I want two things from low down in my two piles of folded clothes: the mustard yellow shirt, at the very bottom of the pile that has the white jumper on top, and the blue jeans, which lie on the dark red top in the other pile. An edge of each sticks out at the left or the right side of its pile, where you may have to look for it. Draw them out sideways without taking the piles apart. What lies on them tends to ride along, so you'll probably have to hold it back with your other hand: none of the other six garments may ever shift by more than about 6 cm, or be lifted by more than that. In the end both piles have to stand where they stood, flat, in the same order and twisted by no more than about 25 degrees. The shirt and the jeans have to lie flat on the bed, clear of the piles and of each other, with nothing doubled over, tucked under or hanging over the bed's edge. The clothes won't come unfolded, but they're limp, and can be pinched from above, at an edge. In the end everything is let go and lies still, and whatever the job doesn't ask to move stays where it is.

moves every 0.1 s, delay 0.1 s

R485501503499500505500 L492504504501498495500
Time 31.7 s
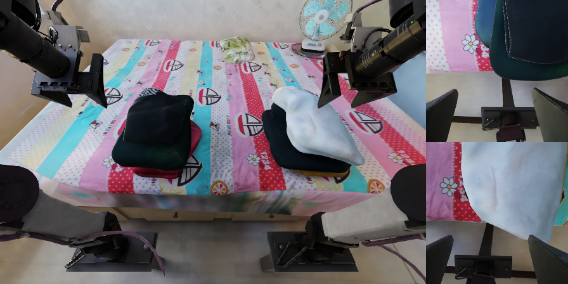C549 R580564340498587550600501502087 L419564338498586550600502500087

R470502505497500510500 L483507508501496489500
R461502507497500513500 L481509511502496486500
R456500509498501516500 L483511514502499484500
R453496509499502518500 L486510515504500482500
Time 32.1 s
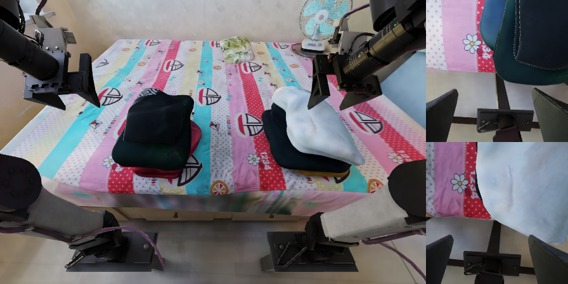C549 R571567341490589544600509503087 L412566340502586550599492509087

R453495509499502518500 L487509514504500483500
R452495510499502519500 L487509515505500482500
R450495511499502519500 L487509515506500481500
R453496510499502518500 L488508515506500482500
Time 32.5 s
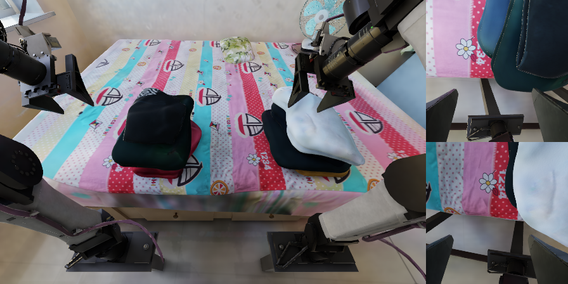C549 R558568343477588542597524502087 L404570343514584553596475515087

R453501510497502519495 L490510515506499482495
R453506510496502520495 L490512516506499482495
R456509507494502518500 L491512514505499483500
R456513506493501518500 L492515515505498482500
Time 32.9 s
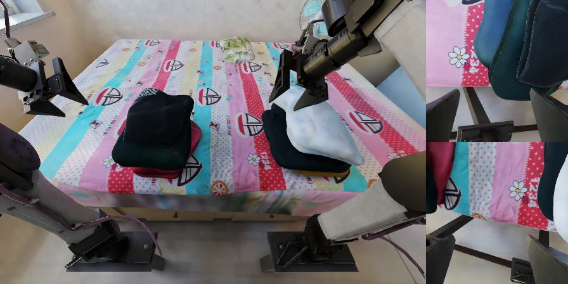C549 R545570347464584541592539501083 L398574347524579556590459518082

R456515508494501519500 L493517515506498481500
R458516507494501518500 L494517514505497481500
R458518505493500518494 L496519513505496480500
R458519506493500518494 L497520514505496480500
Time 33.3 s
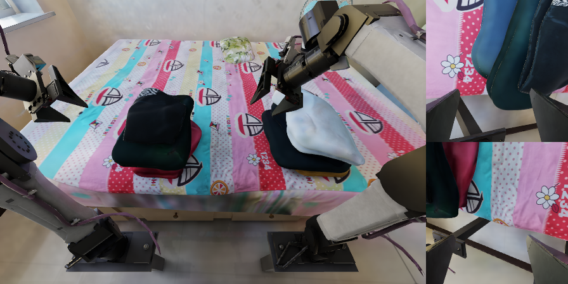C549 R534576351452579539585552499080 L394582351534573560582446520082

R460521506493500518500 L498520513505495480500
R460522505492500518500 L498521513504495480500
R460523504491500518500 L499521513504495479500
R460522503491499518500 L498520512504495479500
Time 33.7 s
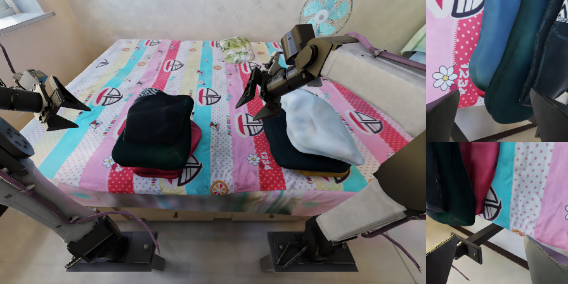C549 R523585356440571537576565497077 L391590355541565564571433523082

R460523503491499518494 L498520512504495479500
R461523503491499518494 L497520512504495479500
R462522502490499517500 L498519512504495479500
R463523501490499516500 L500520511504494478500
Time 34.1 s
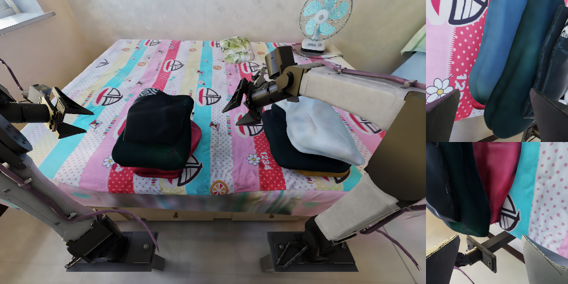C549 R512594360430562535565576495071 L389599359547556568558422524082

R463524502490498516500 L502521511504494477500
R467522500490498514500 L504517509503494477500
R468524500490498513500 L512521510503495477500
R470523500491498513500 L517522511503495479500
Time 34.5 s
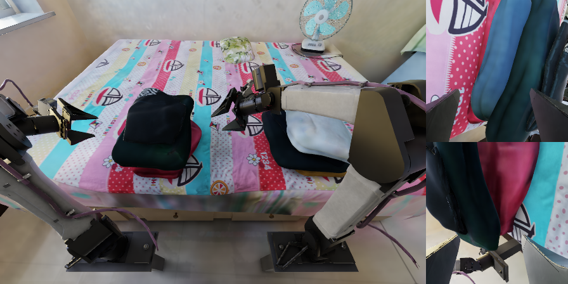C549 R501603364421552532552585492071 L388609363550544575543412523082

R472521499492498511500 L520521509501496479500
R477519496491498509500 L523516507499497479500
R481514496493498508500 L523512506498499481500
R484510497494498507500 L521508504498499483500
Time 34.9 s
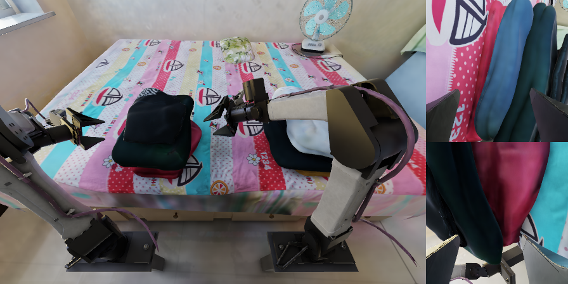C549 R495609365417547531546588489071 L391615366551537578532408523082

R486509496495498506500 L518507503499500485500
R488507495495498505500 L516506501499500487500
R489506495496498504500 L515506501498501488500
R489506496497498504500 L514505501499501490500
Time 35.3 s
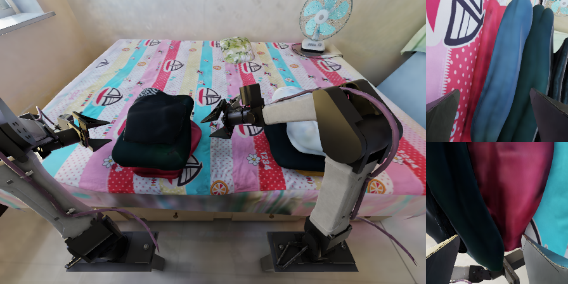C549 R493612366415544530542590487071 L394618367552533579523406523082

R489506496497498504500 L513505501500501491500
R489507495496498504500 L513505500499501491500
R491506495496498503500 L512505500499501491500
R493503495497497502500 L510503499499502493500
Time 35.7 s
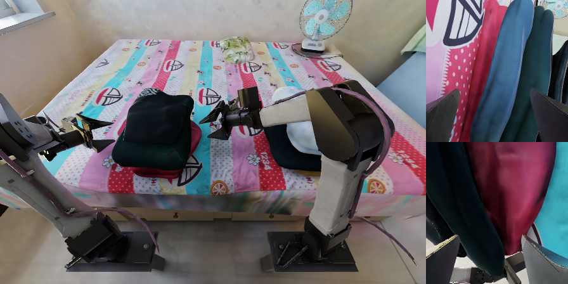C549 R491614367415543530540590485071 L396620368551531580520405523082

R494501495498497502500 L509501498499502493500
R494499495499497502500 L508500498500503495500
R494499495499498502500 L508500498500503495500
R494499495499498502500 L508500499500503496500
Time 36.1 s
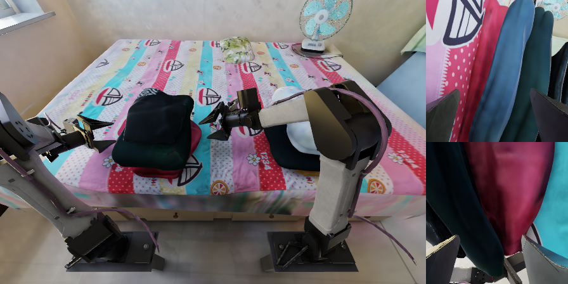C549 R491614366415543529540590485071 L396620368552530580518405524082

R495500496 L506500499500502497500
R498501497 L504499499
L502500499
hold
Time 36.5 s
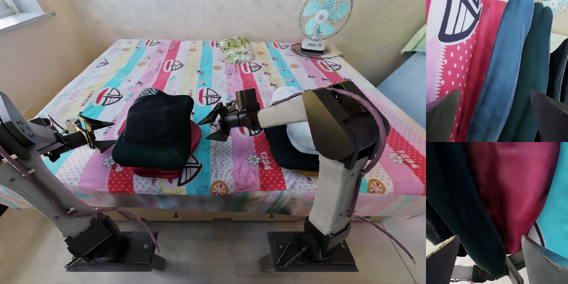C549 R489614365413542527539591485071 L398620368555528579516404524082

hold
hold
hold
R497494504502498507516 L506500503501500500500
R495489508504495514516 L513501506502500499500
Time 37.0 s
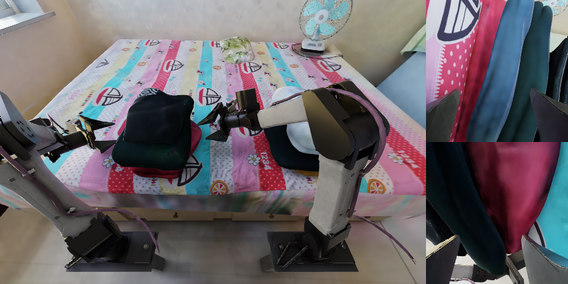C549 R489613366412539528537592487077 L398620368555528579516404523082

R489490509503493518509 L521500510
R485495508499492519500 L525499511500499496500
R481497507497493517500 L523498512499498495500
R479496507496495513500 L518498511498497495500
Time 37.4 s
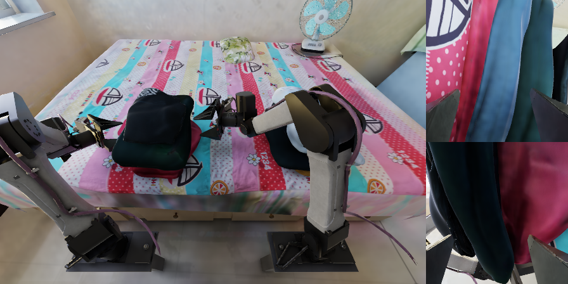C549 R483613369404517523516599496086 L408621372558522579516403516082

R480489509498496510500 L512499509497496496500
R480486508499498507500 L508500508496496497500
R482486509500499504500 L505501508496496499500
R481487509 L503501508498496500500
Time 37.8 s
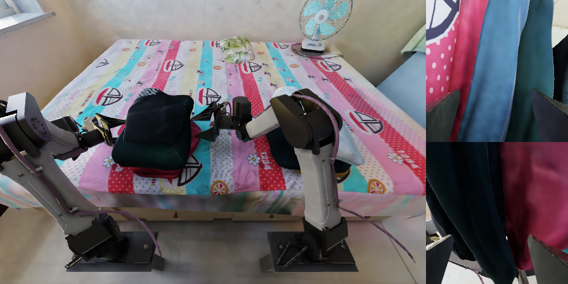C549 R481613370403512519511599493086 L412621373559522578512402519082

R478486509503500502500 L501500508499496502500
R477486507504501502500 L500501506499496501500
R475487506504501502500 L500501506499496502500
R473487505504501501500 L500501506500496502500
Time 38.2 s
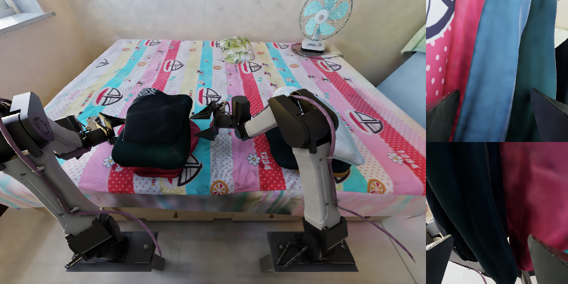C549 R480613371402512519510599491086 L414621374558522579511402519082

R472487505505501501500 L502501507500497502500
R473487505505501501474 L502501506499498502474
R473487504506501501474 L503501505499498501474
R473484503506501502485 L503501505499498502482
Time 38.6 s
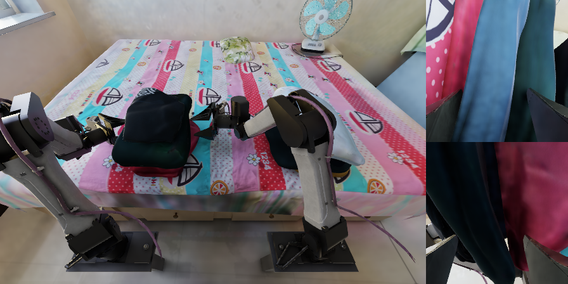C549 R479616372403513519511599488061 L414620375557522579511402519058

R474478502508500503500 L501501505
R475477502508500503500 L501501504
R475478502508500503500 L501501504
R475478502508500503465 L501501504499498502466
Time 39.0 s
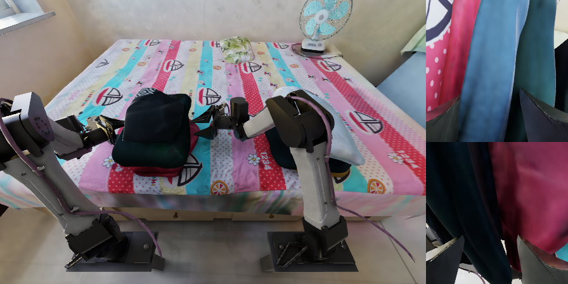C549 R479616372403513519511599488061 L414620375557522579511402519058

R475478502508500503465 L502501504500499501466
R475475502508500503479 L503501503500499502472
R475471501509500503500 L505500503500500502473
R475471501509500503500 L505500503501501501473
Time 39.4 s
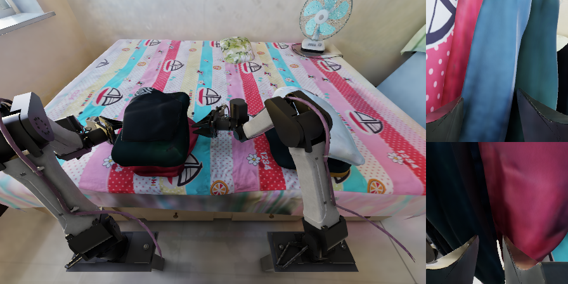C549 R479618372403514520512598487027 L413621375555523580511403520052

R475471501509499503500 L505499503501501501473
R476471501509499503500 L505499502
R475470501509499504473 L505499502
R475470501509499504473 L505499502
R476470501509499504489 L505499502
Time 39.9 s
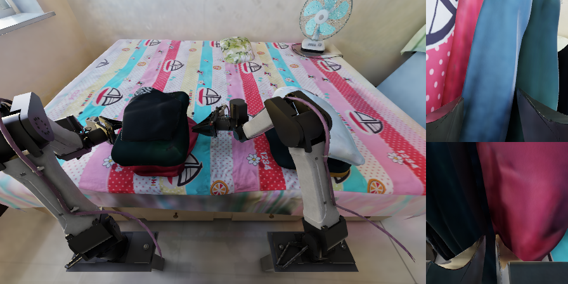C549 R479618372403514520512599488010 L413621375554523581511403520051

R476471500508499503490 L506499502
R476471500508499503490 L506499502
R476471500508499504490 L506499502
R476471500508499504490 L506499502
R476471500508499503490 L506499502
R476471500508499503490 L506499502
R476471500508499503490 L506499502
R476471500508499503490 L506499502
R476471500508499503490 L506499502
R476471500508499503490 L506499502
R476471500508499503490 L506499502
R476471500508499503490 L506499502
R476471500508499503490 L506499502
R488477499508499503514 L506499502
R500484498508499503508 L506499502
R509479495506500500509 L506499501
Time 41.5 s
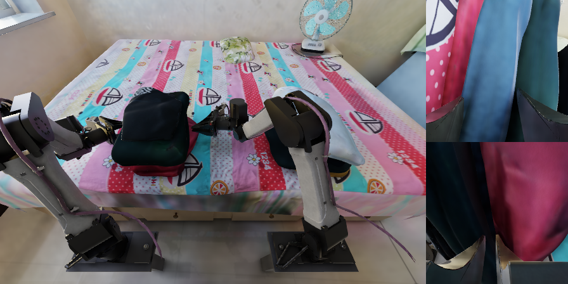C549 R477617371403513520511599491020 L413621375555523581512403520051

R524478496502502496500 L504499501
R524454497501504490500 L504499501
R521428499504506485500 L503499501
R512431502511504491500 L503499501
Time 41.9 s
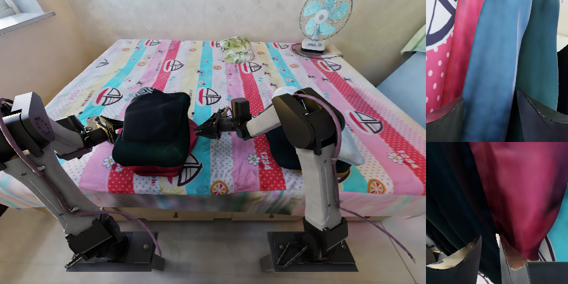C549 R484615367406530518525593472021 L413621375555523580512403520051

R498424511517504490500 L503499501
R490428514511507484500 L503499501
R473429515509509480500 L503499501
R476435517515507488500 L503499501
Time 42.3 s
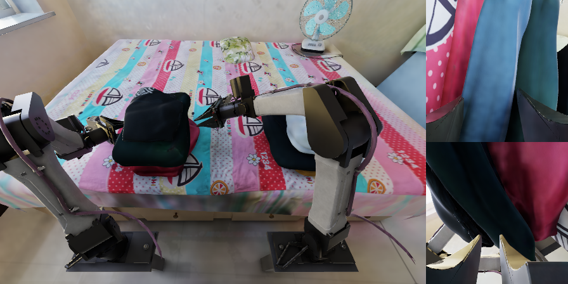C549 R479597367414548519541586471021 L413621376555523580512403520051

R469439520515507487500 L503499501
R470464519507509484500 L503499501
R462474525507510484500 L503499501
R466491521506509486500 L503499501
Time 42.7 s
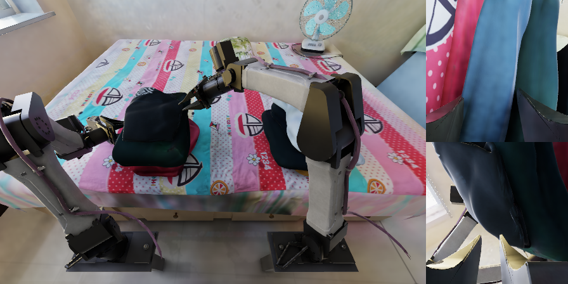C549 R469584369422558523552581472021 L413621376555523580512403520051

R475509520504509488500 L503499501
R482516520504509490500 L503499501
R493521516504507493500 L503499501
R500523510504506495500 L503499501
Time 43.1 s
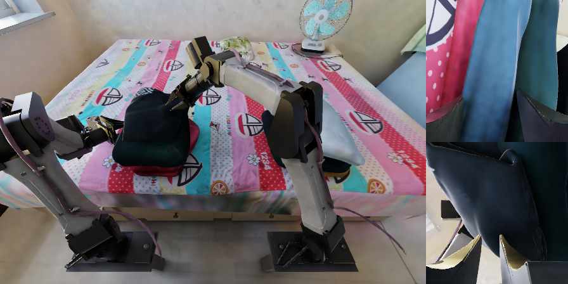C549 R460589372428564526558577472021 L413621376555523580512403520051

R504524507503505496500 L503499501
R508529502500505494500 L503499501
R509534501500504494500 L503498501
R509537501499504493500 L502498501
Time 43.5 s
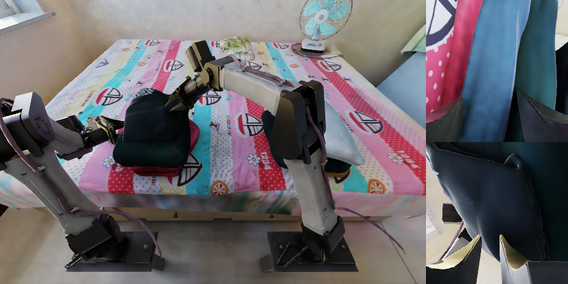C549 R460591372427561529555579473021 L414621376555523580513403520052

R508537500498504492500 L502498501
R508540500497504491500 L502498501
R509542500496504491500 L502498501
R509544499496503491500 L502498500
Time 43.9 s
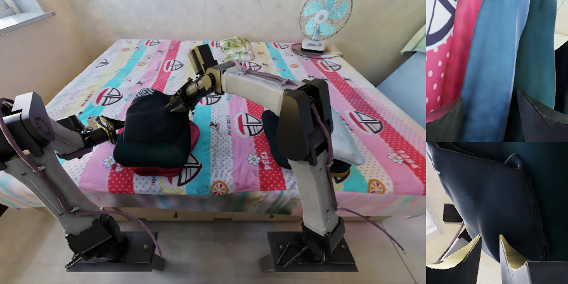C549 R460592372425559531554581475020 L414621376555523580513403519052

R510546499496503490500 L502498501
R510548498495503490500 L502498501
R510550498495503489500 L502498500
R510550498494503489500 L502498500
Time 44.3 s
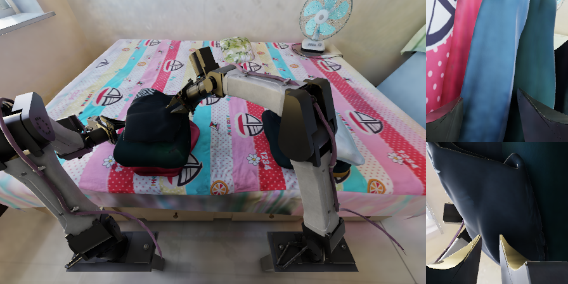C549 R461592371425557532552582476020 L414621376555523580513403519052

R510549498494503489500 L502498500
R510548499494503489500 L502498500
R510548499493503488500 L502498500
R509547499493503488500 L502498500
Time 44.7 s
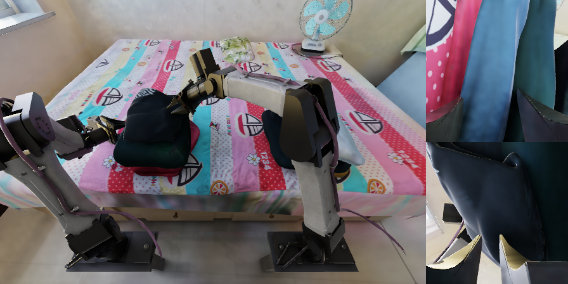C549 R461593371424557532552582476020 L414621376555523580513403519052

R509546500494503489500 L502498500
R509546500494503489500 L501498500
R509546500494503489500 L502498500
R509547499494503488500 L502498500
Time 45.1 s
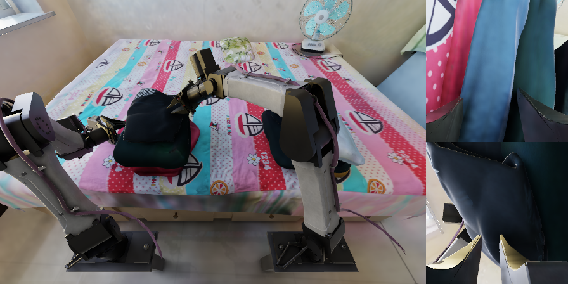C549 R461593371424557532552582476020 L414621376555523580513403519052

R509547499494503488500 L502498500
R512549498494503489500 L498498500
R516551497494503489500 L495498500
R518553496493503488500 L486498501
R518553496493503488500 L479498501
R515550496494502488500 L480496501
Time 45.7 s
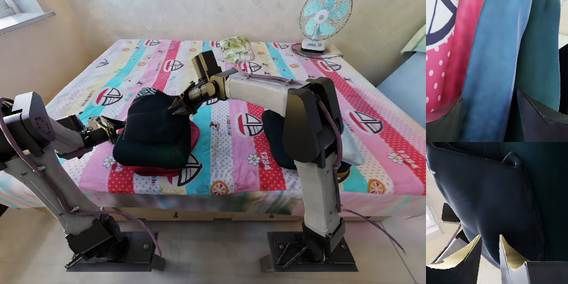C549 R463594371425557533552582475020 L414622376556525579512403522052

R512548496494502488500 L475496501
R510546497494502489500 L470495501503498501490
R510545497495502489500 L466495502503497502490
R509545497495502489500 L463495502503496502490
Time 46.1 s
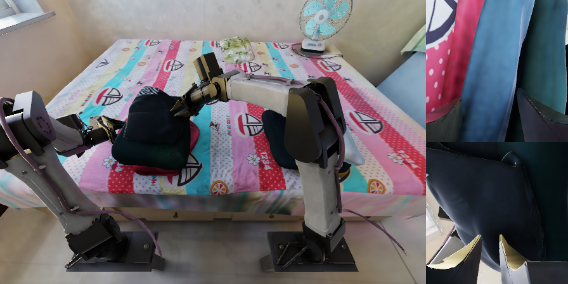C549 R464596370425558532552581474020 L414622376560525576512403522052

R509543498495502489500 L463495502504495502490
R508542499496502489500 L462495501504494502490
R508540500496502489500 L460495501504494502490
R508538500497502490500 L458495501503494503490
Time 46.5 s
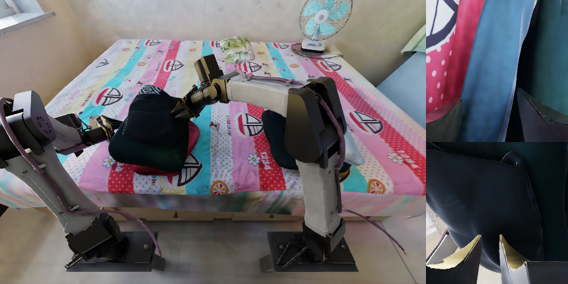C549 R464598370426560531553580473020 L412622376561524575511403521052

R507536501497502490500 L460495501503493503490
R507536501497502490500 L461494501504493503490
R508535502497502490500 L464495501504493503490
R508535502498502490500 L465495501504493503490
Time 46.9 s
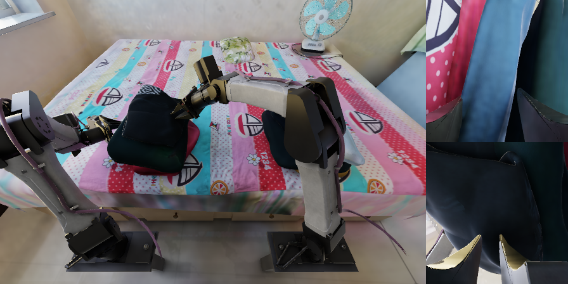C549 R464598369426560530553580473020 L411622376562524575511403522052

R508535502498502491500 L465495501504493503490
R508535502497502491500 L465495501504493503490
R508535502497502490500 L466495501504493503490
R508535502497502490500 L466495501504493503490
R508534502498502490500 L466495501504493503490
R508534503498502491500 L461494501504493503490
R508534502498502490500 L456494501504493503490
R508535502497502490500 L456493501504493504490
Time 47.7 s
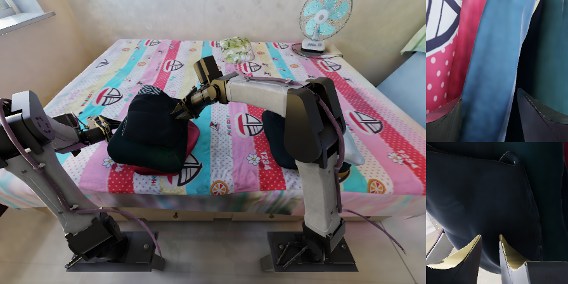C549 R464598369426560530553580473020 L410622376562524575511403522052

R509535503498503490500 L456494501504492504490
R510534505498503490500 L458494501504493504490
R511535505498503490500 L457493501504493504490
R511534505498503490500 L456493501505493504490
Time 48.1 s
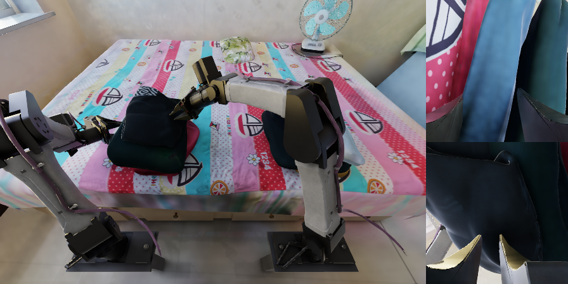C549 R463598368425560529554580473020 L407622376562524575510403523052

R511532506498503491500 L457493500505493504490
R511532506498503491500 L457493500505493504490
R511531506499503491500 L459493500505493504490
R510531506499503491500 L461493500505493505490
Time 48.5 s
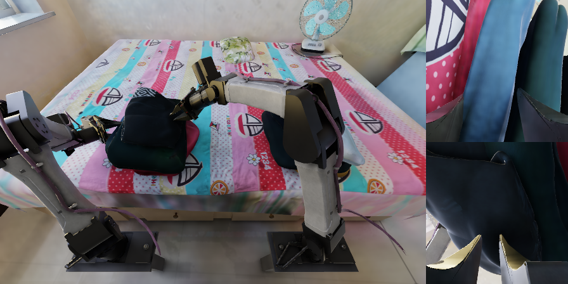C549 R463599368425560529554580474020 L404622376562524575510403523052

R511531506498503491500 L464494500505493505490
R511531506498503491500 L465494500505493505490
R510530506499503491500 L465494500504493505490
R510530506499503491500 L465494500504493505490
R510530506499503491500 L465494500505493505490
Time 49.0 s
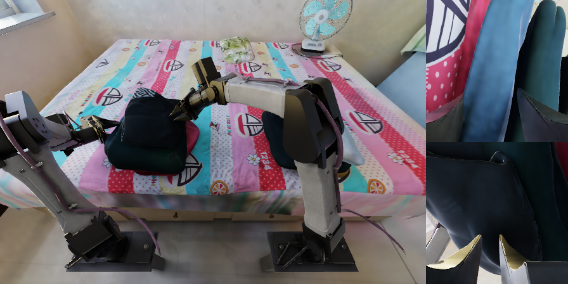C549 R462599368425560529554580473020 L404622376562524575510403523052

R511530506499503491500 L466494500505493505490
R511530506499503491500 L466494500505493504490
R511530506499503491500 L461494503504493504490
R511530506499503491500 L457494507504493504490
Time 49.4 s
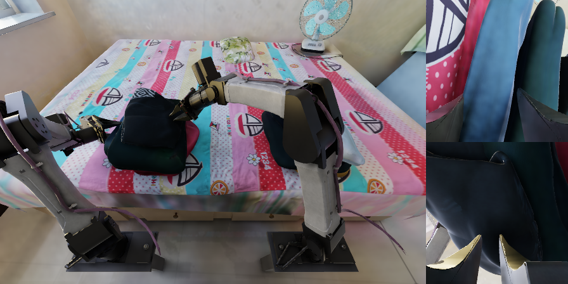C549 R462599368425560529554580473020 L403622376562523575509403523052

R511530506499503491500 L449494510504493505490
R511531506499503491500 L445493511505493506490
R511531506499504491500 L448493509506493507490
R512531507499504490500 L450492507506493507490
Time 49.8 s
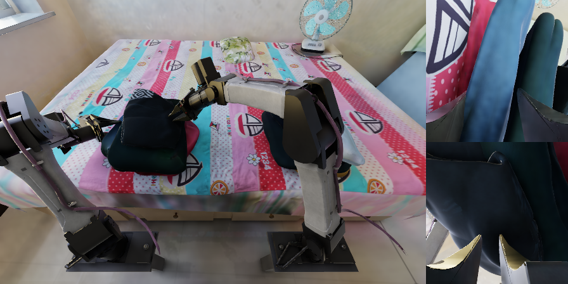C549 R462599367425560528554580474020 L399622379563523574508403524052

R513532507498504490500 L451493506506492507490
R513531508499504490500 L451493505506492508490
R513530509499504491500 L452493504506492508490
R513530509499504491500 L453493503506492508490
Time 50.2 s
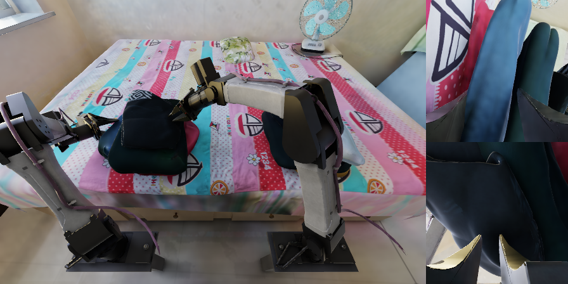C549 R462599367425560528554580474020 L396622381563523574508403523052

R513530509499504491500 L453493502505492507490
R514530509499504491500 L453493502505492507490
R514530509499505491500 L455493501505493506490
R514530509499505490500 L463492500505494505460
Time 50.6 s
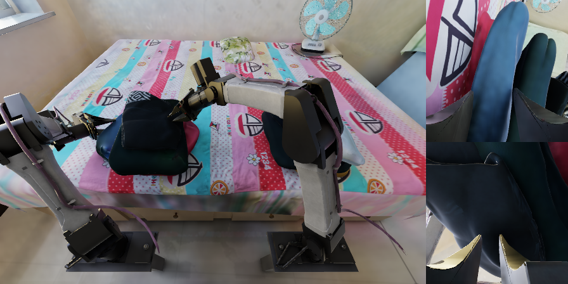C549 R462599367425560528554580474020 L390622382561524576508403523036

R514530509499505490500 L469493501505495506464
R514529510499505491500 L469492501505495507464
R514529510499505491500 L469492501505495507464
R514529509499505491500 L469492501506495507490
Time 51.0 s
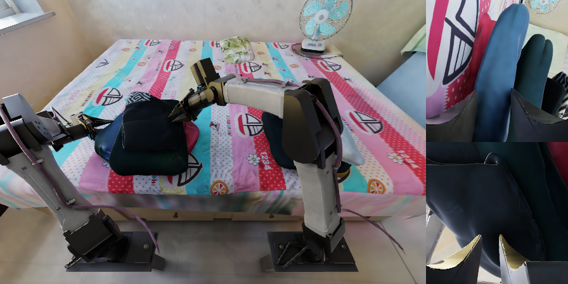C549 R462599367425560528554580474020 L390622382561523576507403524036

R514529509499505491500 L469492501506495507490
R514529509499505491500 L469492501506495507490
R514529509499505491500 L470492501506495507490
R514529509499505490500 L470492501506494507490
R512516508499505490500 L480495500506497507490
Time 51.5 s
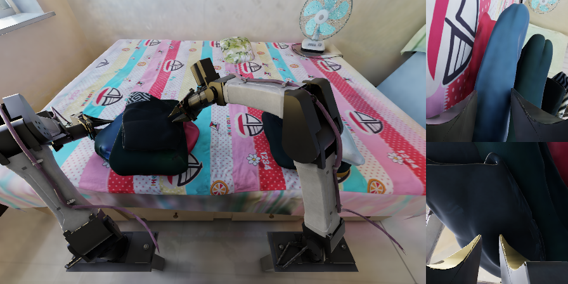C549 R462599367425560528554580474020 L390622382561523576508403523036

R510501507499505491500 L491498500505499506490
R510487508501504492500 L493500499505502506520
R507472510503504496500 L496502499504504505520
R505469511505503499500 L494502500505504506518
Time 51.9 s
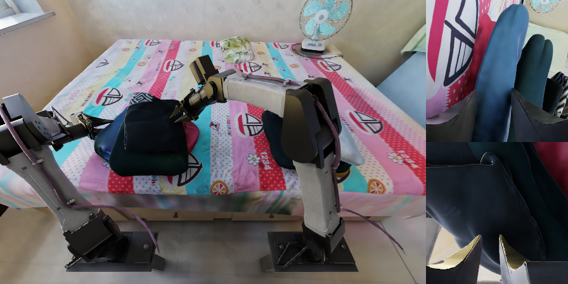C549 R464599366431568525560573467020 L391623381562524575508403525054

R504460517508502502500 L495501505508508506522
R504452520509502505500 L498499506508512505521
R507454530509501507510 L505498513511515506512
R512460538509502509510 L511500518514516508500
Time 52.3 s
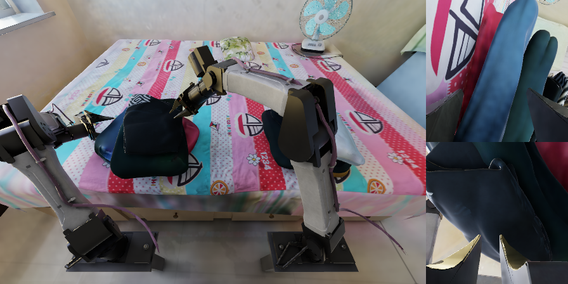C549 R464592369431567527559574469025 L392623382570526567508404528075

R514475543508501509513 L515501520513511508500
R513486539507500508508 L513501520513506507500
R507485528506499507505 L507498513508502503500
R505484521506498507506 L508496507501500498493
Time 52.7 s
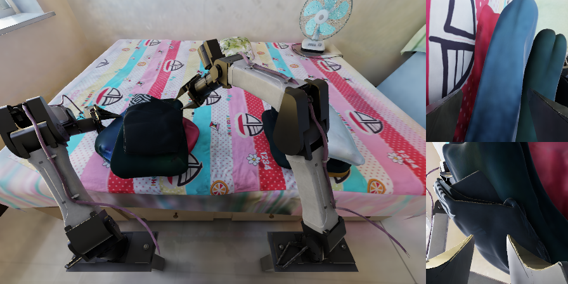C549 R469594381429564531555577468038 L396625388574525563519403516076

R502481519507498508506 L509493506500501498493
R503481519508498507500 L511490506
R504482517507499506500 L512489506
R504482516506499505500 L511490506502502499469
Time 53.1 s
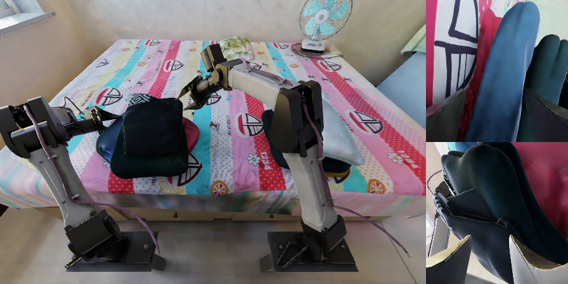C549 R469597385427561531553579470043 L396626389573524564517403517062

R504480514506499505500 L511490505502502500470
R504480514506499505500 L510490503501502500483
R504480513506500505500 L510492501500502500493
R503480514507500505500 L510492501500502500464
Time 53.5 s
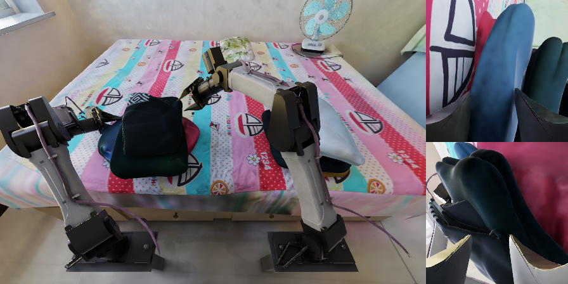C549 R469598386426561530553579470043 L397626389573523564516403515045

R503480513506500504500 L510492502500502501464
R503482511505500504500 L510493502500502501460
R504481510505500504500 L509493502500502501460
R504478509505500504500 L509493502500502501460
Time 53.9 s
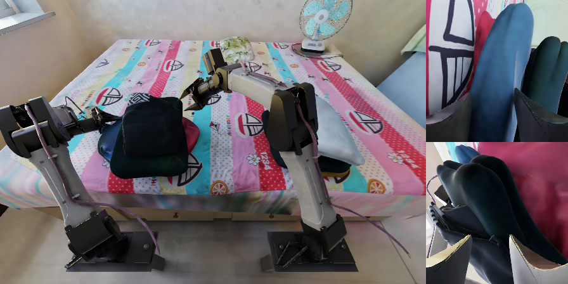C549 R469600387426560531553580470043 L397625389574522564516402515044

R504477508506500504500 L509493502
R504477508506500504500 L509493503
R504478508505500504500 L509493503
R504480506504500503500 L509493502
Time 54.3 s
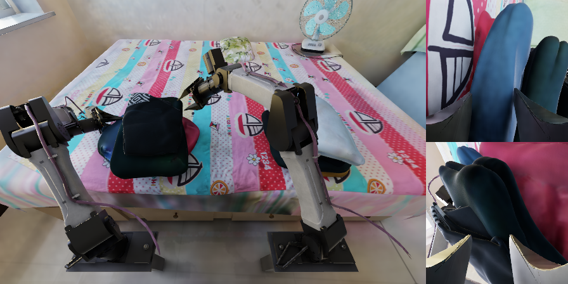C549 R469599388426559532552581471043 L397625389574522564516402515043

R502481504504499502500 L509494502
R500486501503499502500 L509494503
R499493499 L509494503
R500497498 L509494503
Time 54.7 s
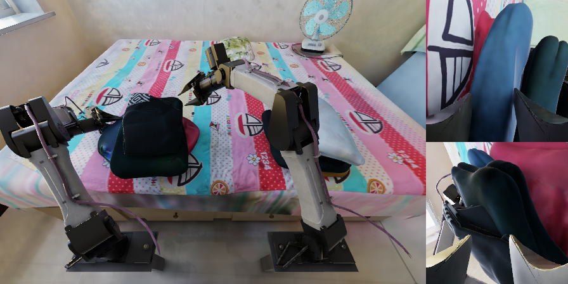C549 R470595390424556533550583474043 L397625389574522564516402515043

R500498499 L509494503
R500498499 L509494503
R500498499 L509494503
R500498499 L509494503
R500498499 L509494503
L509494503
L509494503
L509494503
L509494503
L509494503
R494508501 L509494503
R488518503 L509494503
R489519502 L509494503
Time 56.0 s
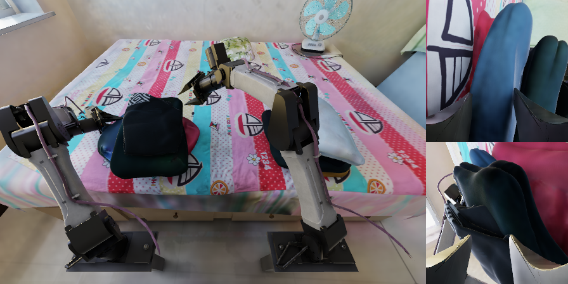C549 R469593391423553535548585477043 L397625389574521564516402515042

R490530502497501498500 L509494503
R488539501496501497500 L509494503
R488544500495501496500 L509494503
R489547499494501496500 L509494503
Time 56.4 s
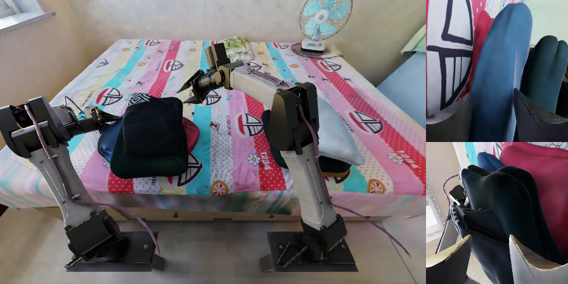C549 R467594392422551536547586480043 L397625389574521564515402515042

R491549500493501496500 L509494503
R493548500493501496500 L509494503
R494545500493501495500 L509494503
R495543500494501496484 L509494503
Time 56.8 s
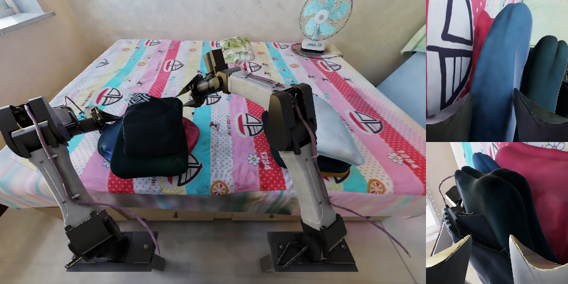C549 R467597392422551536547586480043 L397625389574521564515402515042

R495544500494501496484 L509495503
R495544499493501496491 L509494503
R494542498493501496482 L509494503
R495542498493501496483 L509495503
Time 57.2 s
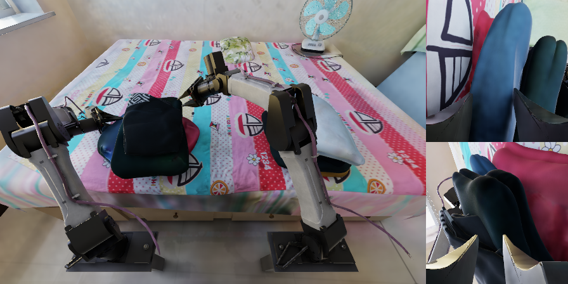C549 R467599392422551537547586479021 L397625389574521564515402515042

R494541498494500496479 L509495503
R493537497494500496489 L509495503
R493536497494500496500 L509495503
R494535496494500497500 L509495503
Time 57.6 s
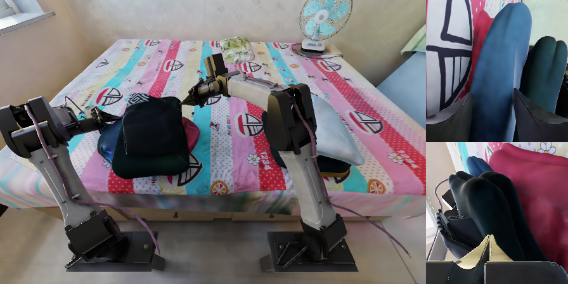C549 R467601393423552537547586479000 L397625389574521564515402514042

R494534496494500497500 L509495503
R495532496494500497500 L509495503
R495528496494500497500 L509496503
R496524496495500497500 L509496503499501503490
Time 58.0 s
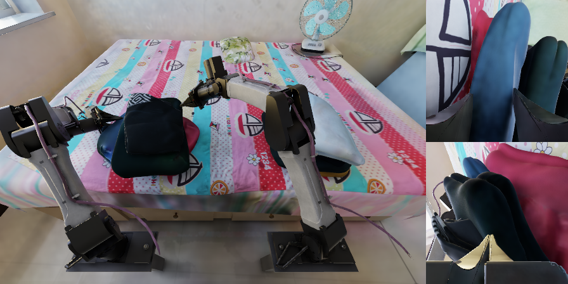C549 R467605393423553536548585476000 L397624389574520564515402514040

R496518496497499497500 L509497503499501503490
R496514495498499498500 L509497502498501502490
R495513495498499498500 L509498502498501502490
R496513495498499498500 L509498502498501502490
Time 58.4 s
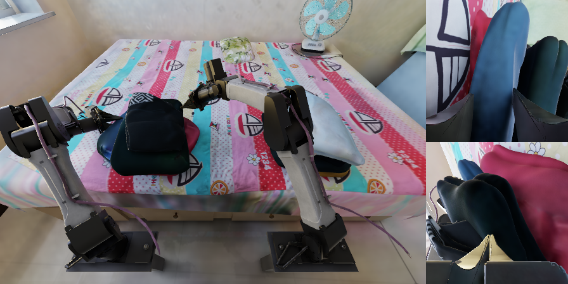C549 R467606393423553536547585476001 L397624389574520564514402514039

R496513495498499498500 L509498503498501503490
R495513495498499498500 L509498503498501503490
R495513495498499498500 L509498503498501503490
R495513495498499498500 L509498503498501503490
R502505495499498501514 L509498503498501503490
R508498496500497504513 L509498503498501503490
R516500495502496509540 L509498503498501503490
R524504493504495513536 L509499503498501503490
R526511492503493514540 L509499503498501503490
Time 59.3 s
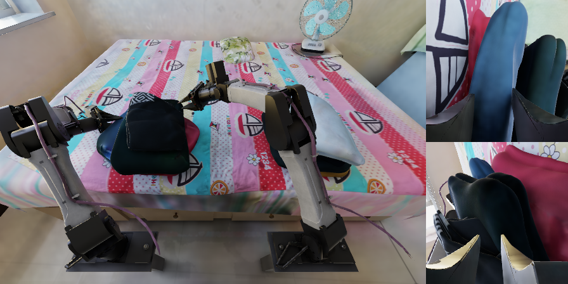C549 R467602394416539538537592486042 L397624389575519564514402513037

R527522493500493514540 L509500503498501503490
R519525495498494511534 L508501503497501504465
R511528495495495508517 L508501503497500504465
R497525499494496504505 L508501504498500505466
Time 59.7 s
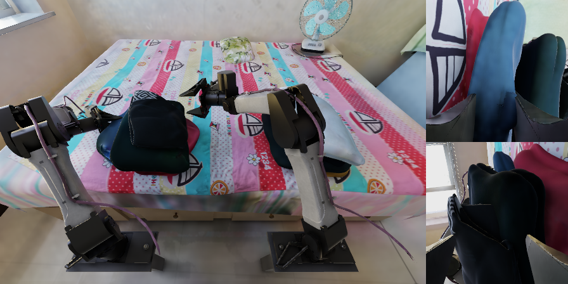C549 R469601393409520535520598496085 L397623389575518564513402513035

R491527502493498500500 L508501503498501504490
R491526504494499498500 L508501503497501504490
R487525505496500496500 L508501504498501505490
R483525506497502496500 L508501504498501505490
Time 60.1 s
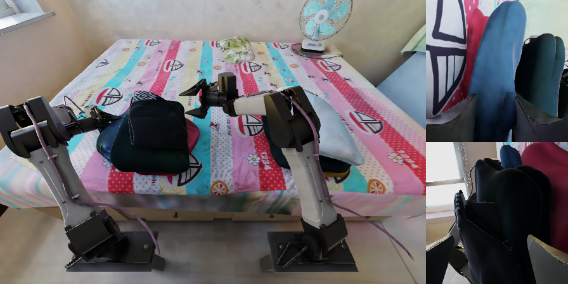C549 R469602394406518530516598491085 L397623389575519564513402513034

R480524506499503496500 L508501504499501504490
R479524506500503495500 L508501504499501505490
R480523504500504495500 L508501504498501504490
R478523503501504495500 L508501503498501504490
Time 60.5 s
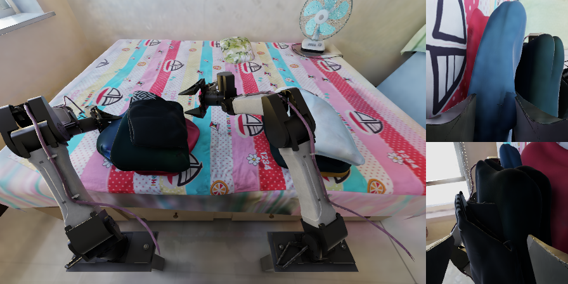C549 R468602395406518529515598490085 L397623389575519564513402513034

R476524503501504495500 L508501504498501504490
R474523503501504495500 L508501504499501504490
R474524502501504494500 L508501504499501505490
R476524500502504494477 L508501504498501504490
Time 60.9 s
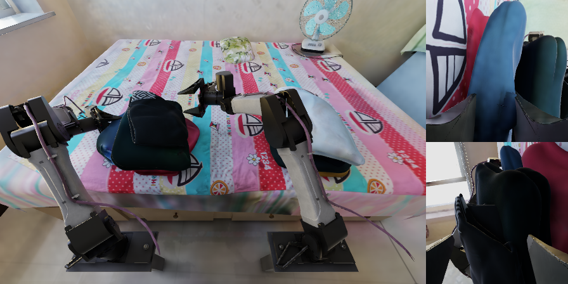C549 R466602396406518529515598489085 L397623389575519564513402513034

R476524499502504494477 L508501503498501504490
R477521498503504495460 L508501504498501504490
R478515498503504496468 L508501504499501505490
R479513497503503496481 L508501504499501505490
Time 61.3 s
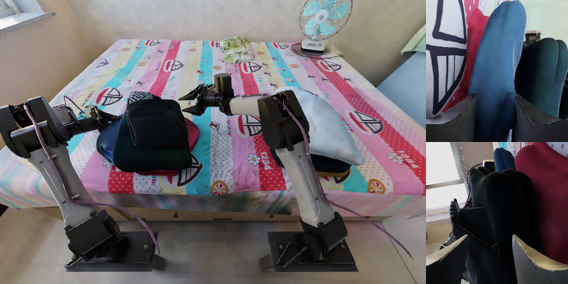C549 R465606396406520529517598487033 L397623389575519564513402513034

R483510499504504496500 L508501504498501504490
R483509499504503496500 L508501503498501504490
R484510499504503496500 L508501504499501504490
R484509499504503497500 L508501504499501505490
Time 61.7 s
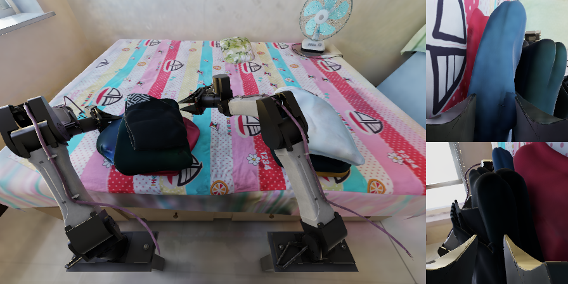C549 R464606396407520529517598487030 L397623389575519564513402513034

R484509499504503497470 L508501504498501504490
R484509499503503496470 L508501503498501504490
R485508499503503497487 L508501504498501504490
R486505498503502497500 L508501504498501504490
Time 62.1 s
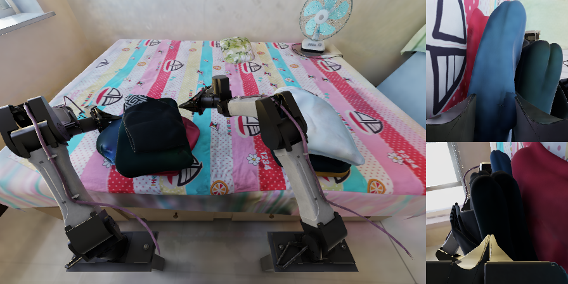C549 R464608397408521532518598487000 L397623389575518564513402513034

R487503496503500498500 L508501504498501504490
R490499494502498499500 L508501504498501504490
R491497493502497500500 L508501504498501504490
R491496492502496500500 L508501504498501504490
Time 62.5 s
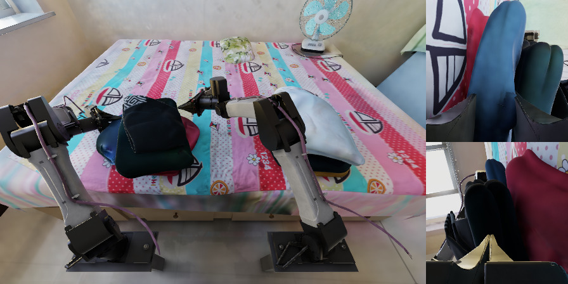C549 R463610398410523536520597488000 L397623389575518564513402513034

R491496491501496501500 L508501504498501504490
R491496491501496501500 L508501504498501504490
R491496491501495501500 L508501504498501504490
R492496491501495501500 L508501504498501504490
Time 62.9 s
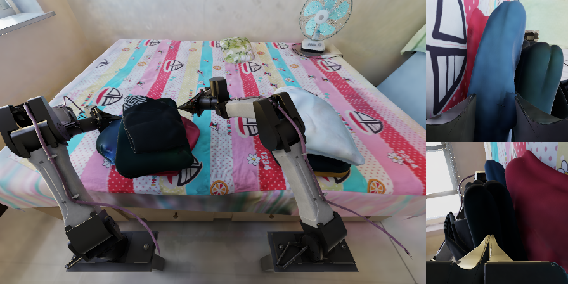C549 R463610398410523536520597488000 L397623389575518564513402513034

R492495491501495501500 L508501504498501504490
R492495491501496501500 L508501504498501504490
R492495492501496501500 L508501504498501504490
R492495491501496501500 L508501504498501504490
R497496492501495501514 L508501504498501504490
R502497493501495501513 L508501504498501504490
R505497494501495501510 L508501504498501504490
R507495495501496501500 L508501504498501504490
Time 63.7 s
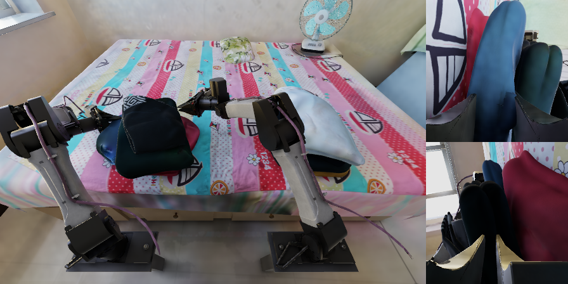C549 R463611398410524536521597489013 L397623389575518564513402513034

R508494495501496501500 L508501504498501504490
R509497496500496501539 L508501504498501504490
R510498497500496501539 L508501504498500504490
R510495499501496502522 L508501504498500504490
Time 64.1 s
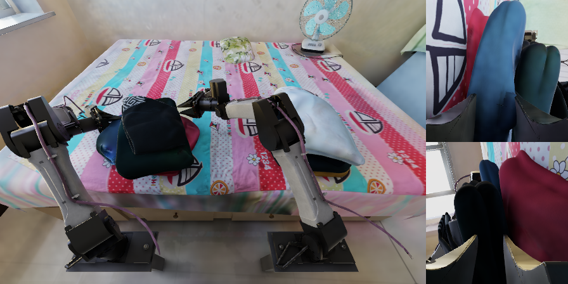C549 R463614397410525536522597488051 L397623389575518564514402512034

R510490501501496503536 L508501503496500503490
R511492502501496503535 L508501503496500503490
R511489502502496503520 L508501504496500504490
R512498502 L508502503496500504490
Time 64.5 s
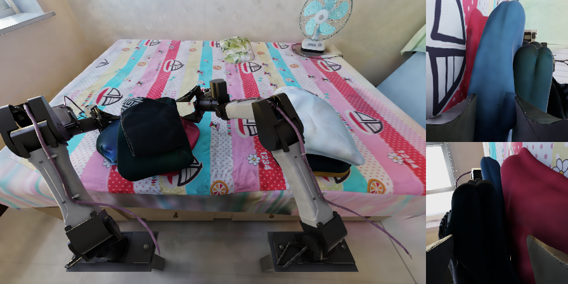C549 R462612397409523534520597490084 L397623389575518564514402512034

R512499502 L508502503496500504490
R512499502 L508501503497500504490
R512499502 L508502503496500504490
R512499503 L508502503496500504490
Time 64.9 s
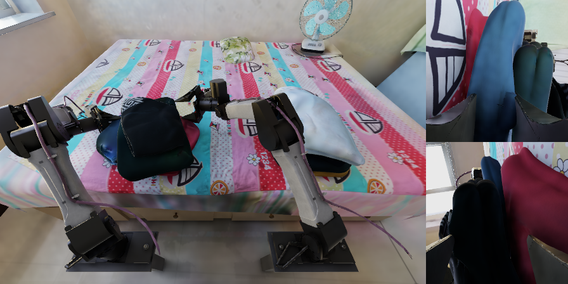C549 R462612397409523534520597490085 L397623389575518564514402512034

R512499502 L508502503496500504490
R512499502 L507501503496500504490
R512499502 L508502503496500504490
R512499502 L507502504497500504490
R512499503 L507501504497500504490
R512499503 L508501503496500504490
R512499503 L508502503496500504490
R512499503 L508501503496500504490
R512499502 L508502503496500504490
R508495504 L507502504497500504490
R505491505 L507502504497500504490
R504489507 L508502503496500504490
R503488507 L508502503496500503490
R504488507 L508502503496500504490
R505488506 L508502503496500504490
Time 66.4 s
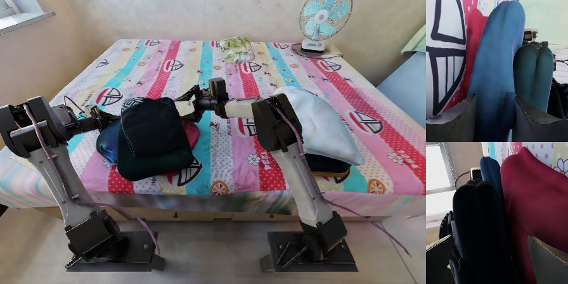C549 R461612398409524533521597489085 L397623389575518564514402512034

R506489505 L508501503496500504490
R507489505 L508502503496500504490
R507489505 L508501503496500504490
R507488505 L507502503497500504490
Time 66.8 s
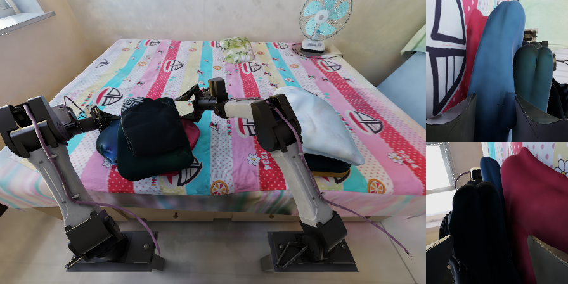C549 R461612398409524533521597489085 L397623389575518564514402512034

R507489505 L507502504497500504490
R507489504 L508501503496500504490
R507490504 L508501503496500504490
R505490503 L508502503496500504490
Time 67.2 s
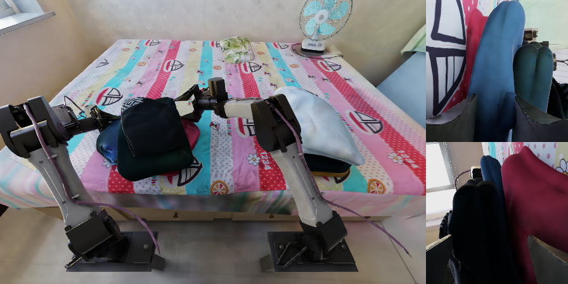C549 R461612398408524532521597489086 L397623389575518564514402512034

R504490503 L508501504497501504490
R504491503 L508502504497500504490
R504493503 L507501504497500504490
R503495503 L508502503496500503490
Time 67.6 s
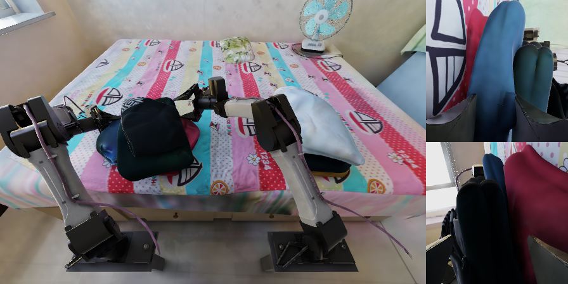C549 R461611398408523531521597490086 L397623389575518564514402512034

R502495502 L508502503496500503490
R501495501 L508502503496500503490
R501495501 L508502503496500503490
R501495501 L508501503496500503490
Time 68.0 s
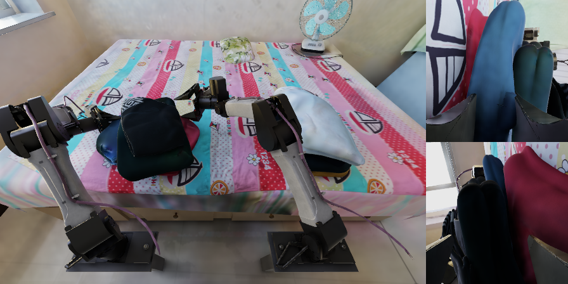C549 R462611398408523531521597490086 L397623389575518564514402512034

R500496501 L508502503496500503490
R500496501 L508501503496500503490
R500496500 L508501503496500503490
R500496500 L508502503496500503490
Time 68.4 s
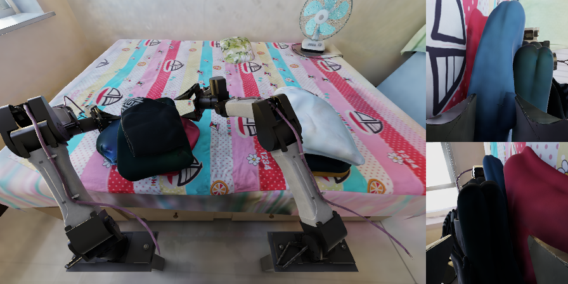C549 R462611398408523531521597490086 L397623389575518564514402512034

R500496500 L508502503496500503490
R500496500 L508502503496500503490
R500496500 L508501503496500503490
R500496500 L508501503496501503490
R500497500 L508502503496500503490
R500497500 L507501504497500504490
R500497500 L508502503497500503490
R500497500 L508502503497500503490
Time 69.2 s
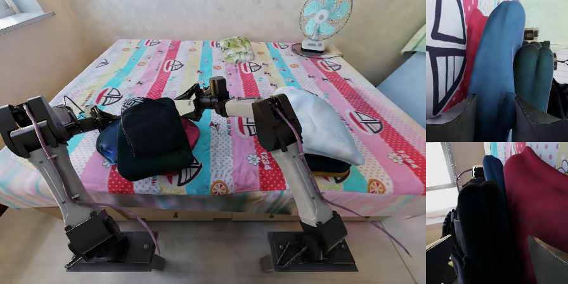C549 R462611398408523531521597490086 L397623389575518564514402512034

R500497500 L508501503496501503490
R500497500 L508501503496501504490
R500497500 L507501504497500504490
R500497500 L507502504497500504490
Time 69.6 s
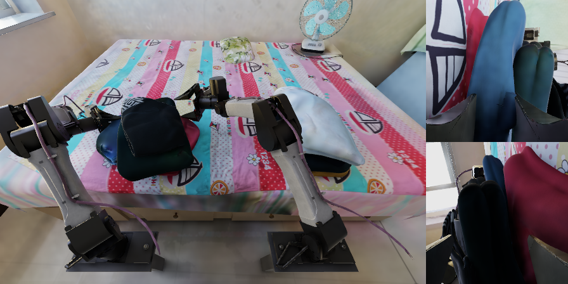C549 R462611398408523531521597490086 L397623389575519564514402512034

R500498500 L508502503497500503490
L508502503497500503490
L508502503497500503490
L508502503496500503490
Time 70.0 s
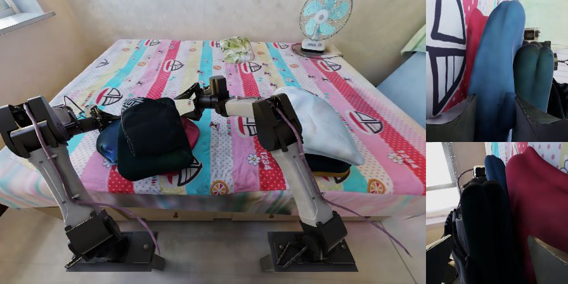C549 R462610398408523531520597490086 L397623389575518564514402512034

L508502503496500503490
L508502503496500504490
R497501500 L508501503496500504490
R494501501 L508502503496500504490
R492501502 L507501504497500504490
R489500502 L508502504497501504490
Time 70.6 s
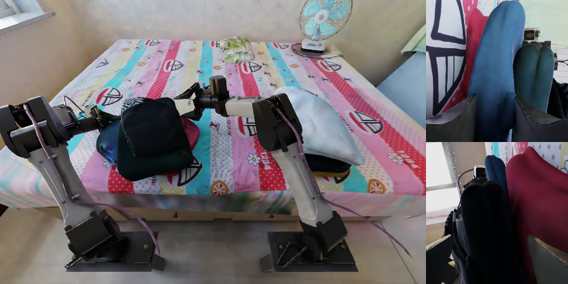C549 R462609399408522532520598491086 L397623389575518564514402512034

R487505502 L508502503496500504490
R487511501 L507501504497500504490
R488517499497500499500 L507501504497500504490
R486524498495499498500 L508502503496500503490
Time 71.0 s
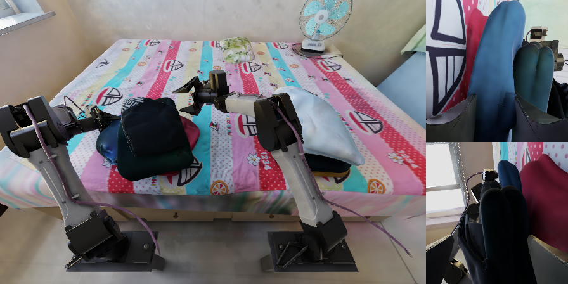C549 R461603401408519534518598494086 L397623389575518564514402512034

R484526498495499498500 L508502503496500504490
R482527498496499498500 L508502503496500504490
R481532498495499497500 L508501503496500503490
R481537498494499497500 L507501503497500504490
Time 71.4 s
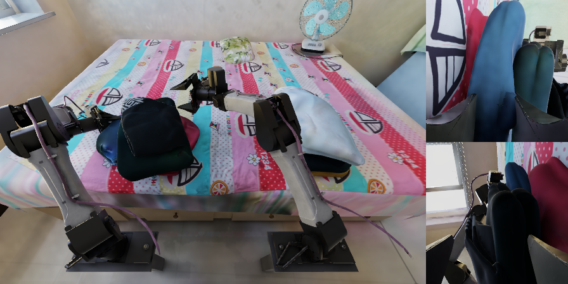C549 R458600401408518534517598495086 L397623389575518564514402512034

R481538498494499497500 L508502503496500503490
R485537498494499497500 L508502503496500504490
R488535497494499497500 L508502503496500503490
R490534497494499497500 L508502503496500504490
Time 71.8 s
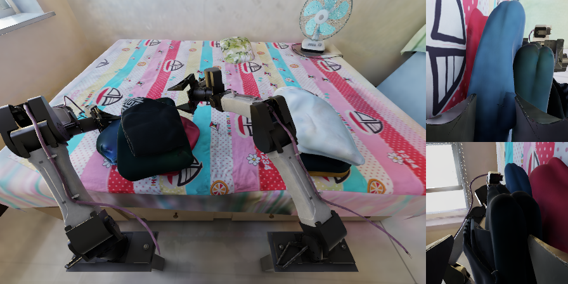C549 R457601402408518535517598495086 L397623389575518564514402512034

R490534497494498497500 L508502503496500504490
R490534497495498497500 L508502503496500504490
R490534496495498497500 L507502503497500504490
R492532495495498497500 L508501503497500504490
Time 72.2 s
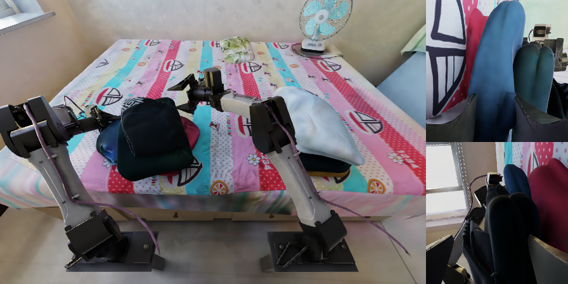C549 R455606401408520533519598492086 L397623389575518564514402512034

R494522496496499498500 L508501503496500503490
R498509499 L508502503496500503490
L508502503496500503490
R501498501 L508502503496500503490
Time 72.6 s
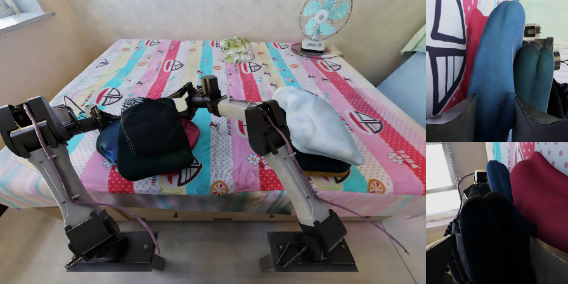C549 R454610400408522532520597490086 L397623389575518564514402512034

R501498501 L508502503496500503490
R501498501 L508502503496500503490
R501498501 L508502503496500503490
R501498501 L508502503496500503490
R501498501 L508502503496500503490
L508501503496500503490
L508502503496501503490
L508502503496500503490
L507502504497500504490
L508502504497500503490
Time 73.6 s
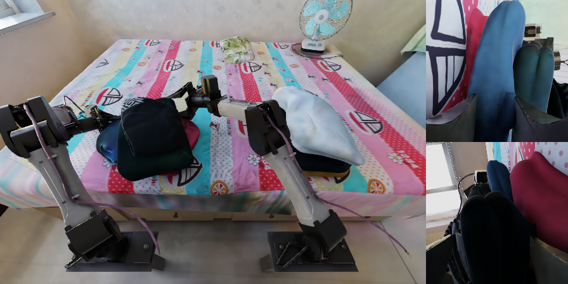C549 R454610400408522532520597489086 L397623389575518564514402512034

L508502503497500503490
L508502503496500503490
L508502503496500504490
L507502503496500504490
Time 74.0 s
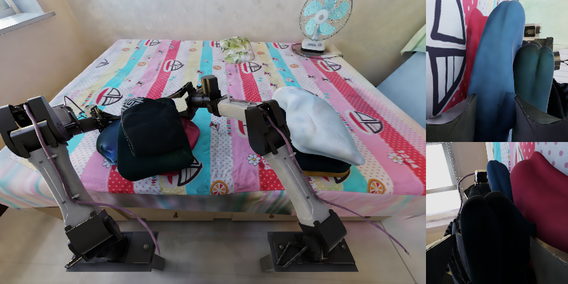C549 R454610400408522532520597489086 L397623389575518564513402512034

R499499500501500500479 L507501503496501504490
R499499500501500500479 L507501504497500504490
R499499501500500500466 L507502504497500504490
R498499501500500500477 L508502504497500503490
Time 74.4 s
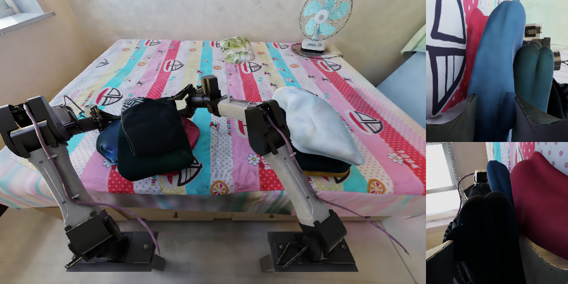C549 R454610400408522532520597489065 L397623389575518564514402512034

R498499501500500500460 L507502503497500503490
R499499501501500500460 L507502503497500503490
R499499501501500500460 L508502503497501503490
L508502503497500503490
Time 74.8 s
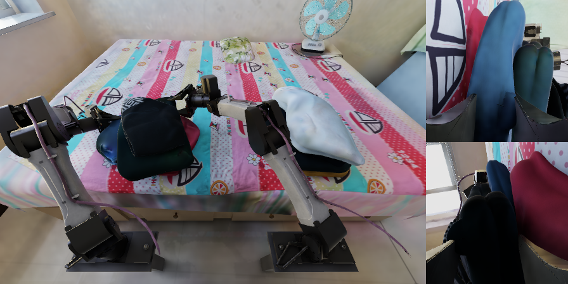C549 R454610400408523532520597489064 L397623389575518564514402512034

L507502504497500504490
L508502503496500503490
L507502503496500504490
L507502503496500504490
L507502504497501504490
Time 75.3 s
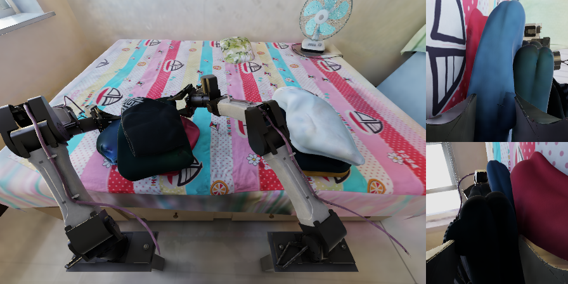C549 R454610401408523532520597489064 L397623389575518564514402512034

L507502504497500504490
L507502504497500504490
L507502503497500503490
L508502503497501503490
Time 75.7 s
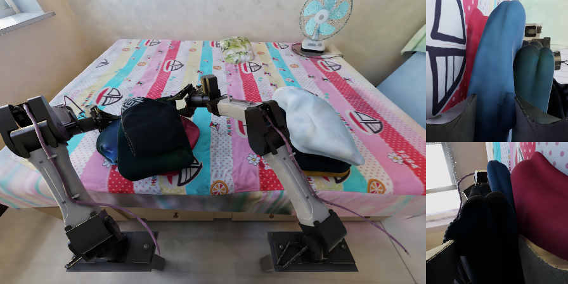C549 R454610401408523532520597490064 L397623389575518564514402512034

L507502503497501503490
L507502504497500504490
L507502504497500504490
L507502504497500503490
L507502503497500503490
R506500500500503500490 L501502503497500503490
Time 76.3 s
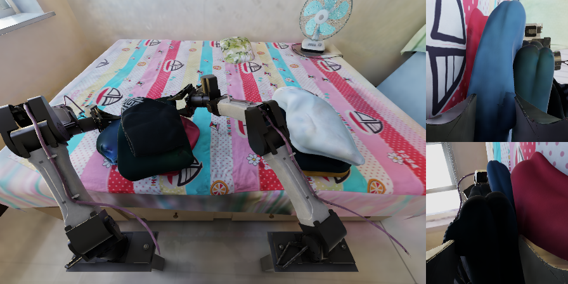C549 R454610401408523532520597490064 L397623389575519564514402512034

R513501500500505500490 L495502503497499503490
R519502500499507500490 L488503504497498504490
R523499498499507498490 L482504504497497504490
R526498498499508498490 L476505504498496503490
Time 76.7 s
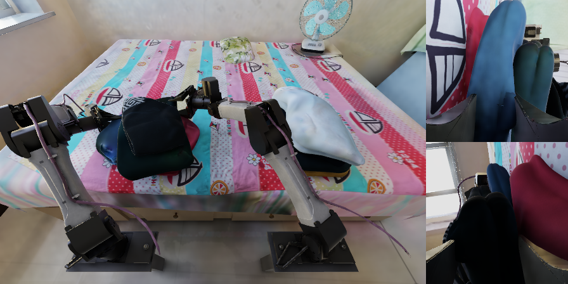C549 R455611400409521536518598489064 L397623389575520563515402514034

R529498499499508498490 L470505504499495504490
R532499500500508498490 L466505504499494504490
R534499502500509498490 L461504503499493505490
R535501503500509497490 L457504502499492506490
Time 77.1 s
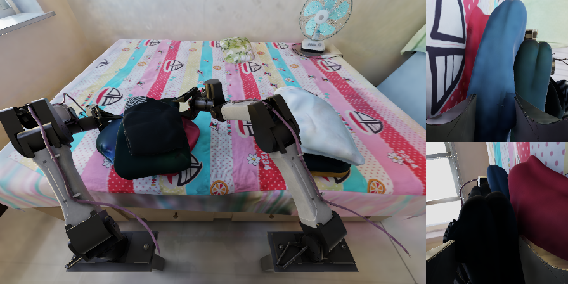C549 R459610399412521542517598487064 L397623390577519561512402515034

R534501504500508497490 L454504501499491507490
R532501504500507497490 L453504499500490507490
R528501504500506498490 L454504497499490507490
R527500504500506498490 L453504496499490506490
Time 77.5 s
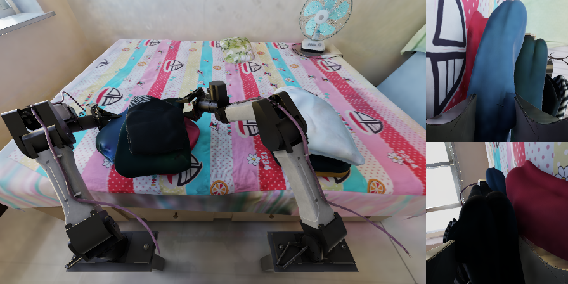C549 R463611399414521547517598486064 L396623391577519561513402514034

R528501504500506498490 L450504496498489506490
R529501504500506497490 L449504495499489506490
R530501503500506497490 L448504494498489506490
R526499502500506497490 L452505494498489506490
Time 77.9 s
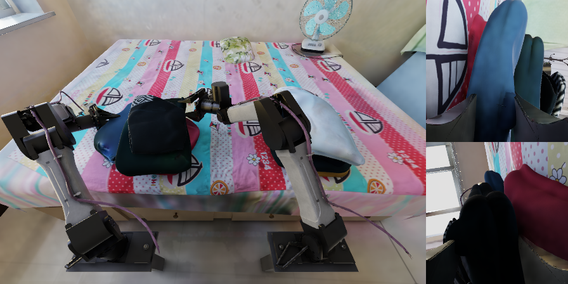C549 R466611399416521549516598485064 L393623392576519562513402515033

R523499502501504498490 L455505494499490506490
R521499503501504498490 L457504494499490507490
R520499503501503498490 L457504493498490506490
R519498502500503498490 L458504493498490506490
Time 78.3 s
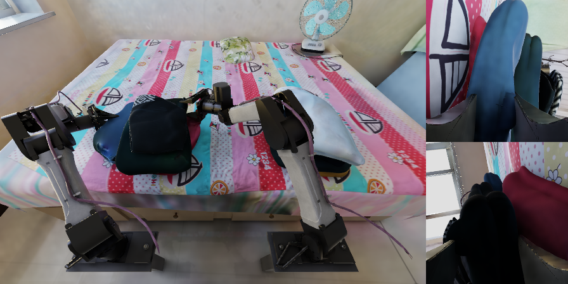C549 R467611399416521551516598485064 L392623392576519562513402515033

R519498502500503498490 L459504494498491506490
R516498503501502498490 L459504494498491506490
R512498503 L459504494499491506490
R507498502 L460504493499491507490
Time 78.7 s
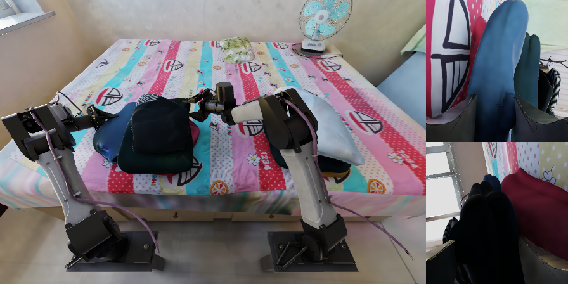C549 R471611399418523552517597484064 L391623392576519562512402515033

R503498501 L461503493499491506490
L461503493499491506490
L461504493499491506490
L461504493499491506490
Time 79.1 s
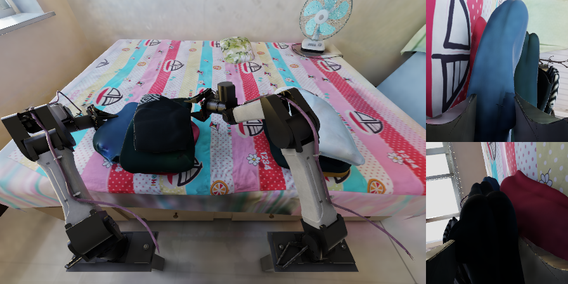C549 R472611399418523553517597485064 L391623392576519563512402515033

L461504493499491506490
L461503493499491506490
L462503493499491506490
L462504493499491506490
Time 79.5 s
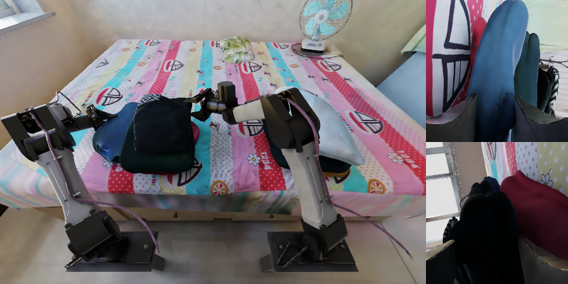C549 R472611399418523553518597485063 L391623392575519563513402515033

L462504493498491506490
L463504493498491506490
L463504493498491506490
L463504493498491506490
R498501500500501500490 L453504493497489507490
R497503501500503500490 L443505492496487507490
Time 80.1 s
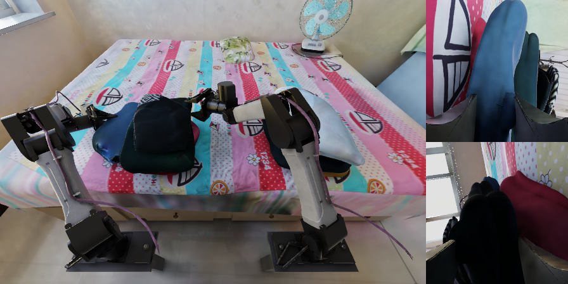C549 R472611400418523553518597485063 L391623392575519563513402515033

R497504501 L434505492495485508490
R497505500 L428506492494483509490
R496506498 L428507491494483510490
R495506496497501503490 L435509492494485510490
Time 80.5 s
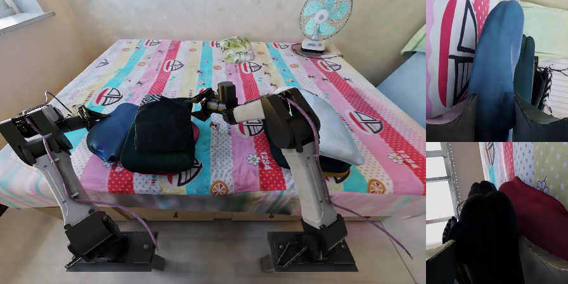C549 R473612401420524556521597489063 L379623391569522569513403518033

R493505495496500504490 L441511492494485510490
R491503495495500505490 L450511493495487509490
R491502495495499505490 L470496497498491503490
R491503495495499505490 L476490498498492500490
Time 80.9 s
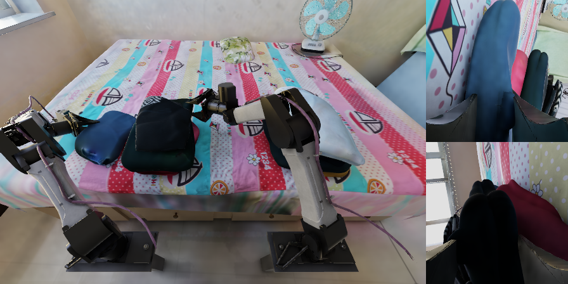C549 R474613401421524557522597489063 L365631390557535574522406527032

R491504494495500505490 L475490498497492499490
R491504495495500505490 L473491496497491500490
R491505495494500505490 L474490496498492501490
R491505495494500505490 L472491496499492502490
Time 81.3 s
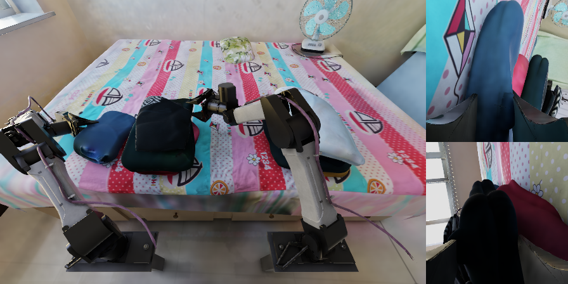C549 R474613401421523557522597490063 L364631390555537575521407531031

R491505495494500505490 L472492495499492502490
R491506495494500505490 L470493495499491503490
R491506495494500504490 L468494495499491504490
R491507495494500504490 L468496493498491503490
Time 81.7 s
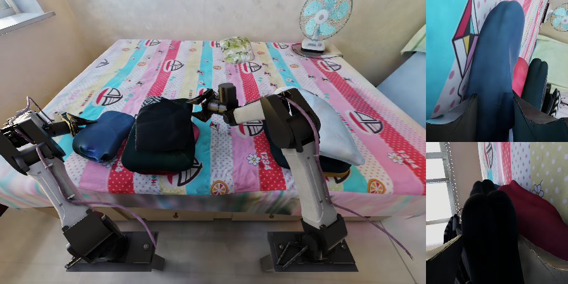C549 R474613401421523557521597490062 L362631391553538576520407532031

R493507497495500504490 L470496493497491504490
R494507497495500503490 L471495493498492504490
R494507497495500502490 L472495494499492504490
R494506497496500502490 L472495494499493504490
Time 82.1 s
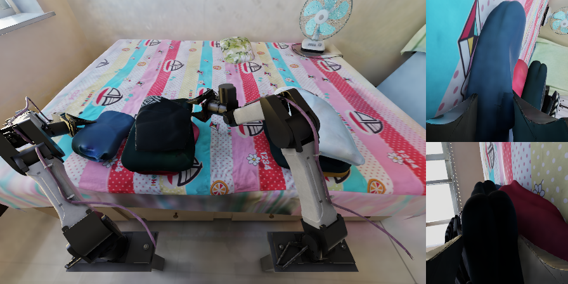C549 R474613401421522557519597488062 L361632391552538576519408534031

R495505497497500501490 L473495493499493504490
R495504497 L474495493499493504490
R495502497 L477496494499494504490
R496502497 L484495496500496503490
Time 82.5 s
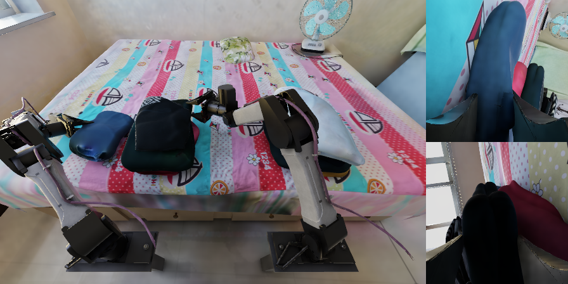C549 R474614401422523558518597485062 L357631389549539578518408535031

R497501497 L491495499500498503490
R497501497 L498497501
R497501497 L501498502
R498501498 L501498502
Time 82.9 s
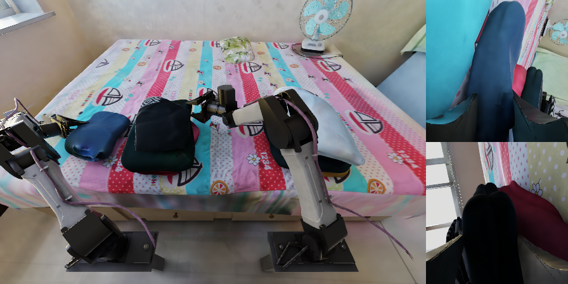C549 R473614401422523558517597485062 L354631388547540579518409536031

R498501498 L501498502
R498501498 L501498502
R498500498 L502499501
R499500498 L503500501
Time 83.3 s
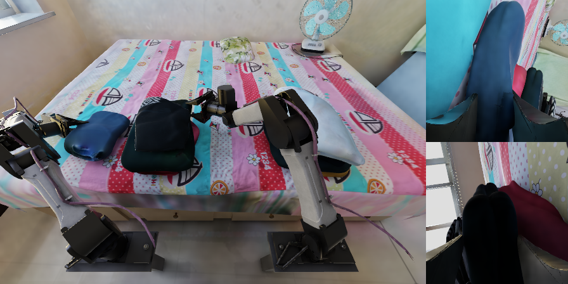C549 R473614401422523558517597485062 L354630389546541579519409536031

L503500501
R499501498 L503500500
L502500500
L502500500
L502500501
L502500500
L502500500
L502499500
L502500500
L502500500
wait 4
R500499499499499500514 L501498500502500501514
R500497499 L501497500504500502507
R500495499500499500517 L495495496505500504518
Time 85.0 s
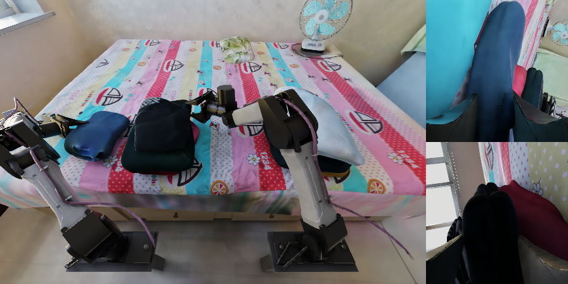C549 R473614401421522558517598485073 L353631388545541580521409535041

R502496499500499499507 L491490492507500505509
R510495493 L480491486507500508509
R517494487 L469492477507499509500
R521495485 L465492476507498509500
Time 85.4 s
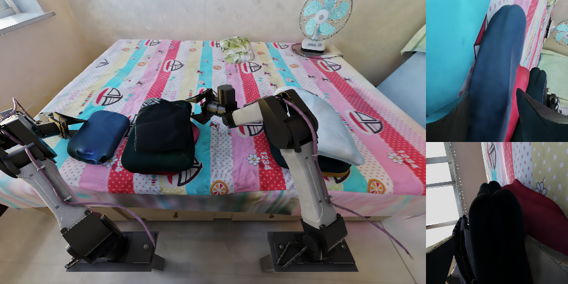C549 R474613399421522557516598485079 L349630385541542581526409533052

R528493483 L464486476508498511500
R535490484 L472483477507500509500
R540483488501503497500 L488473482505501507510
R544478492502503496500 L499463489505503508510
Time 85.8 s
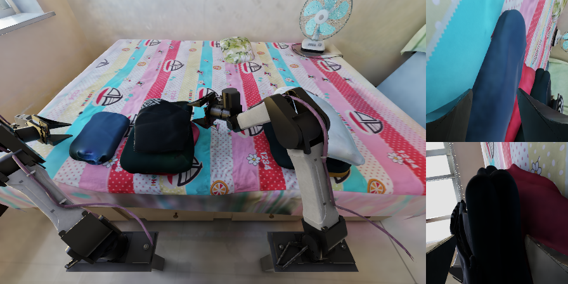C549 R479613392420523555516597483079 L340625377534543583532411533056

R540473493503503496500 L508459490503503505506
R544462495506503495493 L515441490502503505508
R555454499508506493493 L521431489500502504508
R562448501509507492491 L530432491498503502511
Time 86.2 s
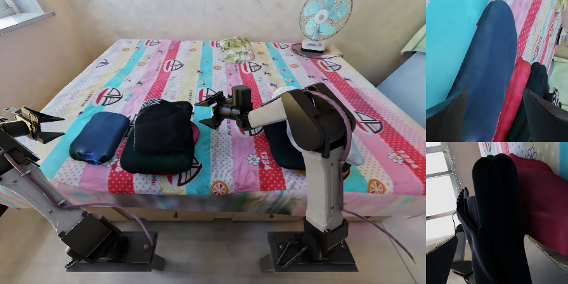C549 R490604387420527553520596481072 L345609372534549580533414539071

R563446501510507492495 L536438493496503501507
R557453500510506492492 L540454499497505499500
R553463499509506492495 L541464504498506499500
R548471498508505492500 L541470505499506497500
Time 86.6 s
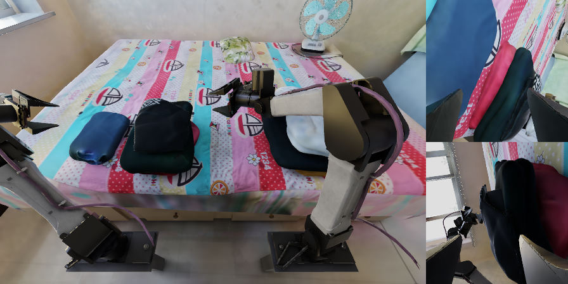C549 R502591385422528556523596485064 L355597370537554576534417544076

R548476498507505492500 L544478504498506495500
R548477498507505493500 L546483504497505494500
R549475498508505493500 L549485504496505493500
R540479499507505494500 L537486504498504494500
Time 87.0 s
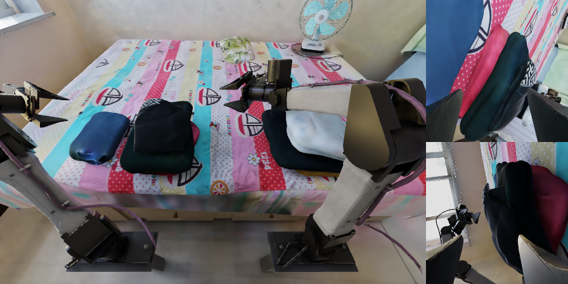C549 R513585383423530557526595485064 L369592371543558569534419547076

R540480498507505493493 L536485504500503495500
R543480497507505493493 L539486503500503495500
R549477497508505493500 L546484503501504496500
R542476500509505494500 L539484505502504496500
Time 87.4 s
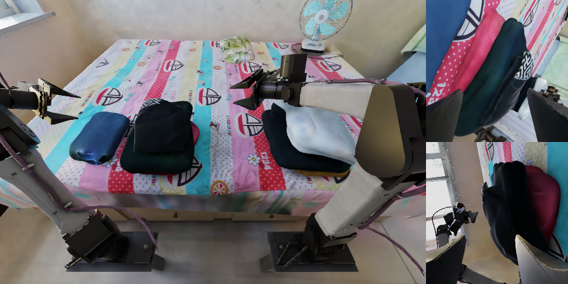C549 R523582381425533558529594485057 L382590371547559566535420548076

R541476498510505494500 L539484504502504496500
R543476497509504493500 L540487504502503496500
R549475496509505492500 L546487503502504496500
R542475499510505493500 L539486503501504495500
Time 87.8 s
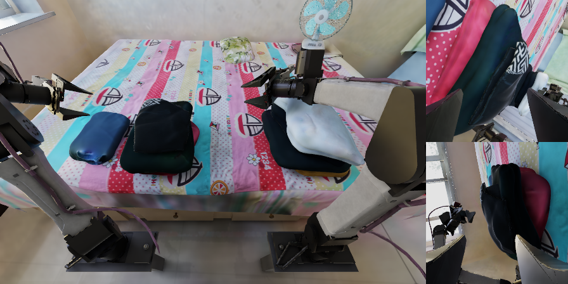C549 R533580379427534559531594484057 L394587372549559564537419546076

R541473499512504493494 L538486502501503495500
R543473496510504493494 L540489502501503496500
R549473495510504492500 L547489501501504496500
R541474497511504492500 L539488501501504495500
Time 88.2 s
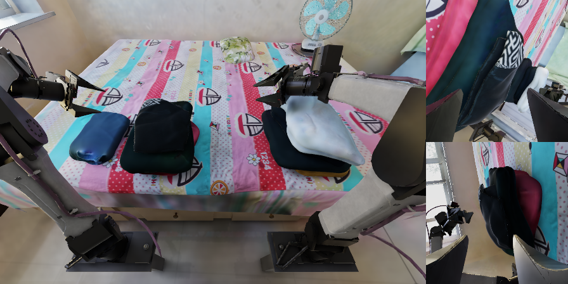C549 R543577378428535560533593485052 L406584373552559562540419544076

R540474496512503492500 L538489500501503495500
R542477494510503492500 L540493501501503495500
R549477493510504491500 L547494500500504495500
R540478495511504491500 L539493499500503495500
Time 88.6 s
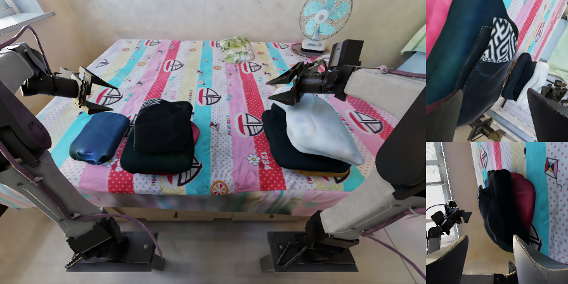C549 R552575376429536561535593486052 L416583374553559561541419542076

R539480495511503491500 L538493498499503495500
R542482493509502492500 L540495498499502496500
R549483493509503491500 L547497498499504496500
R541487496509503491500 L539496497499503496500
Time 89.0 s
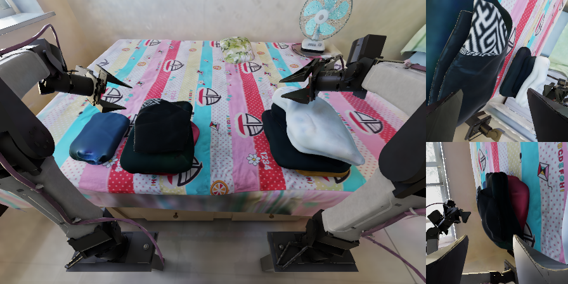C549 R561571374431535563537592489052 L428582374555559559543419540076

R540494497508502492500 L537497497498502496500
R542499496506502492500 L539499497498502496500
R550500496505503492500 L547499497498503496500
R541499497506503492500 L537499496498503496500
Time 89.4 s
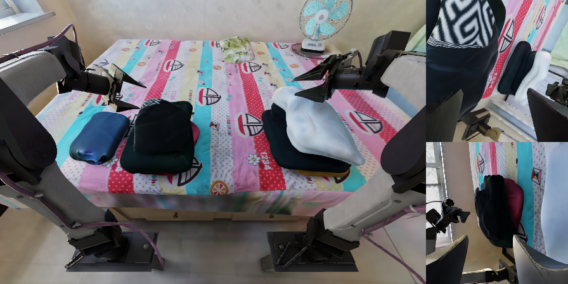C549 R571570372432535565539592490052 L440582374557559557544419539076

R541498497507502491500 L536499496498502496500
R543499494506502492500 L539499497499502496500
R550500494507503491500 L547499496498503497500
R542501495507502492500 L537499495497503496500
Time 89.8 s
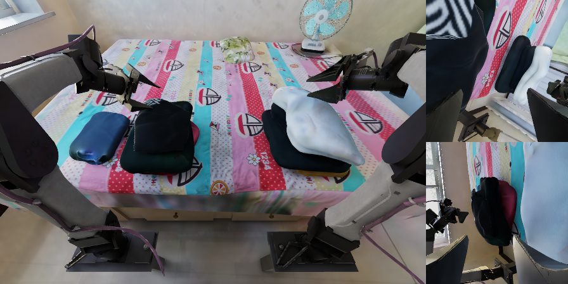C549 R581570371434536566541591492052 L453582373559559555545419538076

R541500495506502491500 L535499496498502497500
R542500493506501491500 L538501497498502497500
R549501492506502491500 L546501496498503497500
R542502494507502491500 L537500495498503497500
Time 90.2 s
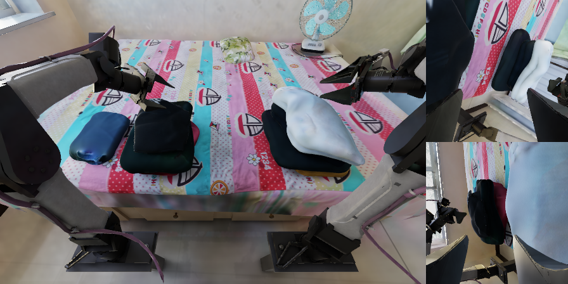C549 R593570369435536567542590492052 L467581373561559553547419536076

R541502494507502490500 L534500495497502497500
R542500491506501491500 L537501496498502497500
R548501490505502491500 L545501497498504497500
R542503492506502491500 L536502497497503498500
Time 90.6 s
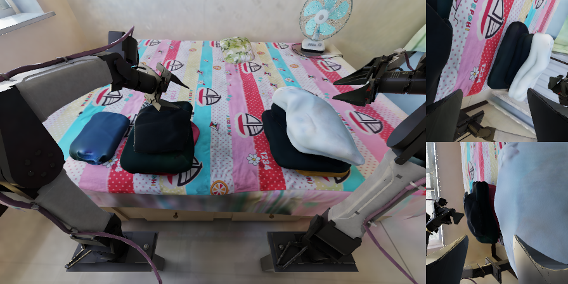C549 R601570368436536568544590493052 L477581372562559551548419535076

R541506492507501490500 L535504499497502498500
R540506490507501490500 L538504503498502498500
R546508489508502489500 L546504503498503498500
R538508489507502490500 L537504504497503498500
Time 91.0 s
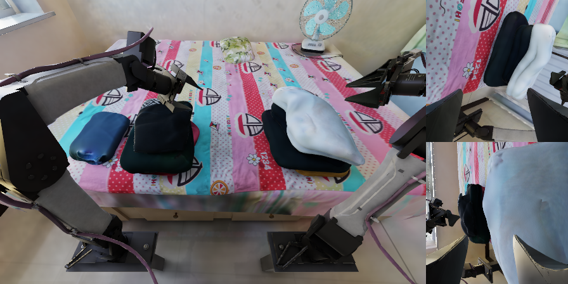C549 R611572367438536570548588497052 L488582370564560548549420534076

R537511489508501490500 L536504504498502498500
R536512488509501490500 L539505505499502498500
R541516487510502489500 L547508503499504497500
R534513487507502491500 L537507503498503497500
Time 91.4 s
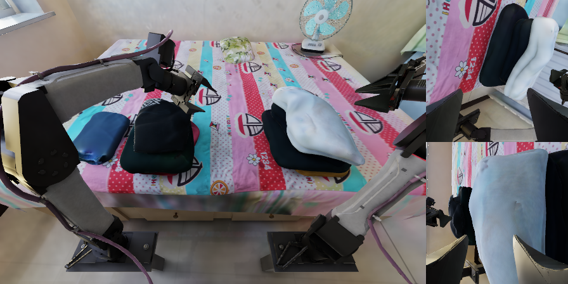C549 R620576365441535573553585503052 L500583370565560547550420533076

R532515487506502491500 L534511503498502497500
R532519488506501491500 L537512504499502497500
R536524486505502491500 L545515501499503497500
R531521487504502493500 L536514500498503497500
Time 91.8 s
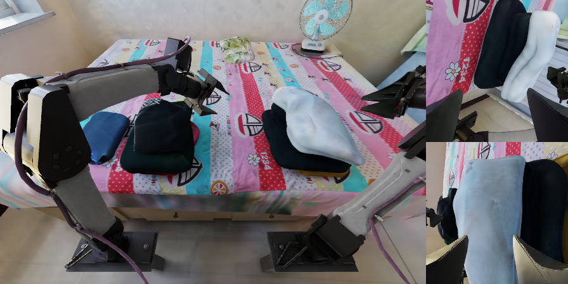C549 R627582364443534575558582507052 L511586370567559545550419531076

R529521486503502493500 L535516500498503497500
R528522486502502493500 L537517502500502497500
R531527486502502494500 L543523500499503497500
R527524486501502495500 L535521498498503498500
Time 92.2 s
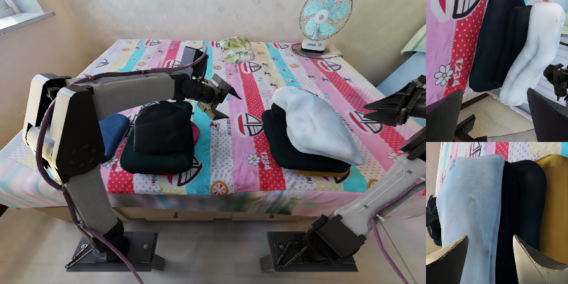C549 R633589363445534576560580508052 L522591369569557544550418529076

R524525487499502496500 L534521499497503498500
R520525487497502497500 L537519501499502497500
R520529487496502498500 L544522500500503497500
R519526486496502498500 L535521497498503498500
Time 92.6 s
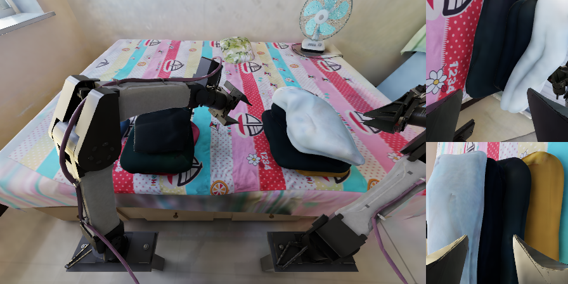C549 R636596362444534576559580508052 L532597369570556543549417527076

R517531486494502499500 L531526498498503497500
R514534486493501500500 L531527500500502496500
R512536486492501501500 L531532499499503496500
R510543486492501501500 L529543494497503497500
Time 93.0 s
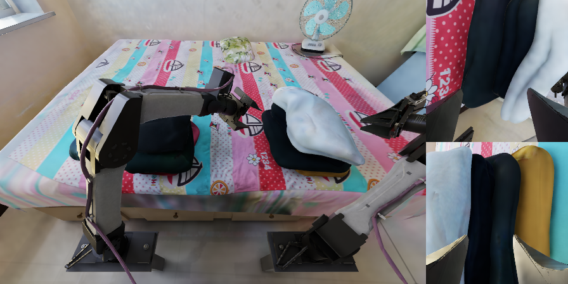C549 R638603362443535575557582505052 L541603369573553543547415524076

R508544486493501500500 L524547494497503497500
R505542485493501501500 L518548493497502498500
R504531485494502501500 L510544491495502500500
R504528486494502500500 L508543490495502501500
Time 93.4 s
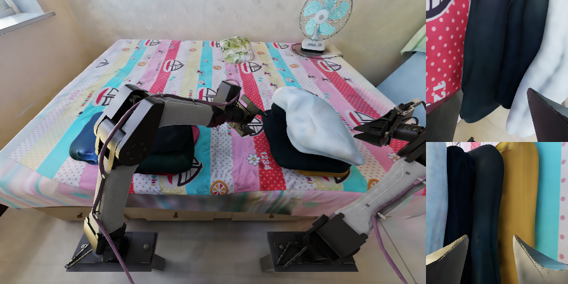C549 R638614362443536574557582504052 L547611369575549544544413522076

R504524486495501500500 L508538491496502500500
R503520486495501500500 L508537491496503500500
R504519487496501500500 L507539490495503501500
R504519487495501500500 L506537490495503501500
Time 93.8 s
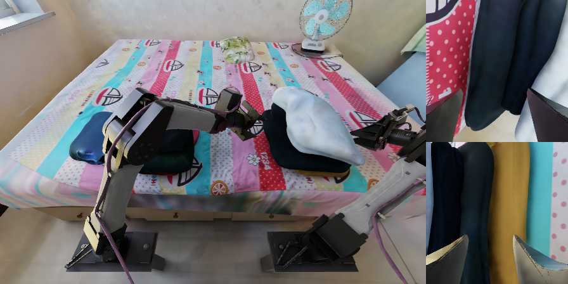C549 R638619362443536574556583503052 L549616369576547545542412521076

R504518488496501500500 L506533490495503500500
R504519487495502500500 L505532489495503500500
R504519487495502500500 L505532489495503501500
R504517487495502501500 L505533488495503501500
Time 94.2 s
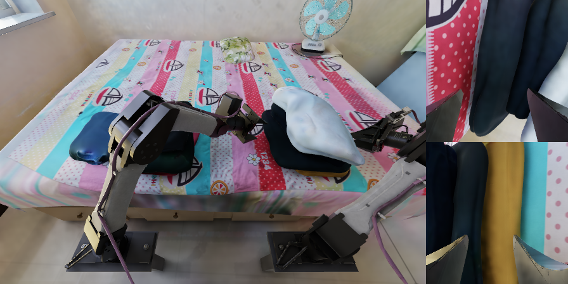C549 R638622361444536574557582503052 L549619370577546545541411520076

R505513487495501500500 L505530489495503501500
R505511487496501500500 L504527489495503501500
R505511487496501500500 L503524490496503501500
R505511487496501500500 L503523490496503501500
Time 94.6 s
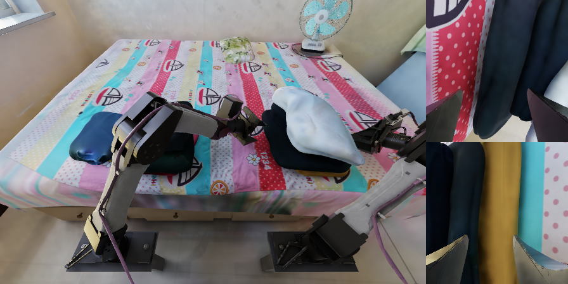C549 R638622361444536574557582503052 L550620369577546545541411520076

R505511487496501500500 L502523490496503501500
R505511488496501500500 L502524489495503501500
R504510489496501500500 L501521490495502502500
R504507491497501500500 L501512493497502501500
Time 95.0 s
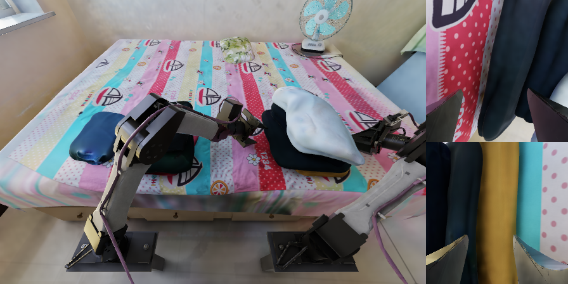C549 R638624360444538573557582501052 L550626368576548543543412523076

R503504493 L502502496
R502502497 L501498498
L501498499
hold
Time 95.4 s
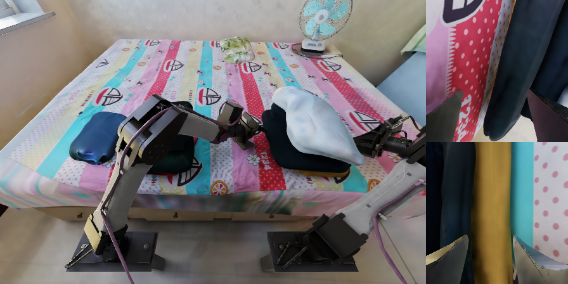C549 R639626359444539573557582499052 L551627367577549542543413523076

hold
hold
hold
R493506505 L504497501502503495511
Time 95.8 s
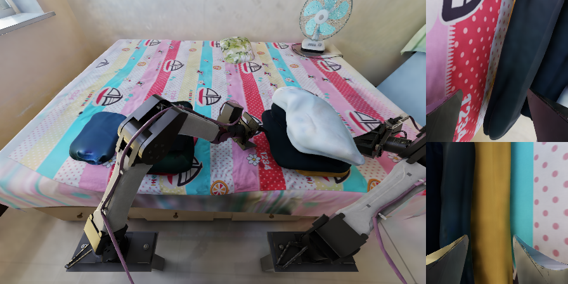C549 R639626359444539573557582499052 L551627367577549541543413523076

R487513509 L509496502504506491511
R481514512 L515498502504507490506
R478506515 L517502501503507492500
R481500513 L515497503502505494500
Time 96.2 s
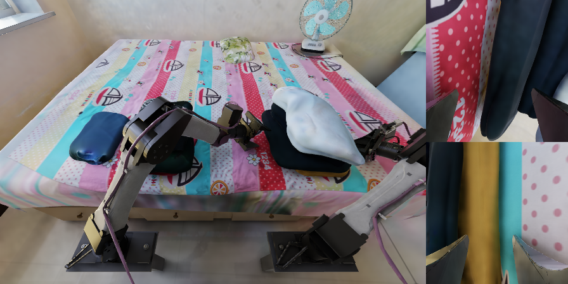C549 R636632361446536576556583500050 L555628366584540537536408517086

R480503511496498500500 L517489506503503495500
R483505509496498499500 L519487506503501496500
R484506507496498498500 L520488505502501497500
R485506506495498497500 L516491504
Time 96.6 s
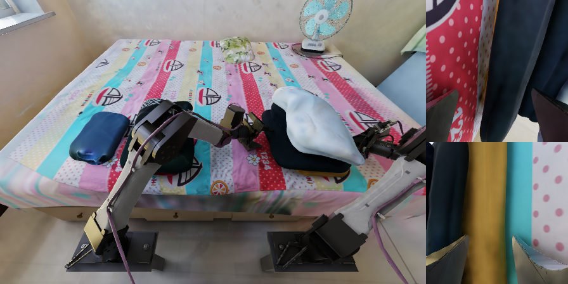C549 R634632363445534577554584501050 L559627367586537536534407515086

R486506505495498497500 L513492505
R487506505494498497500 L511492507
R488506504494498497500 L512492507
R488506504494497496500 L512493506
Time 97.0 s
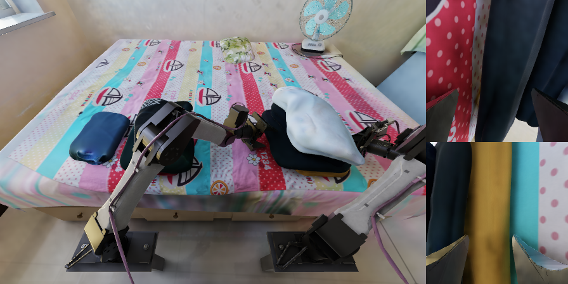C549 R632632364445533577553585501050 L562627367586537535534407515086

R488506504495497496500 L512493506
R488506504495498495500 L511493506502498499500
R488507504495498496484 L508493506502498499483
R489506504494497496484 L506492507502498499483
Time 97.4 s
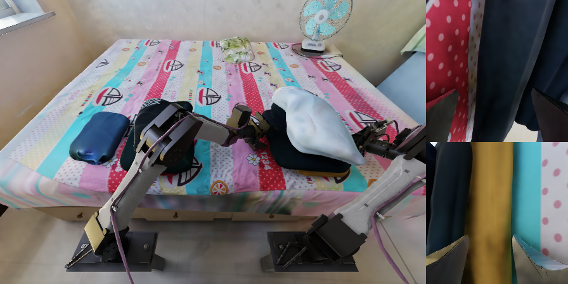C549 R632633364446535577556583501039 L564627367587537534534407515074

R488505504494497497490 L504492507502497499490
R487501504496497499500 L504493508502497499500
R487501504496497499500 L504493507502497499500
R487501504496497499500 L504493507502498499500
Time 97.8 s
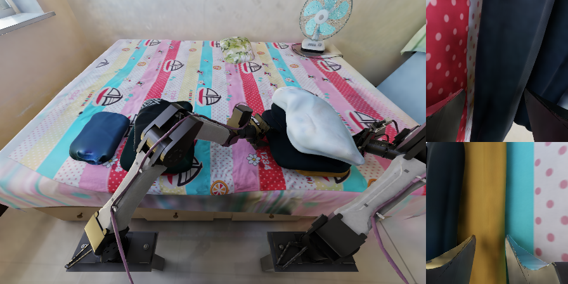C549 R632633364447536576557582500034 L565627367586537535533407515069

R487501504496497499480 L503494506502498499481
R487500504496497500480 L501496504501499500481
R487500504496497501489 L501496503501499499489
R487499504496498500493 L501495503502499499492
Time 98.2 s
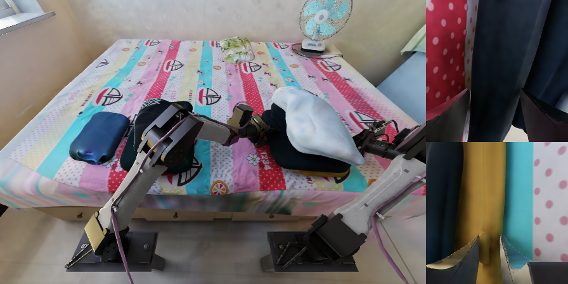C549 R632634364447537576558582500021 L565626368586537535533407515059

R488499504497498500494 L501495503502499499492
R488499504497498501494 L501495503502499499492
R488499504497498501480 L501496503501499499472
R488499504497498500490 L501495503
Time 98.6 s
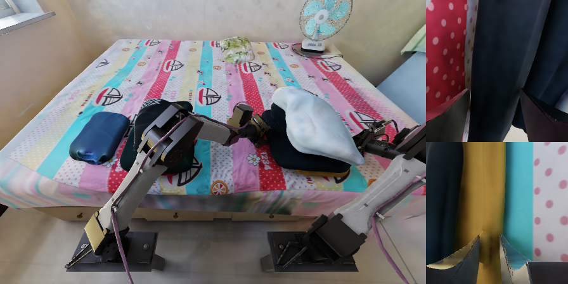C549 R632634364447537576558582500020 L565626368586537535533407515058

R488499504497498500490 L501496503
R488499504497498500490 L501496503
R488499504497498501490 L501496503
R488499504497498501490 L501496503
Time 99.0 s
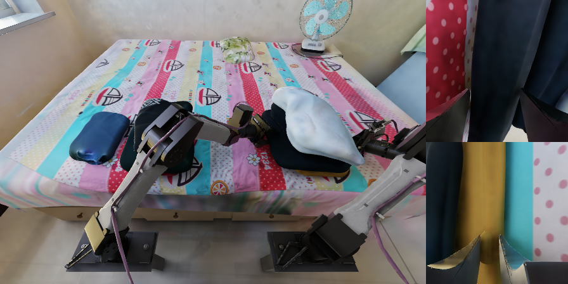C549 R632634364447538576558582500019 L565626368586537535533407515058

R488499504497498500490 L501495503
R488499504497498500490 L501495503
R488499504497498501490 L501496503
R488499504497498501490 L501496503
R488499504497498500490 L501496503
R488499504497498500490 L501496503
R488499504497498501490 L501496503
R488499504497498501490 L501496503
R488499504497498500490 L501496503
R488499504497498500490 L501496503
R488499504497498500490 L501496503
R488499504497498500490 L501496503
R488499504497498500490 L501495503
R488499504497498500490 L501495503
R488499504497498500490 L501496503
R488499504497497500490 L501495503
R488499504497497500490 L501495503
R488499504498497500490 L501496502
R488499504498498500490 L501495503
R496499505497498500490 L500496503
R504499506497497500490 L500496503
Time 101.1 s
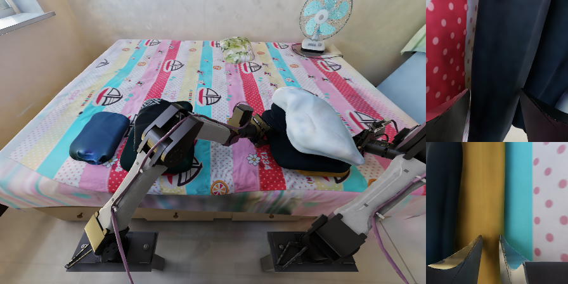C549 R632634364447538576557582499019 L565626368586537535533407515058

R515499507498498500490 L499496503
R525500508 L498496503
R536498509505503496490 L498497503
R546496511508505492490 L497497502
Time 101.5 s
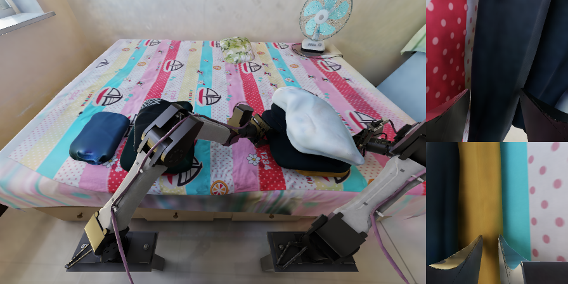C549 R634634365442539571550586493017 L565626368586536535533407515058

R556494509510508489484 L497498502
R561497504508510489491 L496500502
R569494500508513488491 L495503501500501501490
R578492497508515487491 L494505501
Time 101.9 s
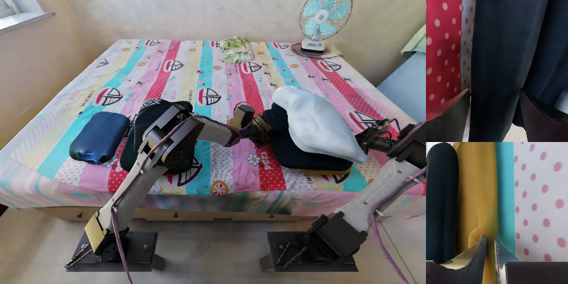C549 R642634369446536576552585497010 L566626368586535538532406515057

R565488494506513489491 L494505501
R569488490505515488491 L494506501499502503490
R574488489505517487491 L494507501499502504490
R570488488504516488491 L494508501499502504490
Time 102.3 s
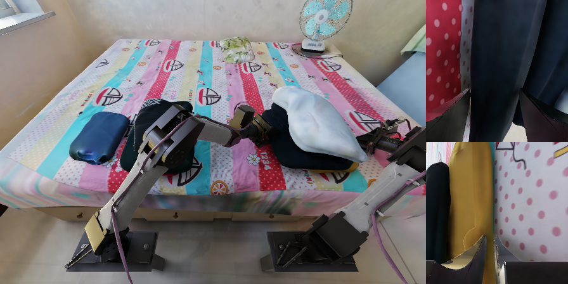C549 R652634372453533582556583499010 L566626368585536538532407515057

R573488485504517488491 L493509500499502504490
R578488484504518488491 L493510500499502504490
R570487484503516488491 L493511500499502504490
R559488481500514490491 L493510500499502503490
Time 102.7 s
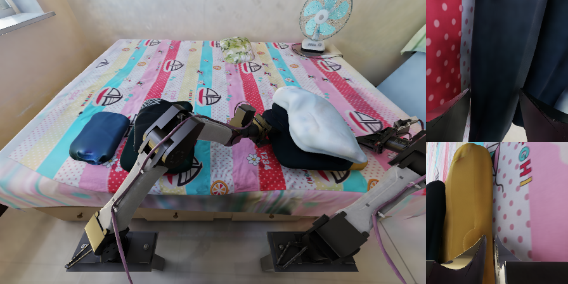C549 R661634373460529587557582498010 L567626368585537537533407515056

R563488480501515487491 L493511501499501504490
R570488481502516485491 L494512500498501504490
R571488479501517485491 L494512500498501504490
R569489477500517486491 L494512500498502504490
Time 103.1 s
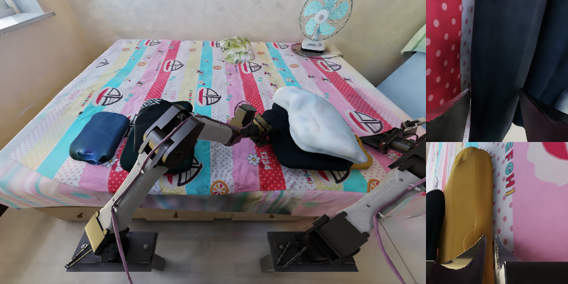C549 R668633373464527589558582498010 L567626368585537537534407515056

R566489477500516486491 L494512501498501505490
R564490478500516485491 L493512500499501505490
R561490477499516485491 L493513500499501504490
R558490476498516486491 L493513500499501504490
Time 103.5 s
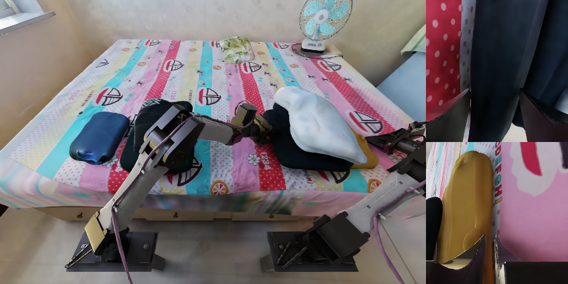C549 R672633373467526591559581499009 L567626368585538537535407515056

R558490476498516486491 L493513500498501504490
R561490475498516485491 L493513500498501504490
R563490474498517484491 L494512500499501504490
R563491473498517485491 L494512500499501504490
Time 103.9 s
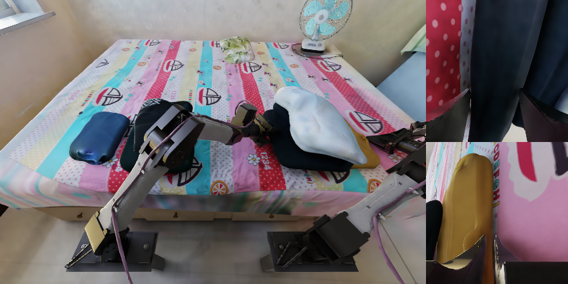C549 R674633374468524591559581499009 L567626368585538537535408515056

R561491473498517485491 L494512500499501503490
R559491472497517485491 L494512500499501503490
R557491472496517485491 L494512500498501503490
R556491472496516485491 L494512500498501503490
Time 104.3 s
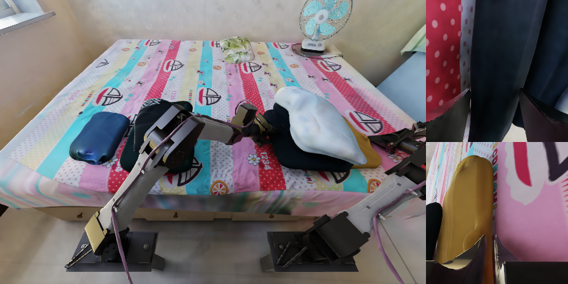C549 R675633374468523592558581500009 L567626368585538537535408515056

R555491472496516485491 L494512500498500503490
R555491473496516485491 L494511500498500503490
R555491472496516484491 L494511501498500503490
R555491473496516484491 L494511501498500503490
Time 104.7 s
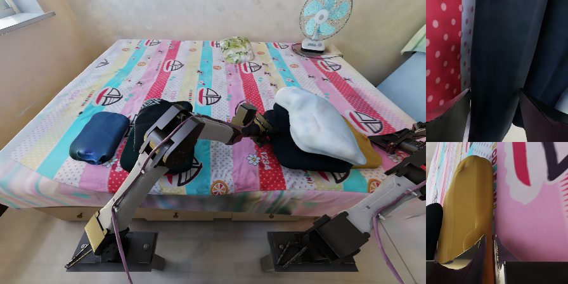C549 R676633374468523592558581499009 L567626368585539536536408515056

R555491473496516484491 L494511500498500503490
R560491472497518484491 L492512501498500503490
R564491471498520483491 L491511500
R567492470498522484491 L488511500
R565492467496523488491 L487511500
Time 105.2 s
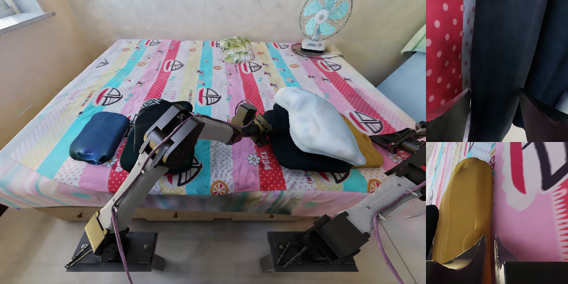C549 R678633375470520593561579503009 L567626368585539536536408515056

R564491467494523487491 L487512500498500503490
R564490468493523485491 L489511499498500503490
R564490468493523484491 L490511499498500503490
R564491468493523483491 L490511499498500503490
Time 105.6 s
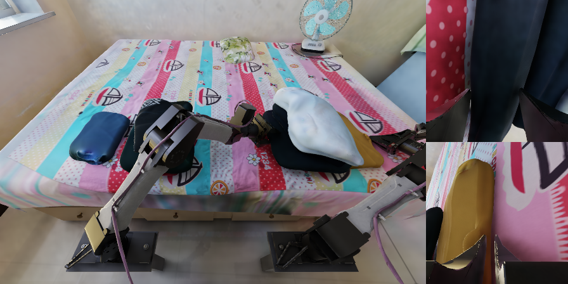C549 R678633375470518593558581503009 L566627368585539536536408515056

R563490468493523483491 L490510498498500502490
R563490468492523483491 L491508499
R564490468492523483491 L493508498
R564490468492523483491 L494507498
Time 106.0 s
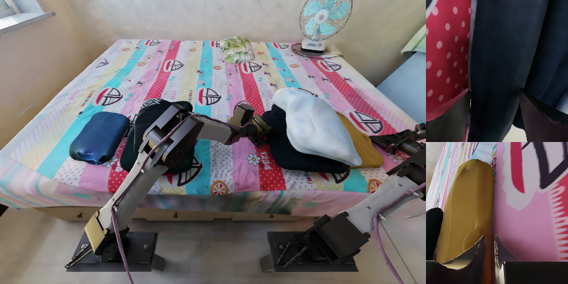C549 R678633375470518594558581503009 L565628369585539536536408515056

R564490468492522483491 L494506498
R564490468492522483491 L495504499
R564490468493522482491 L496504499
R564490468494522482491 L496503498
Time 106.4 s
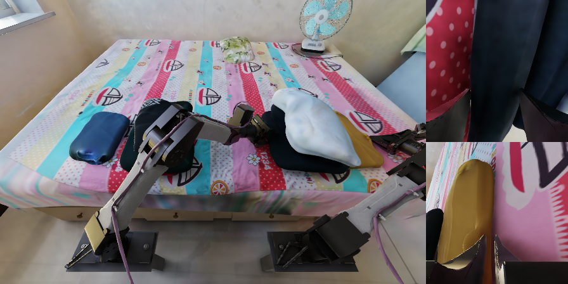C549 R678633374470519594558582502009 L565628369585540535537408515056

R564491468494522482491 L496502499
R500500500500500500491 L500500500500500500490
L500500500
R505499497
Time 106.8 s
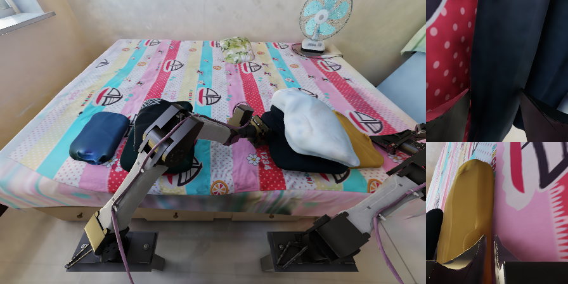C549 R678633374470518594558581503009 L564629369585540535537408515056

R506499497
R506500498
R506500498
R514494495499507493491 L500500499
R520488492497512488491 L499500498
R528484487495517485491 L497500498
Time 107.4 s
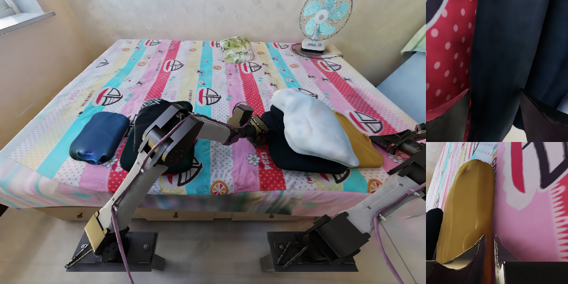C549 R678633374471518594561579503009 L564629369585540535537408515056

R537480484494521483491 L496501498
R545479481494522483491 L496499498
R553477478494523483491 L496498498
R559478476494523484491 L496497498
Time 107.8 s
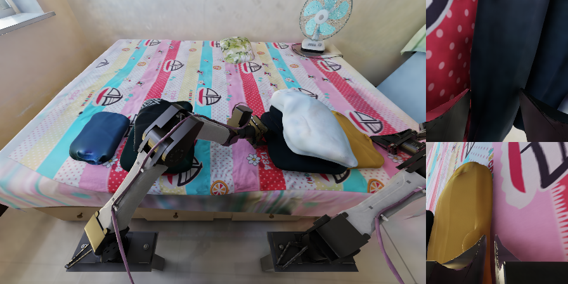C549 R678632373478521595567575499009 L564630369585540536537408515056

R564479475494523483491 L497496499
R565478474494523483491 L497495499
R564478475495523483491 L498495499
R564478475495523483491 L498495499
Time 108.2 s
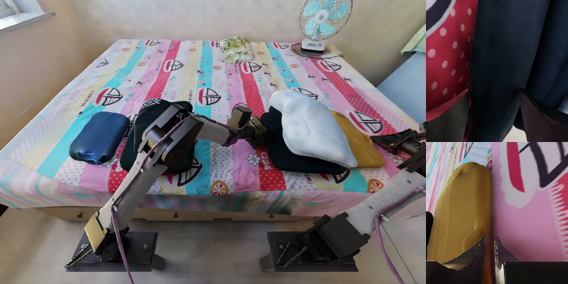C549 R678632373478522595566575498009 L563630368584540536537408515056

R564478475495523483491 L499495500
R568480473495523483491 L500495500
R568480473495523483491 L500495500
R568479473495523482491 L501495500
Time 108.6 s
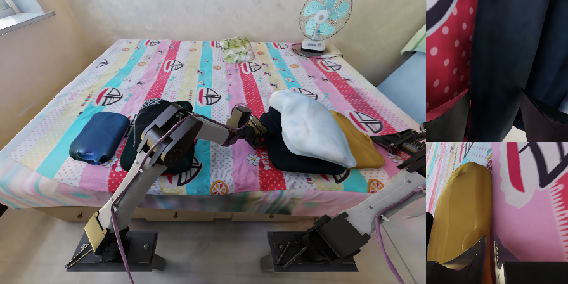C549 R678632373479522595566575497009 L563630368584541535537409516056

R567480474495522482491 L501496500
R566480474495522482491 L501496501
R563483473496520484491 L504491502502500498490
R541486483498512490491 L505490503502500497490
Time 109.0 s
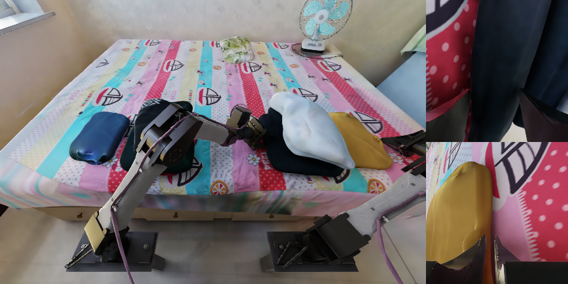C549 R692631366496528596572568483009 L562632367583543534540410518056

R524488495500505493491 L505491503502500497490
R511493502501500496491 L506491503502500497490
R505500504501498498491 L507491502502500498490
R504505502 L508491502
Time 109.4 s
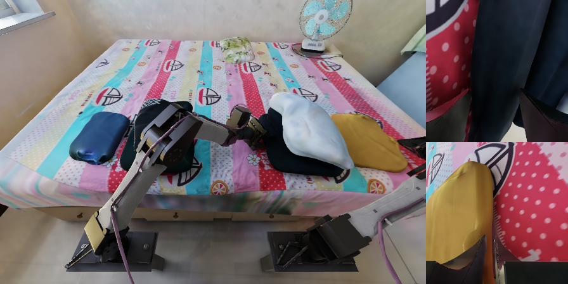C549 R699628364504530595574563477009 L562632367583543534540410518056

R504504502 L508491503502500498490
R503500502 L508491503502500497490
R501497503502498499491 L508491503502500497490
R500497503502498499491 L508491503502500498490
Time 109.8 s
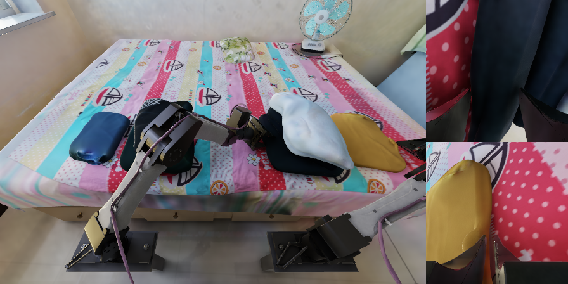C549 R700630364504530595574563477009 L562632367583543534540410518056

R500497503502498499491 L508491503502500498490
R500497502502498499491 L508491503502500497490
R499497502 L507492502502500497490
R498498502 L507492502
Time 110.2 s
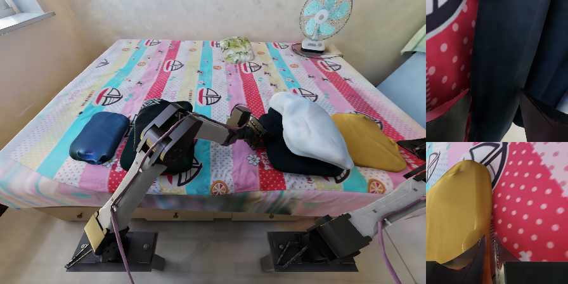C549 R701630364504530595575562477009 L562632368583543534540410517056

R498498501 L506493502
R498498501 L505493502
R498498501 L503493501
R498498501 L502494501
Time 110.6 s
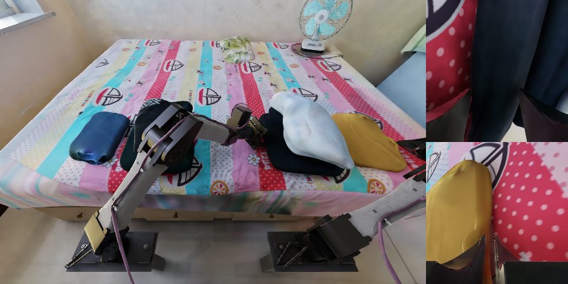C549 R701630364504529596575562478009 L563631368584542535539409516056

R498499501 L502494500
R498499501 L502495500
L502495500
L502495500
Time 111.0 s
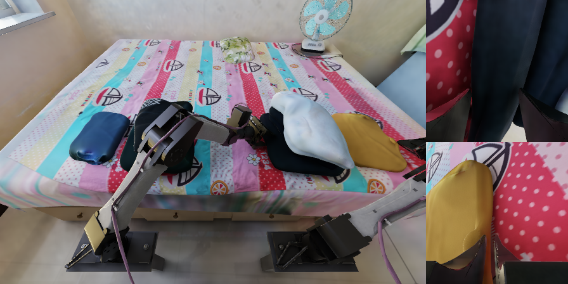C549 R700629364503529596575562479009 L563631369584542535539409516055

L501496500
L501497500
L501497499
L501497499
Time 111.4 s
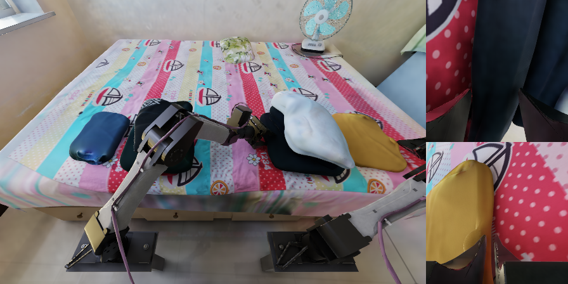C549 R700629364503528596575562479009 L563631369584542535538409516055

R502504499 L501498499500500500514
R504507498 L502498499500500500507
R504506498501500499514 L499498497499500501517
R503505498502501497508 L495503493499500503510
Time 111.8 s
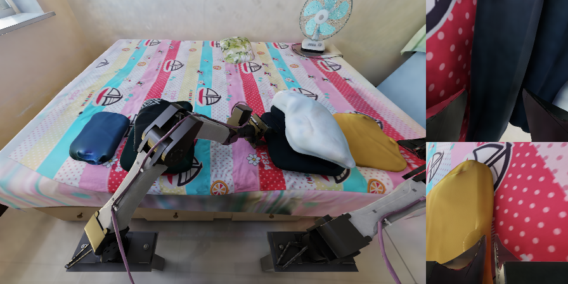C549 R701630365502528596576562480011 L563629370584540537536408517068

R502500497503500494520 L483503488499500505507
R498502495503500496512 L471503483498499508500
R501484490500497493518 L462497481497498510500
R505466486498495489511 L458493483497498511500
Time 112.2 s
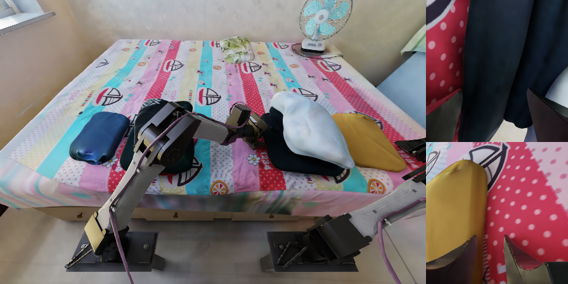C549 R701633363502525597579559483037 L560622367583541538536409519075

R506449485497495482517 L458488486495497514506
R506442486499495475511 L456484491493495516506
R491439489494498482515 L456476496494494516509
R480430491491500489509 L458470499496494515506
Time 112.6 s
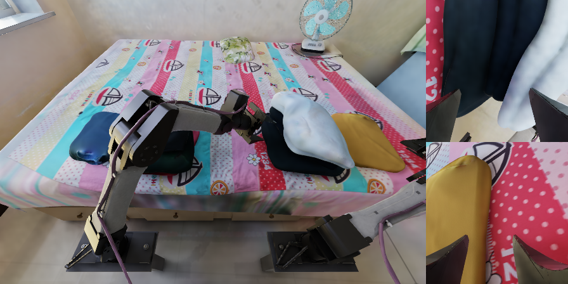C549 R701625359500529596584551484055 L552610364578550538543414527083

R473426492488503493514 L458464501498493513500
R472432493486504494509 L457460502499493511500
R469442494485504495514 L454460501500492510500
R467449497485504495510 L452461501499492509500
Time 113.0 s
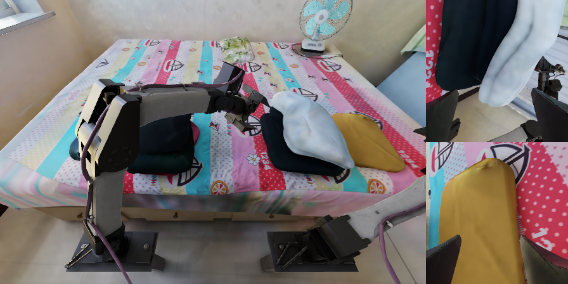C549 R692605354502542591582551475072 L541590364571556542546417533086

R468447497487504493515 L451465499498492509500
R467440496488504491510 L452466499498492509500
R477452496492503491505 L465486500498495509500
R488468498495502491500 L478504500499497508500
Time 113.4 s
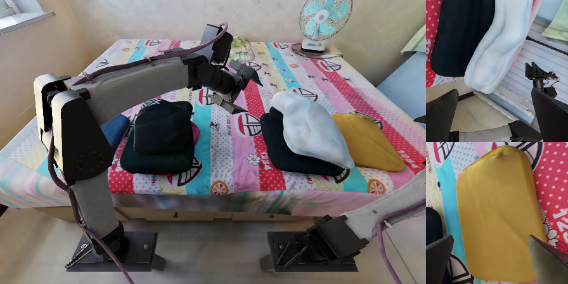C549 R682592353505552585582546467086 L530570364567557549543418537086

R494485499496501494500 L486524499497499509500
R495492499497501496500 L487534498495500510500
R494491500497500497500 L488534498495501510500
R493491501498500497500 L488534497495501510500
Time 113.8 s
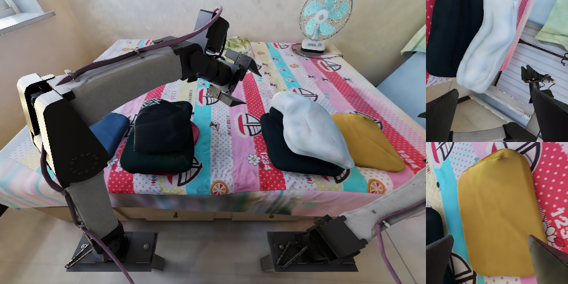C549 R682591353507554584583543465086 L529569364566557550543418537086

R494489502499499497500 L490530499497501509500
R495488502500499497500 L492526499498501507500
R497491500 L495518499498501505500
R499495499 L498510499499501503500
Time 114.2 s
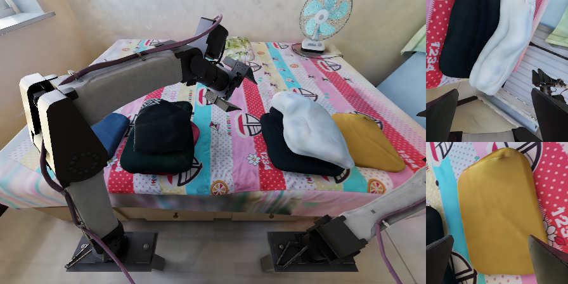C549 R681589353508554584584541465086 L526575363562562548548422539086

R500498499 L500505500
L501503500
L501503500
L501503500
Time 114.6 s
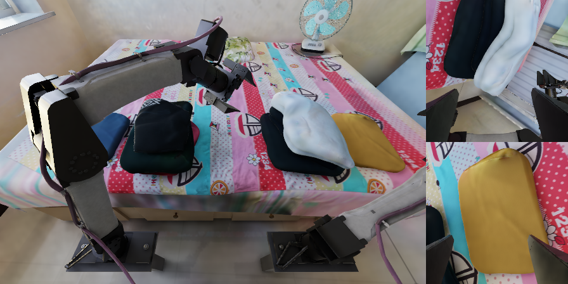C549 R681588353508554584584541465086 L526575363562562548549422538086

L501503500
L501503500
L501503500
L501503500
L501503500
L501503500
L501503500
L501502500
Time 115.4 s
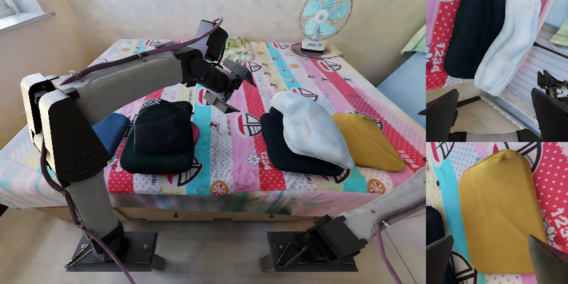C549 R681588353508554584585541465086 L526576363562563548549422538086

hold
hold
hold
hold
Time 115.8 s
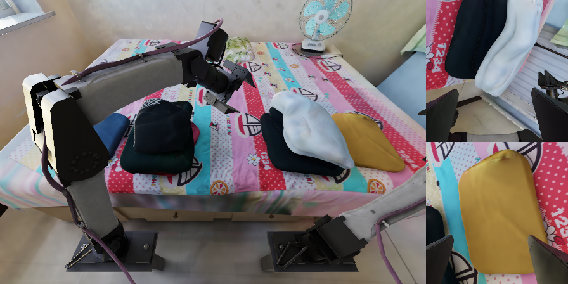C549 R681588353508554584585541465086 L526576363561563548550422539086

hold
hold
hold
hold
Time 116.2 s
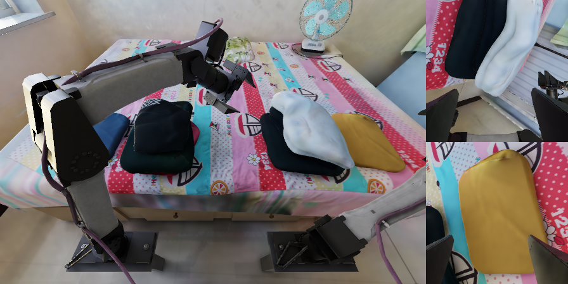C549 R681588353508554584585541465086 L526576363561563548550422539086

hold
hold
hold
hold
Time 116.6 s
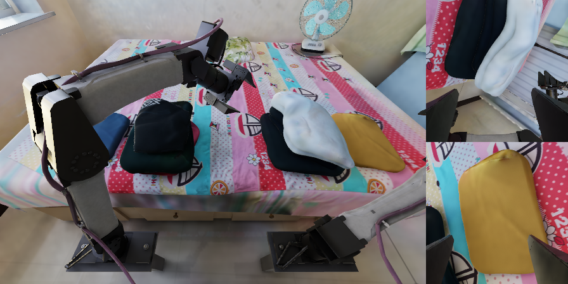C549 R681588353508554584585541465086 L526576363561563548549422539086

hold
hold
hold
hold
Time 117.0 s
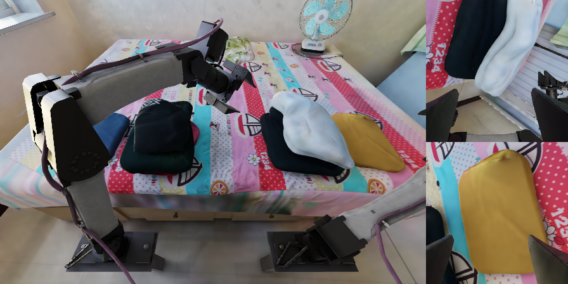C549 R681588353508554584585541465086 L526576363561563548549422539086

done
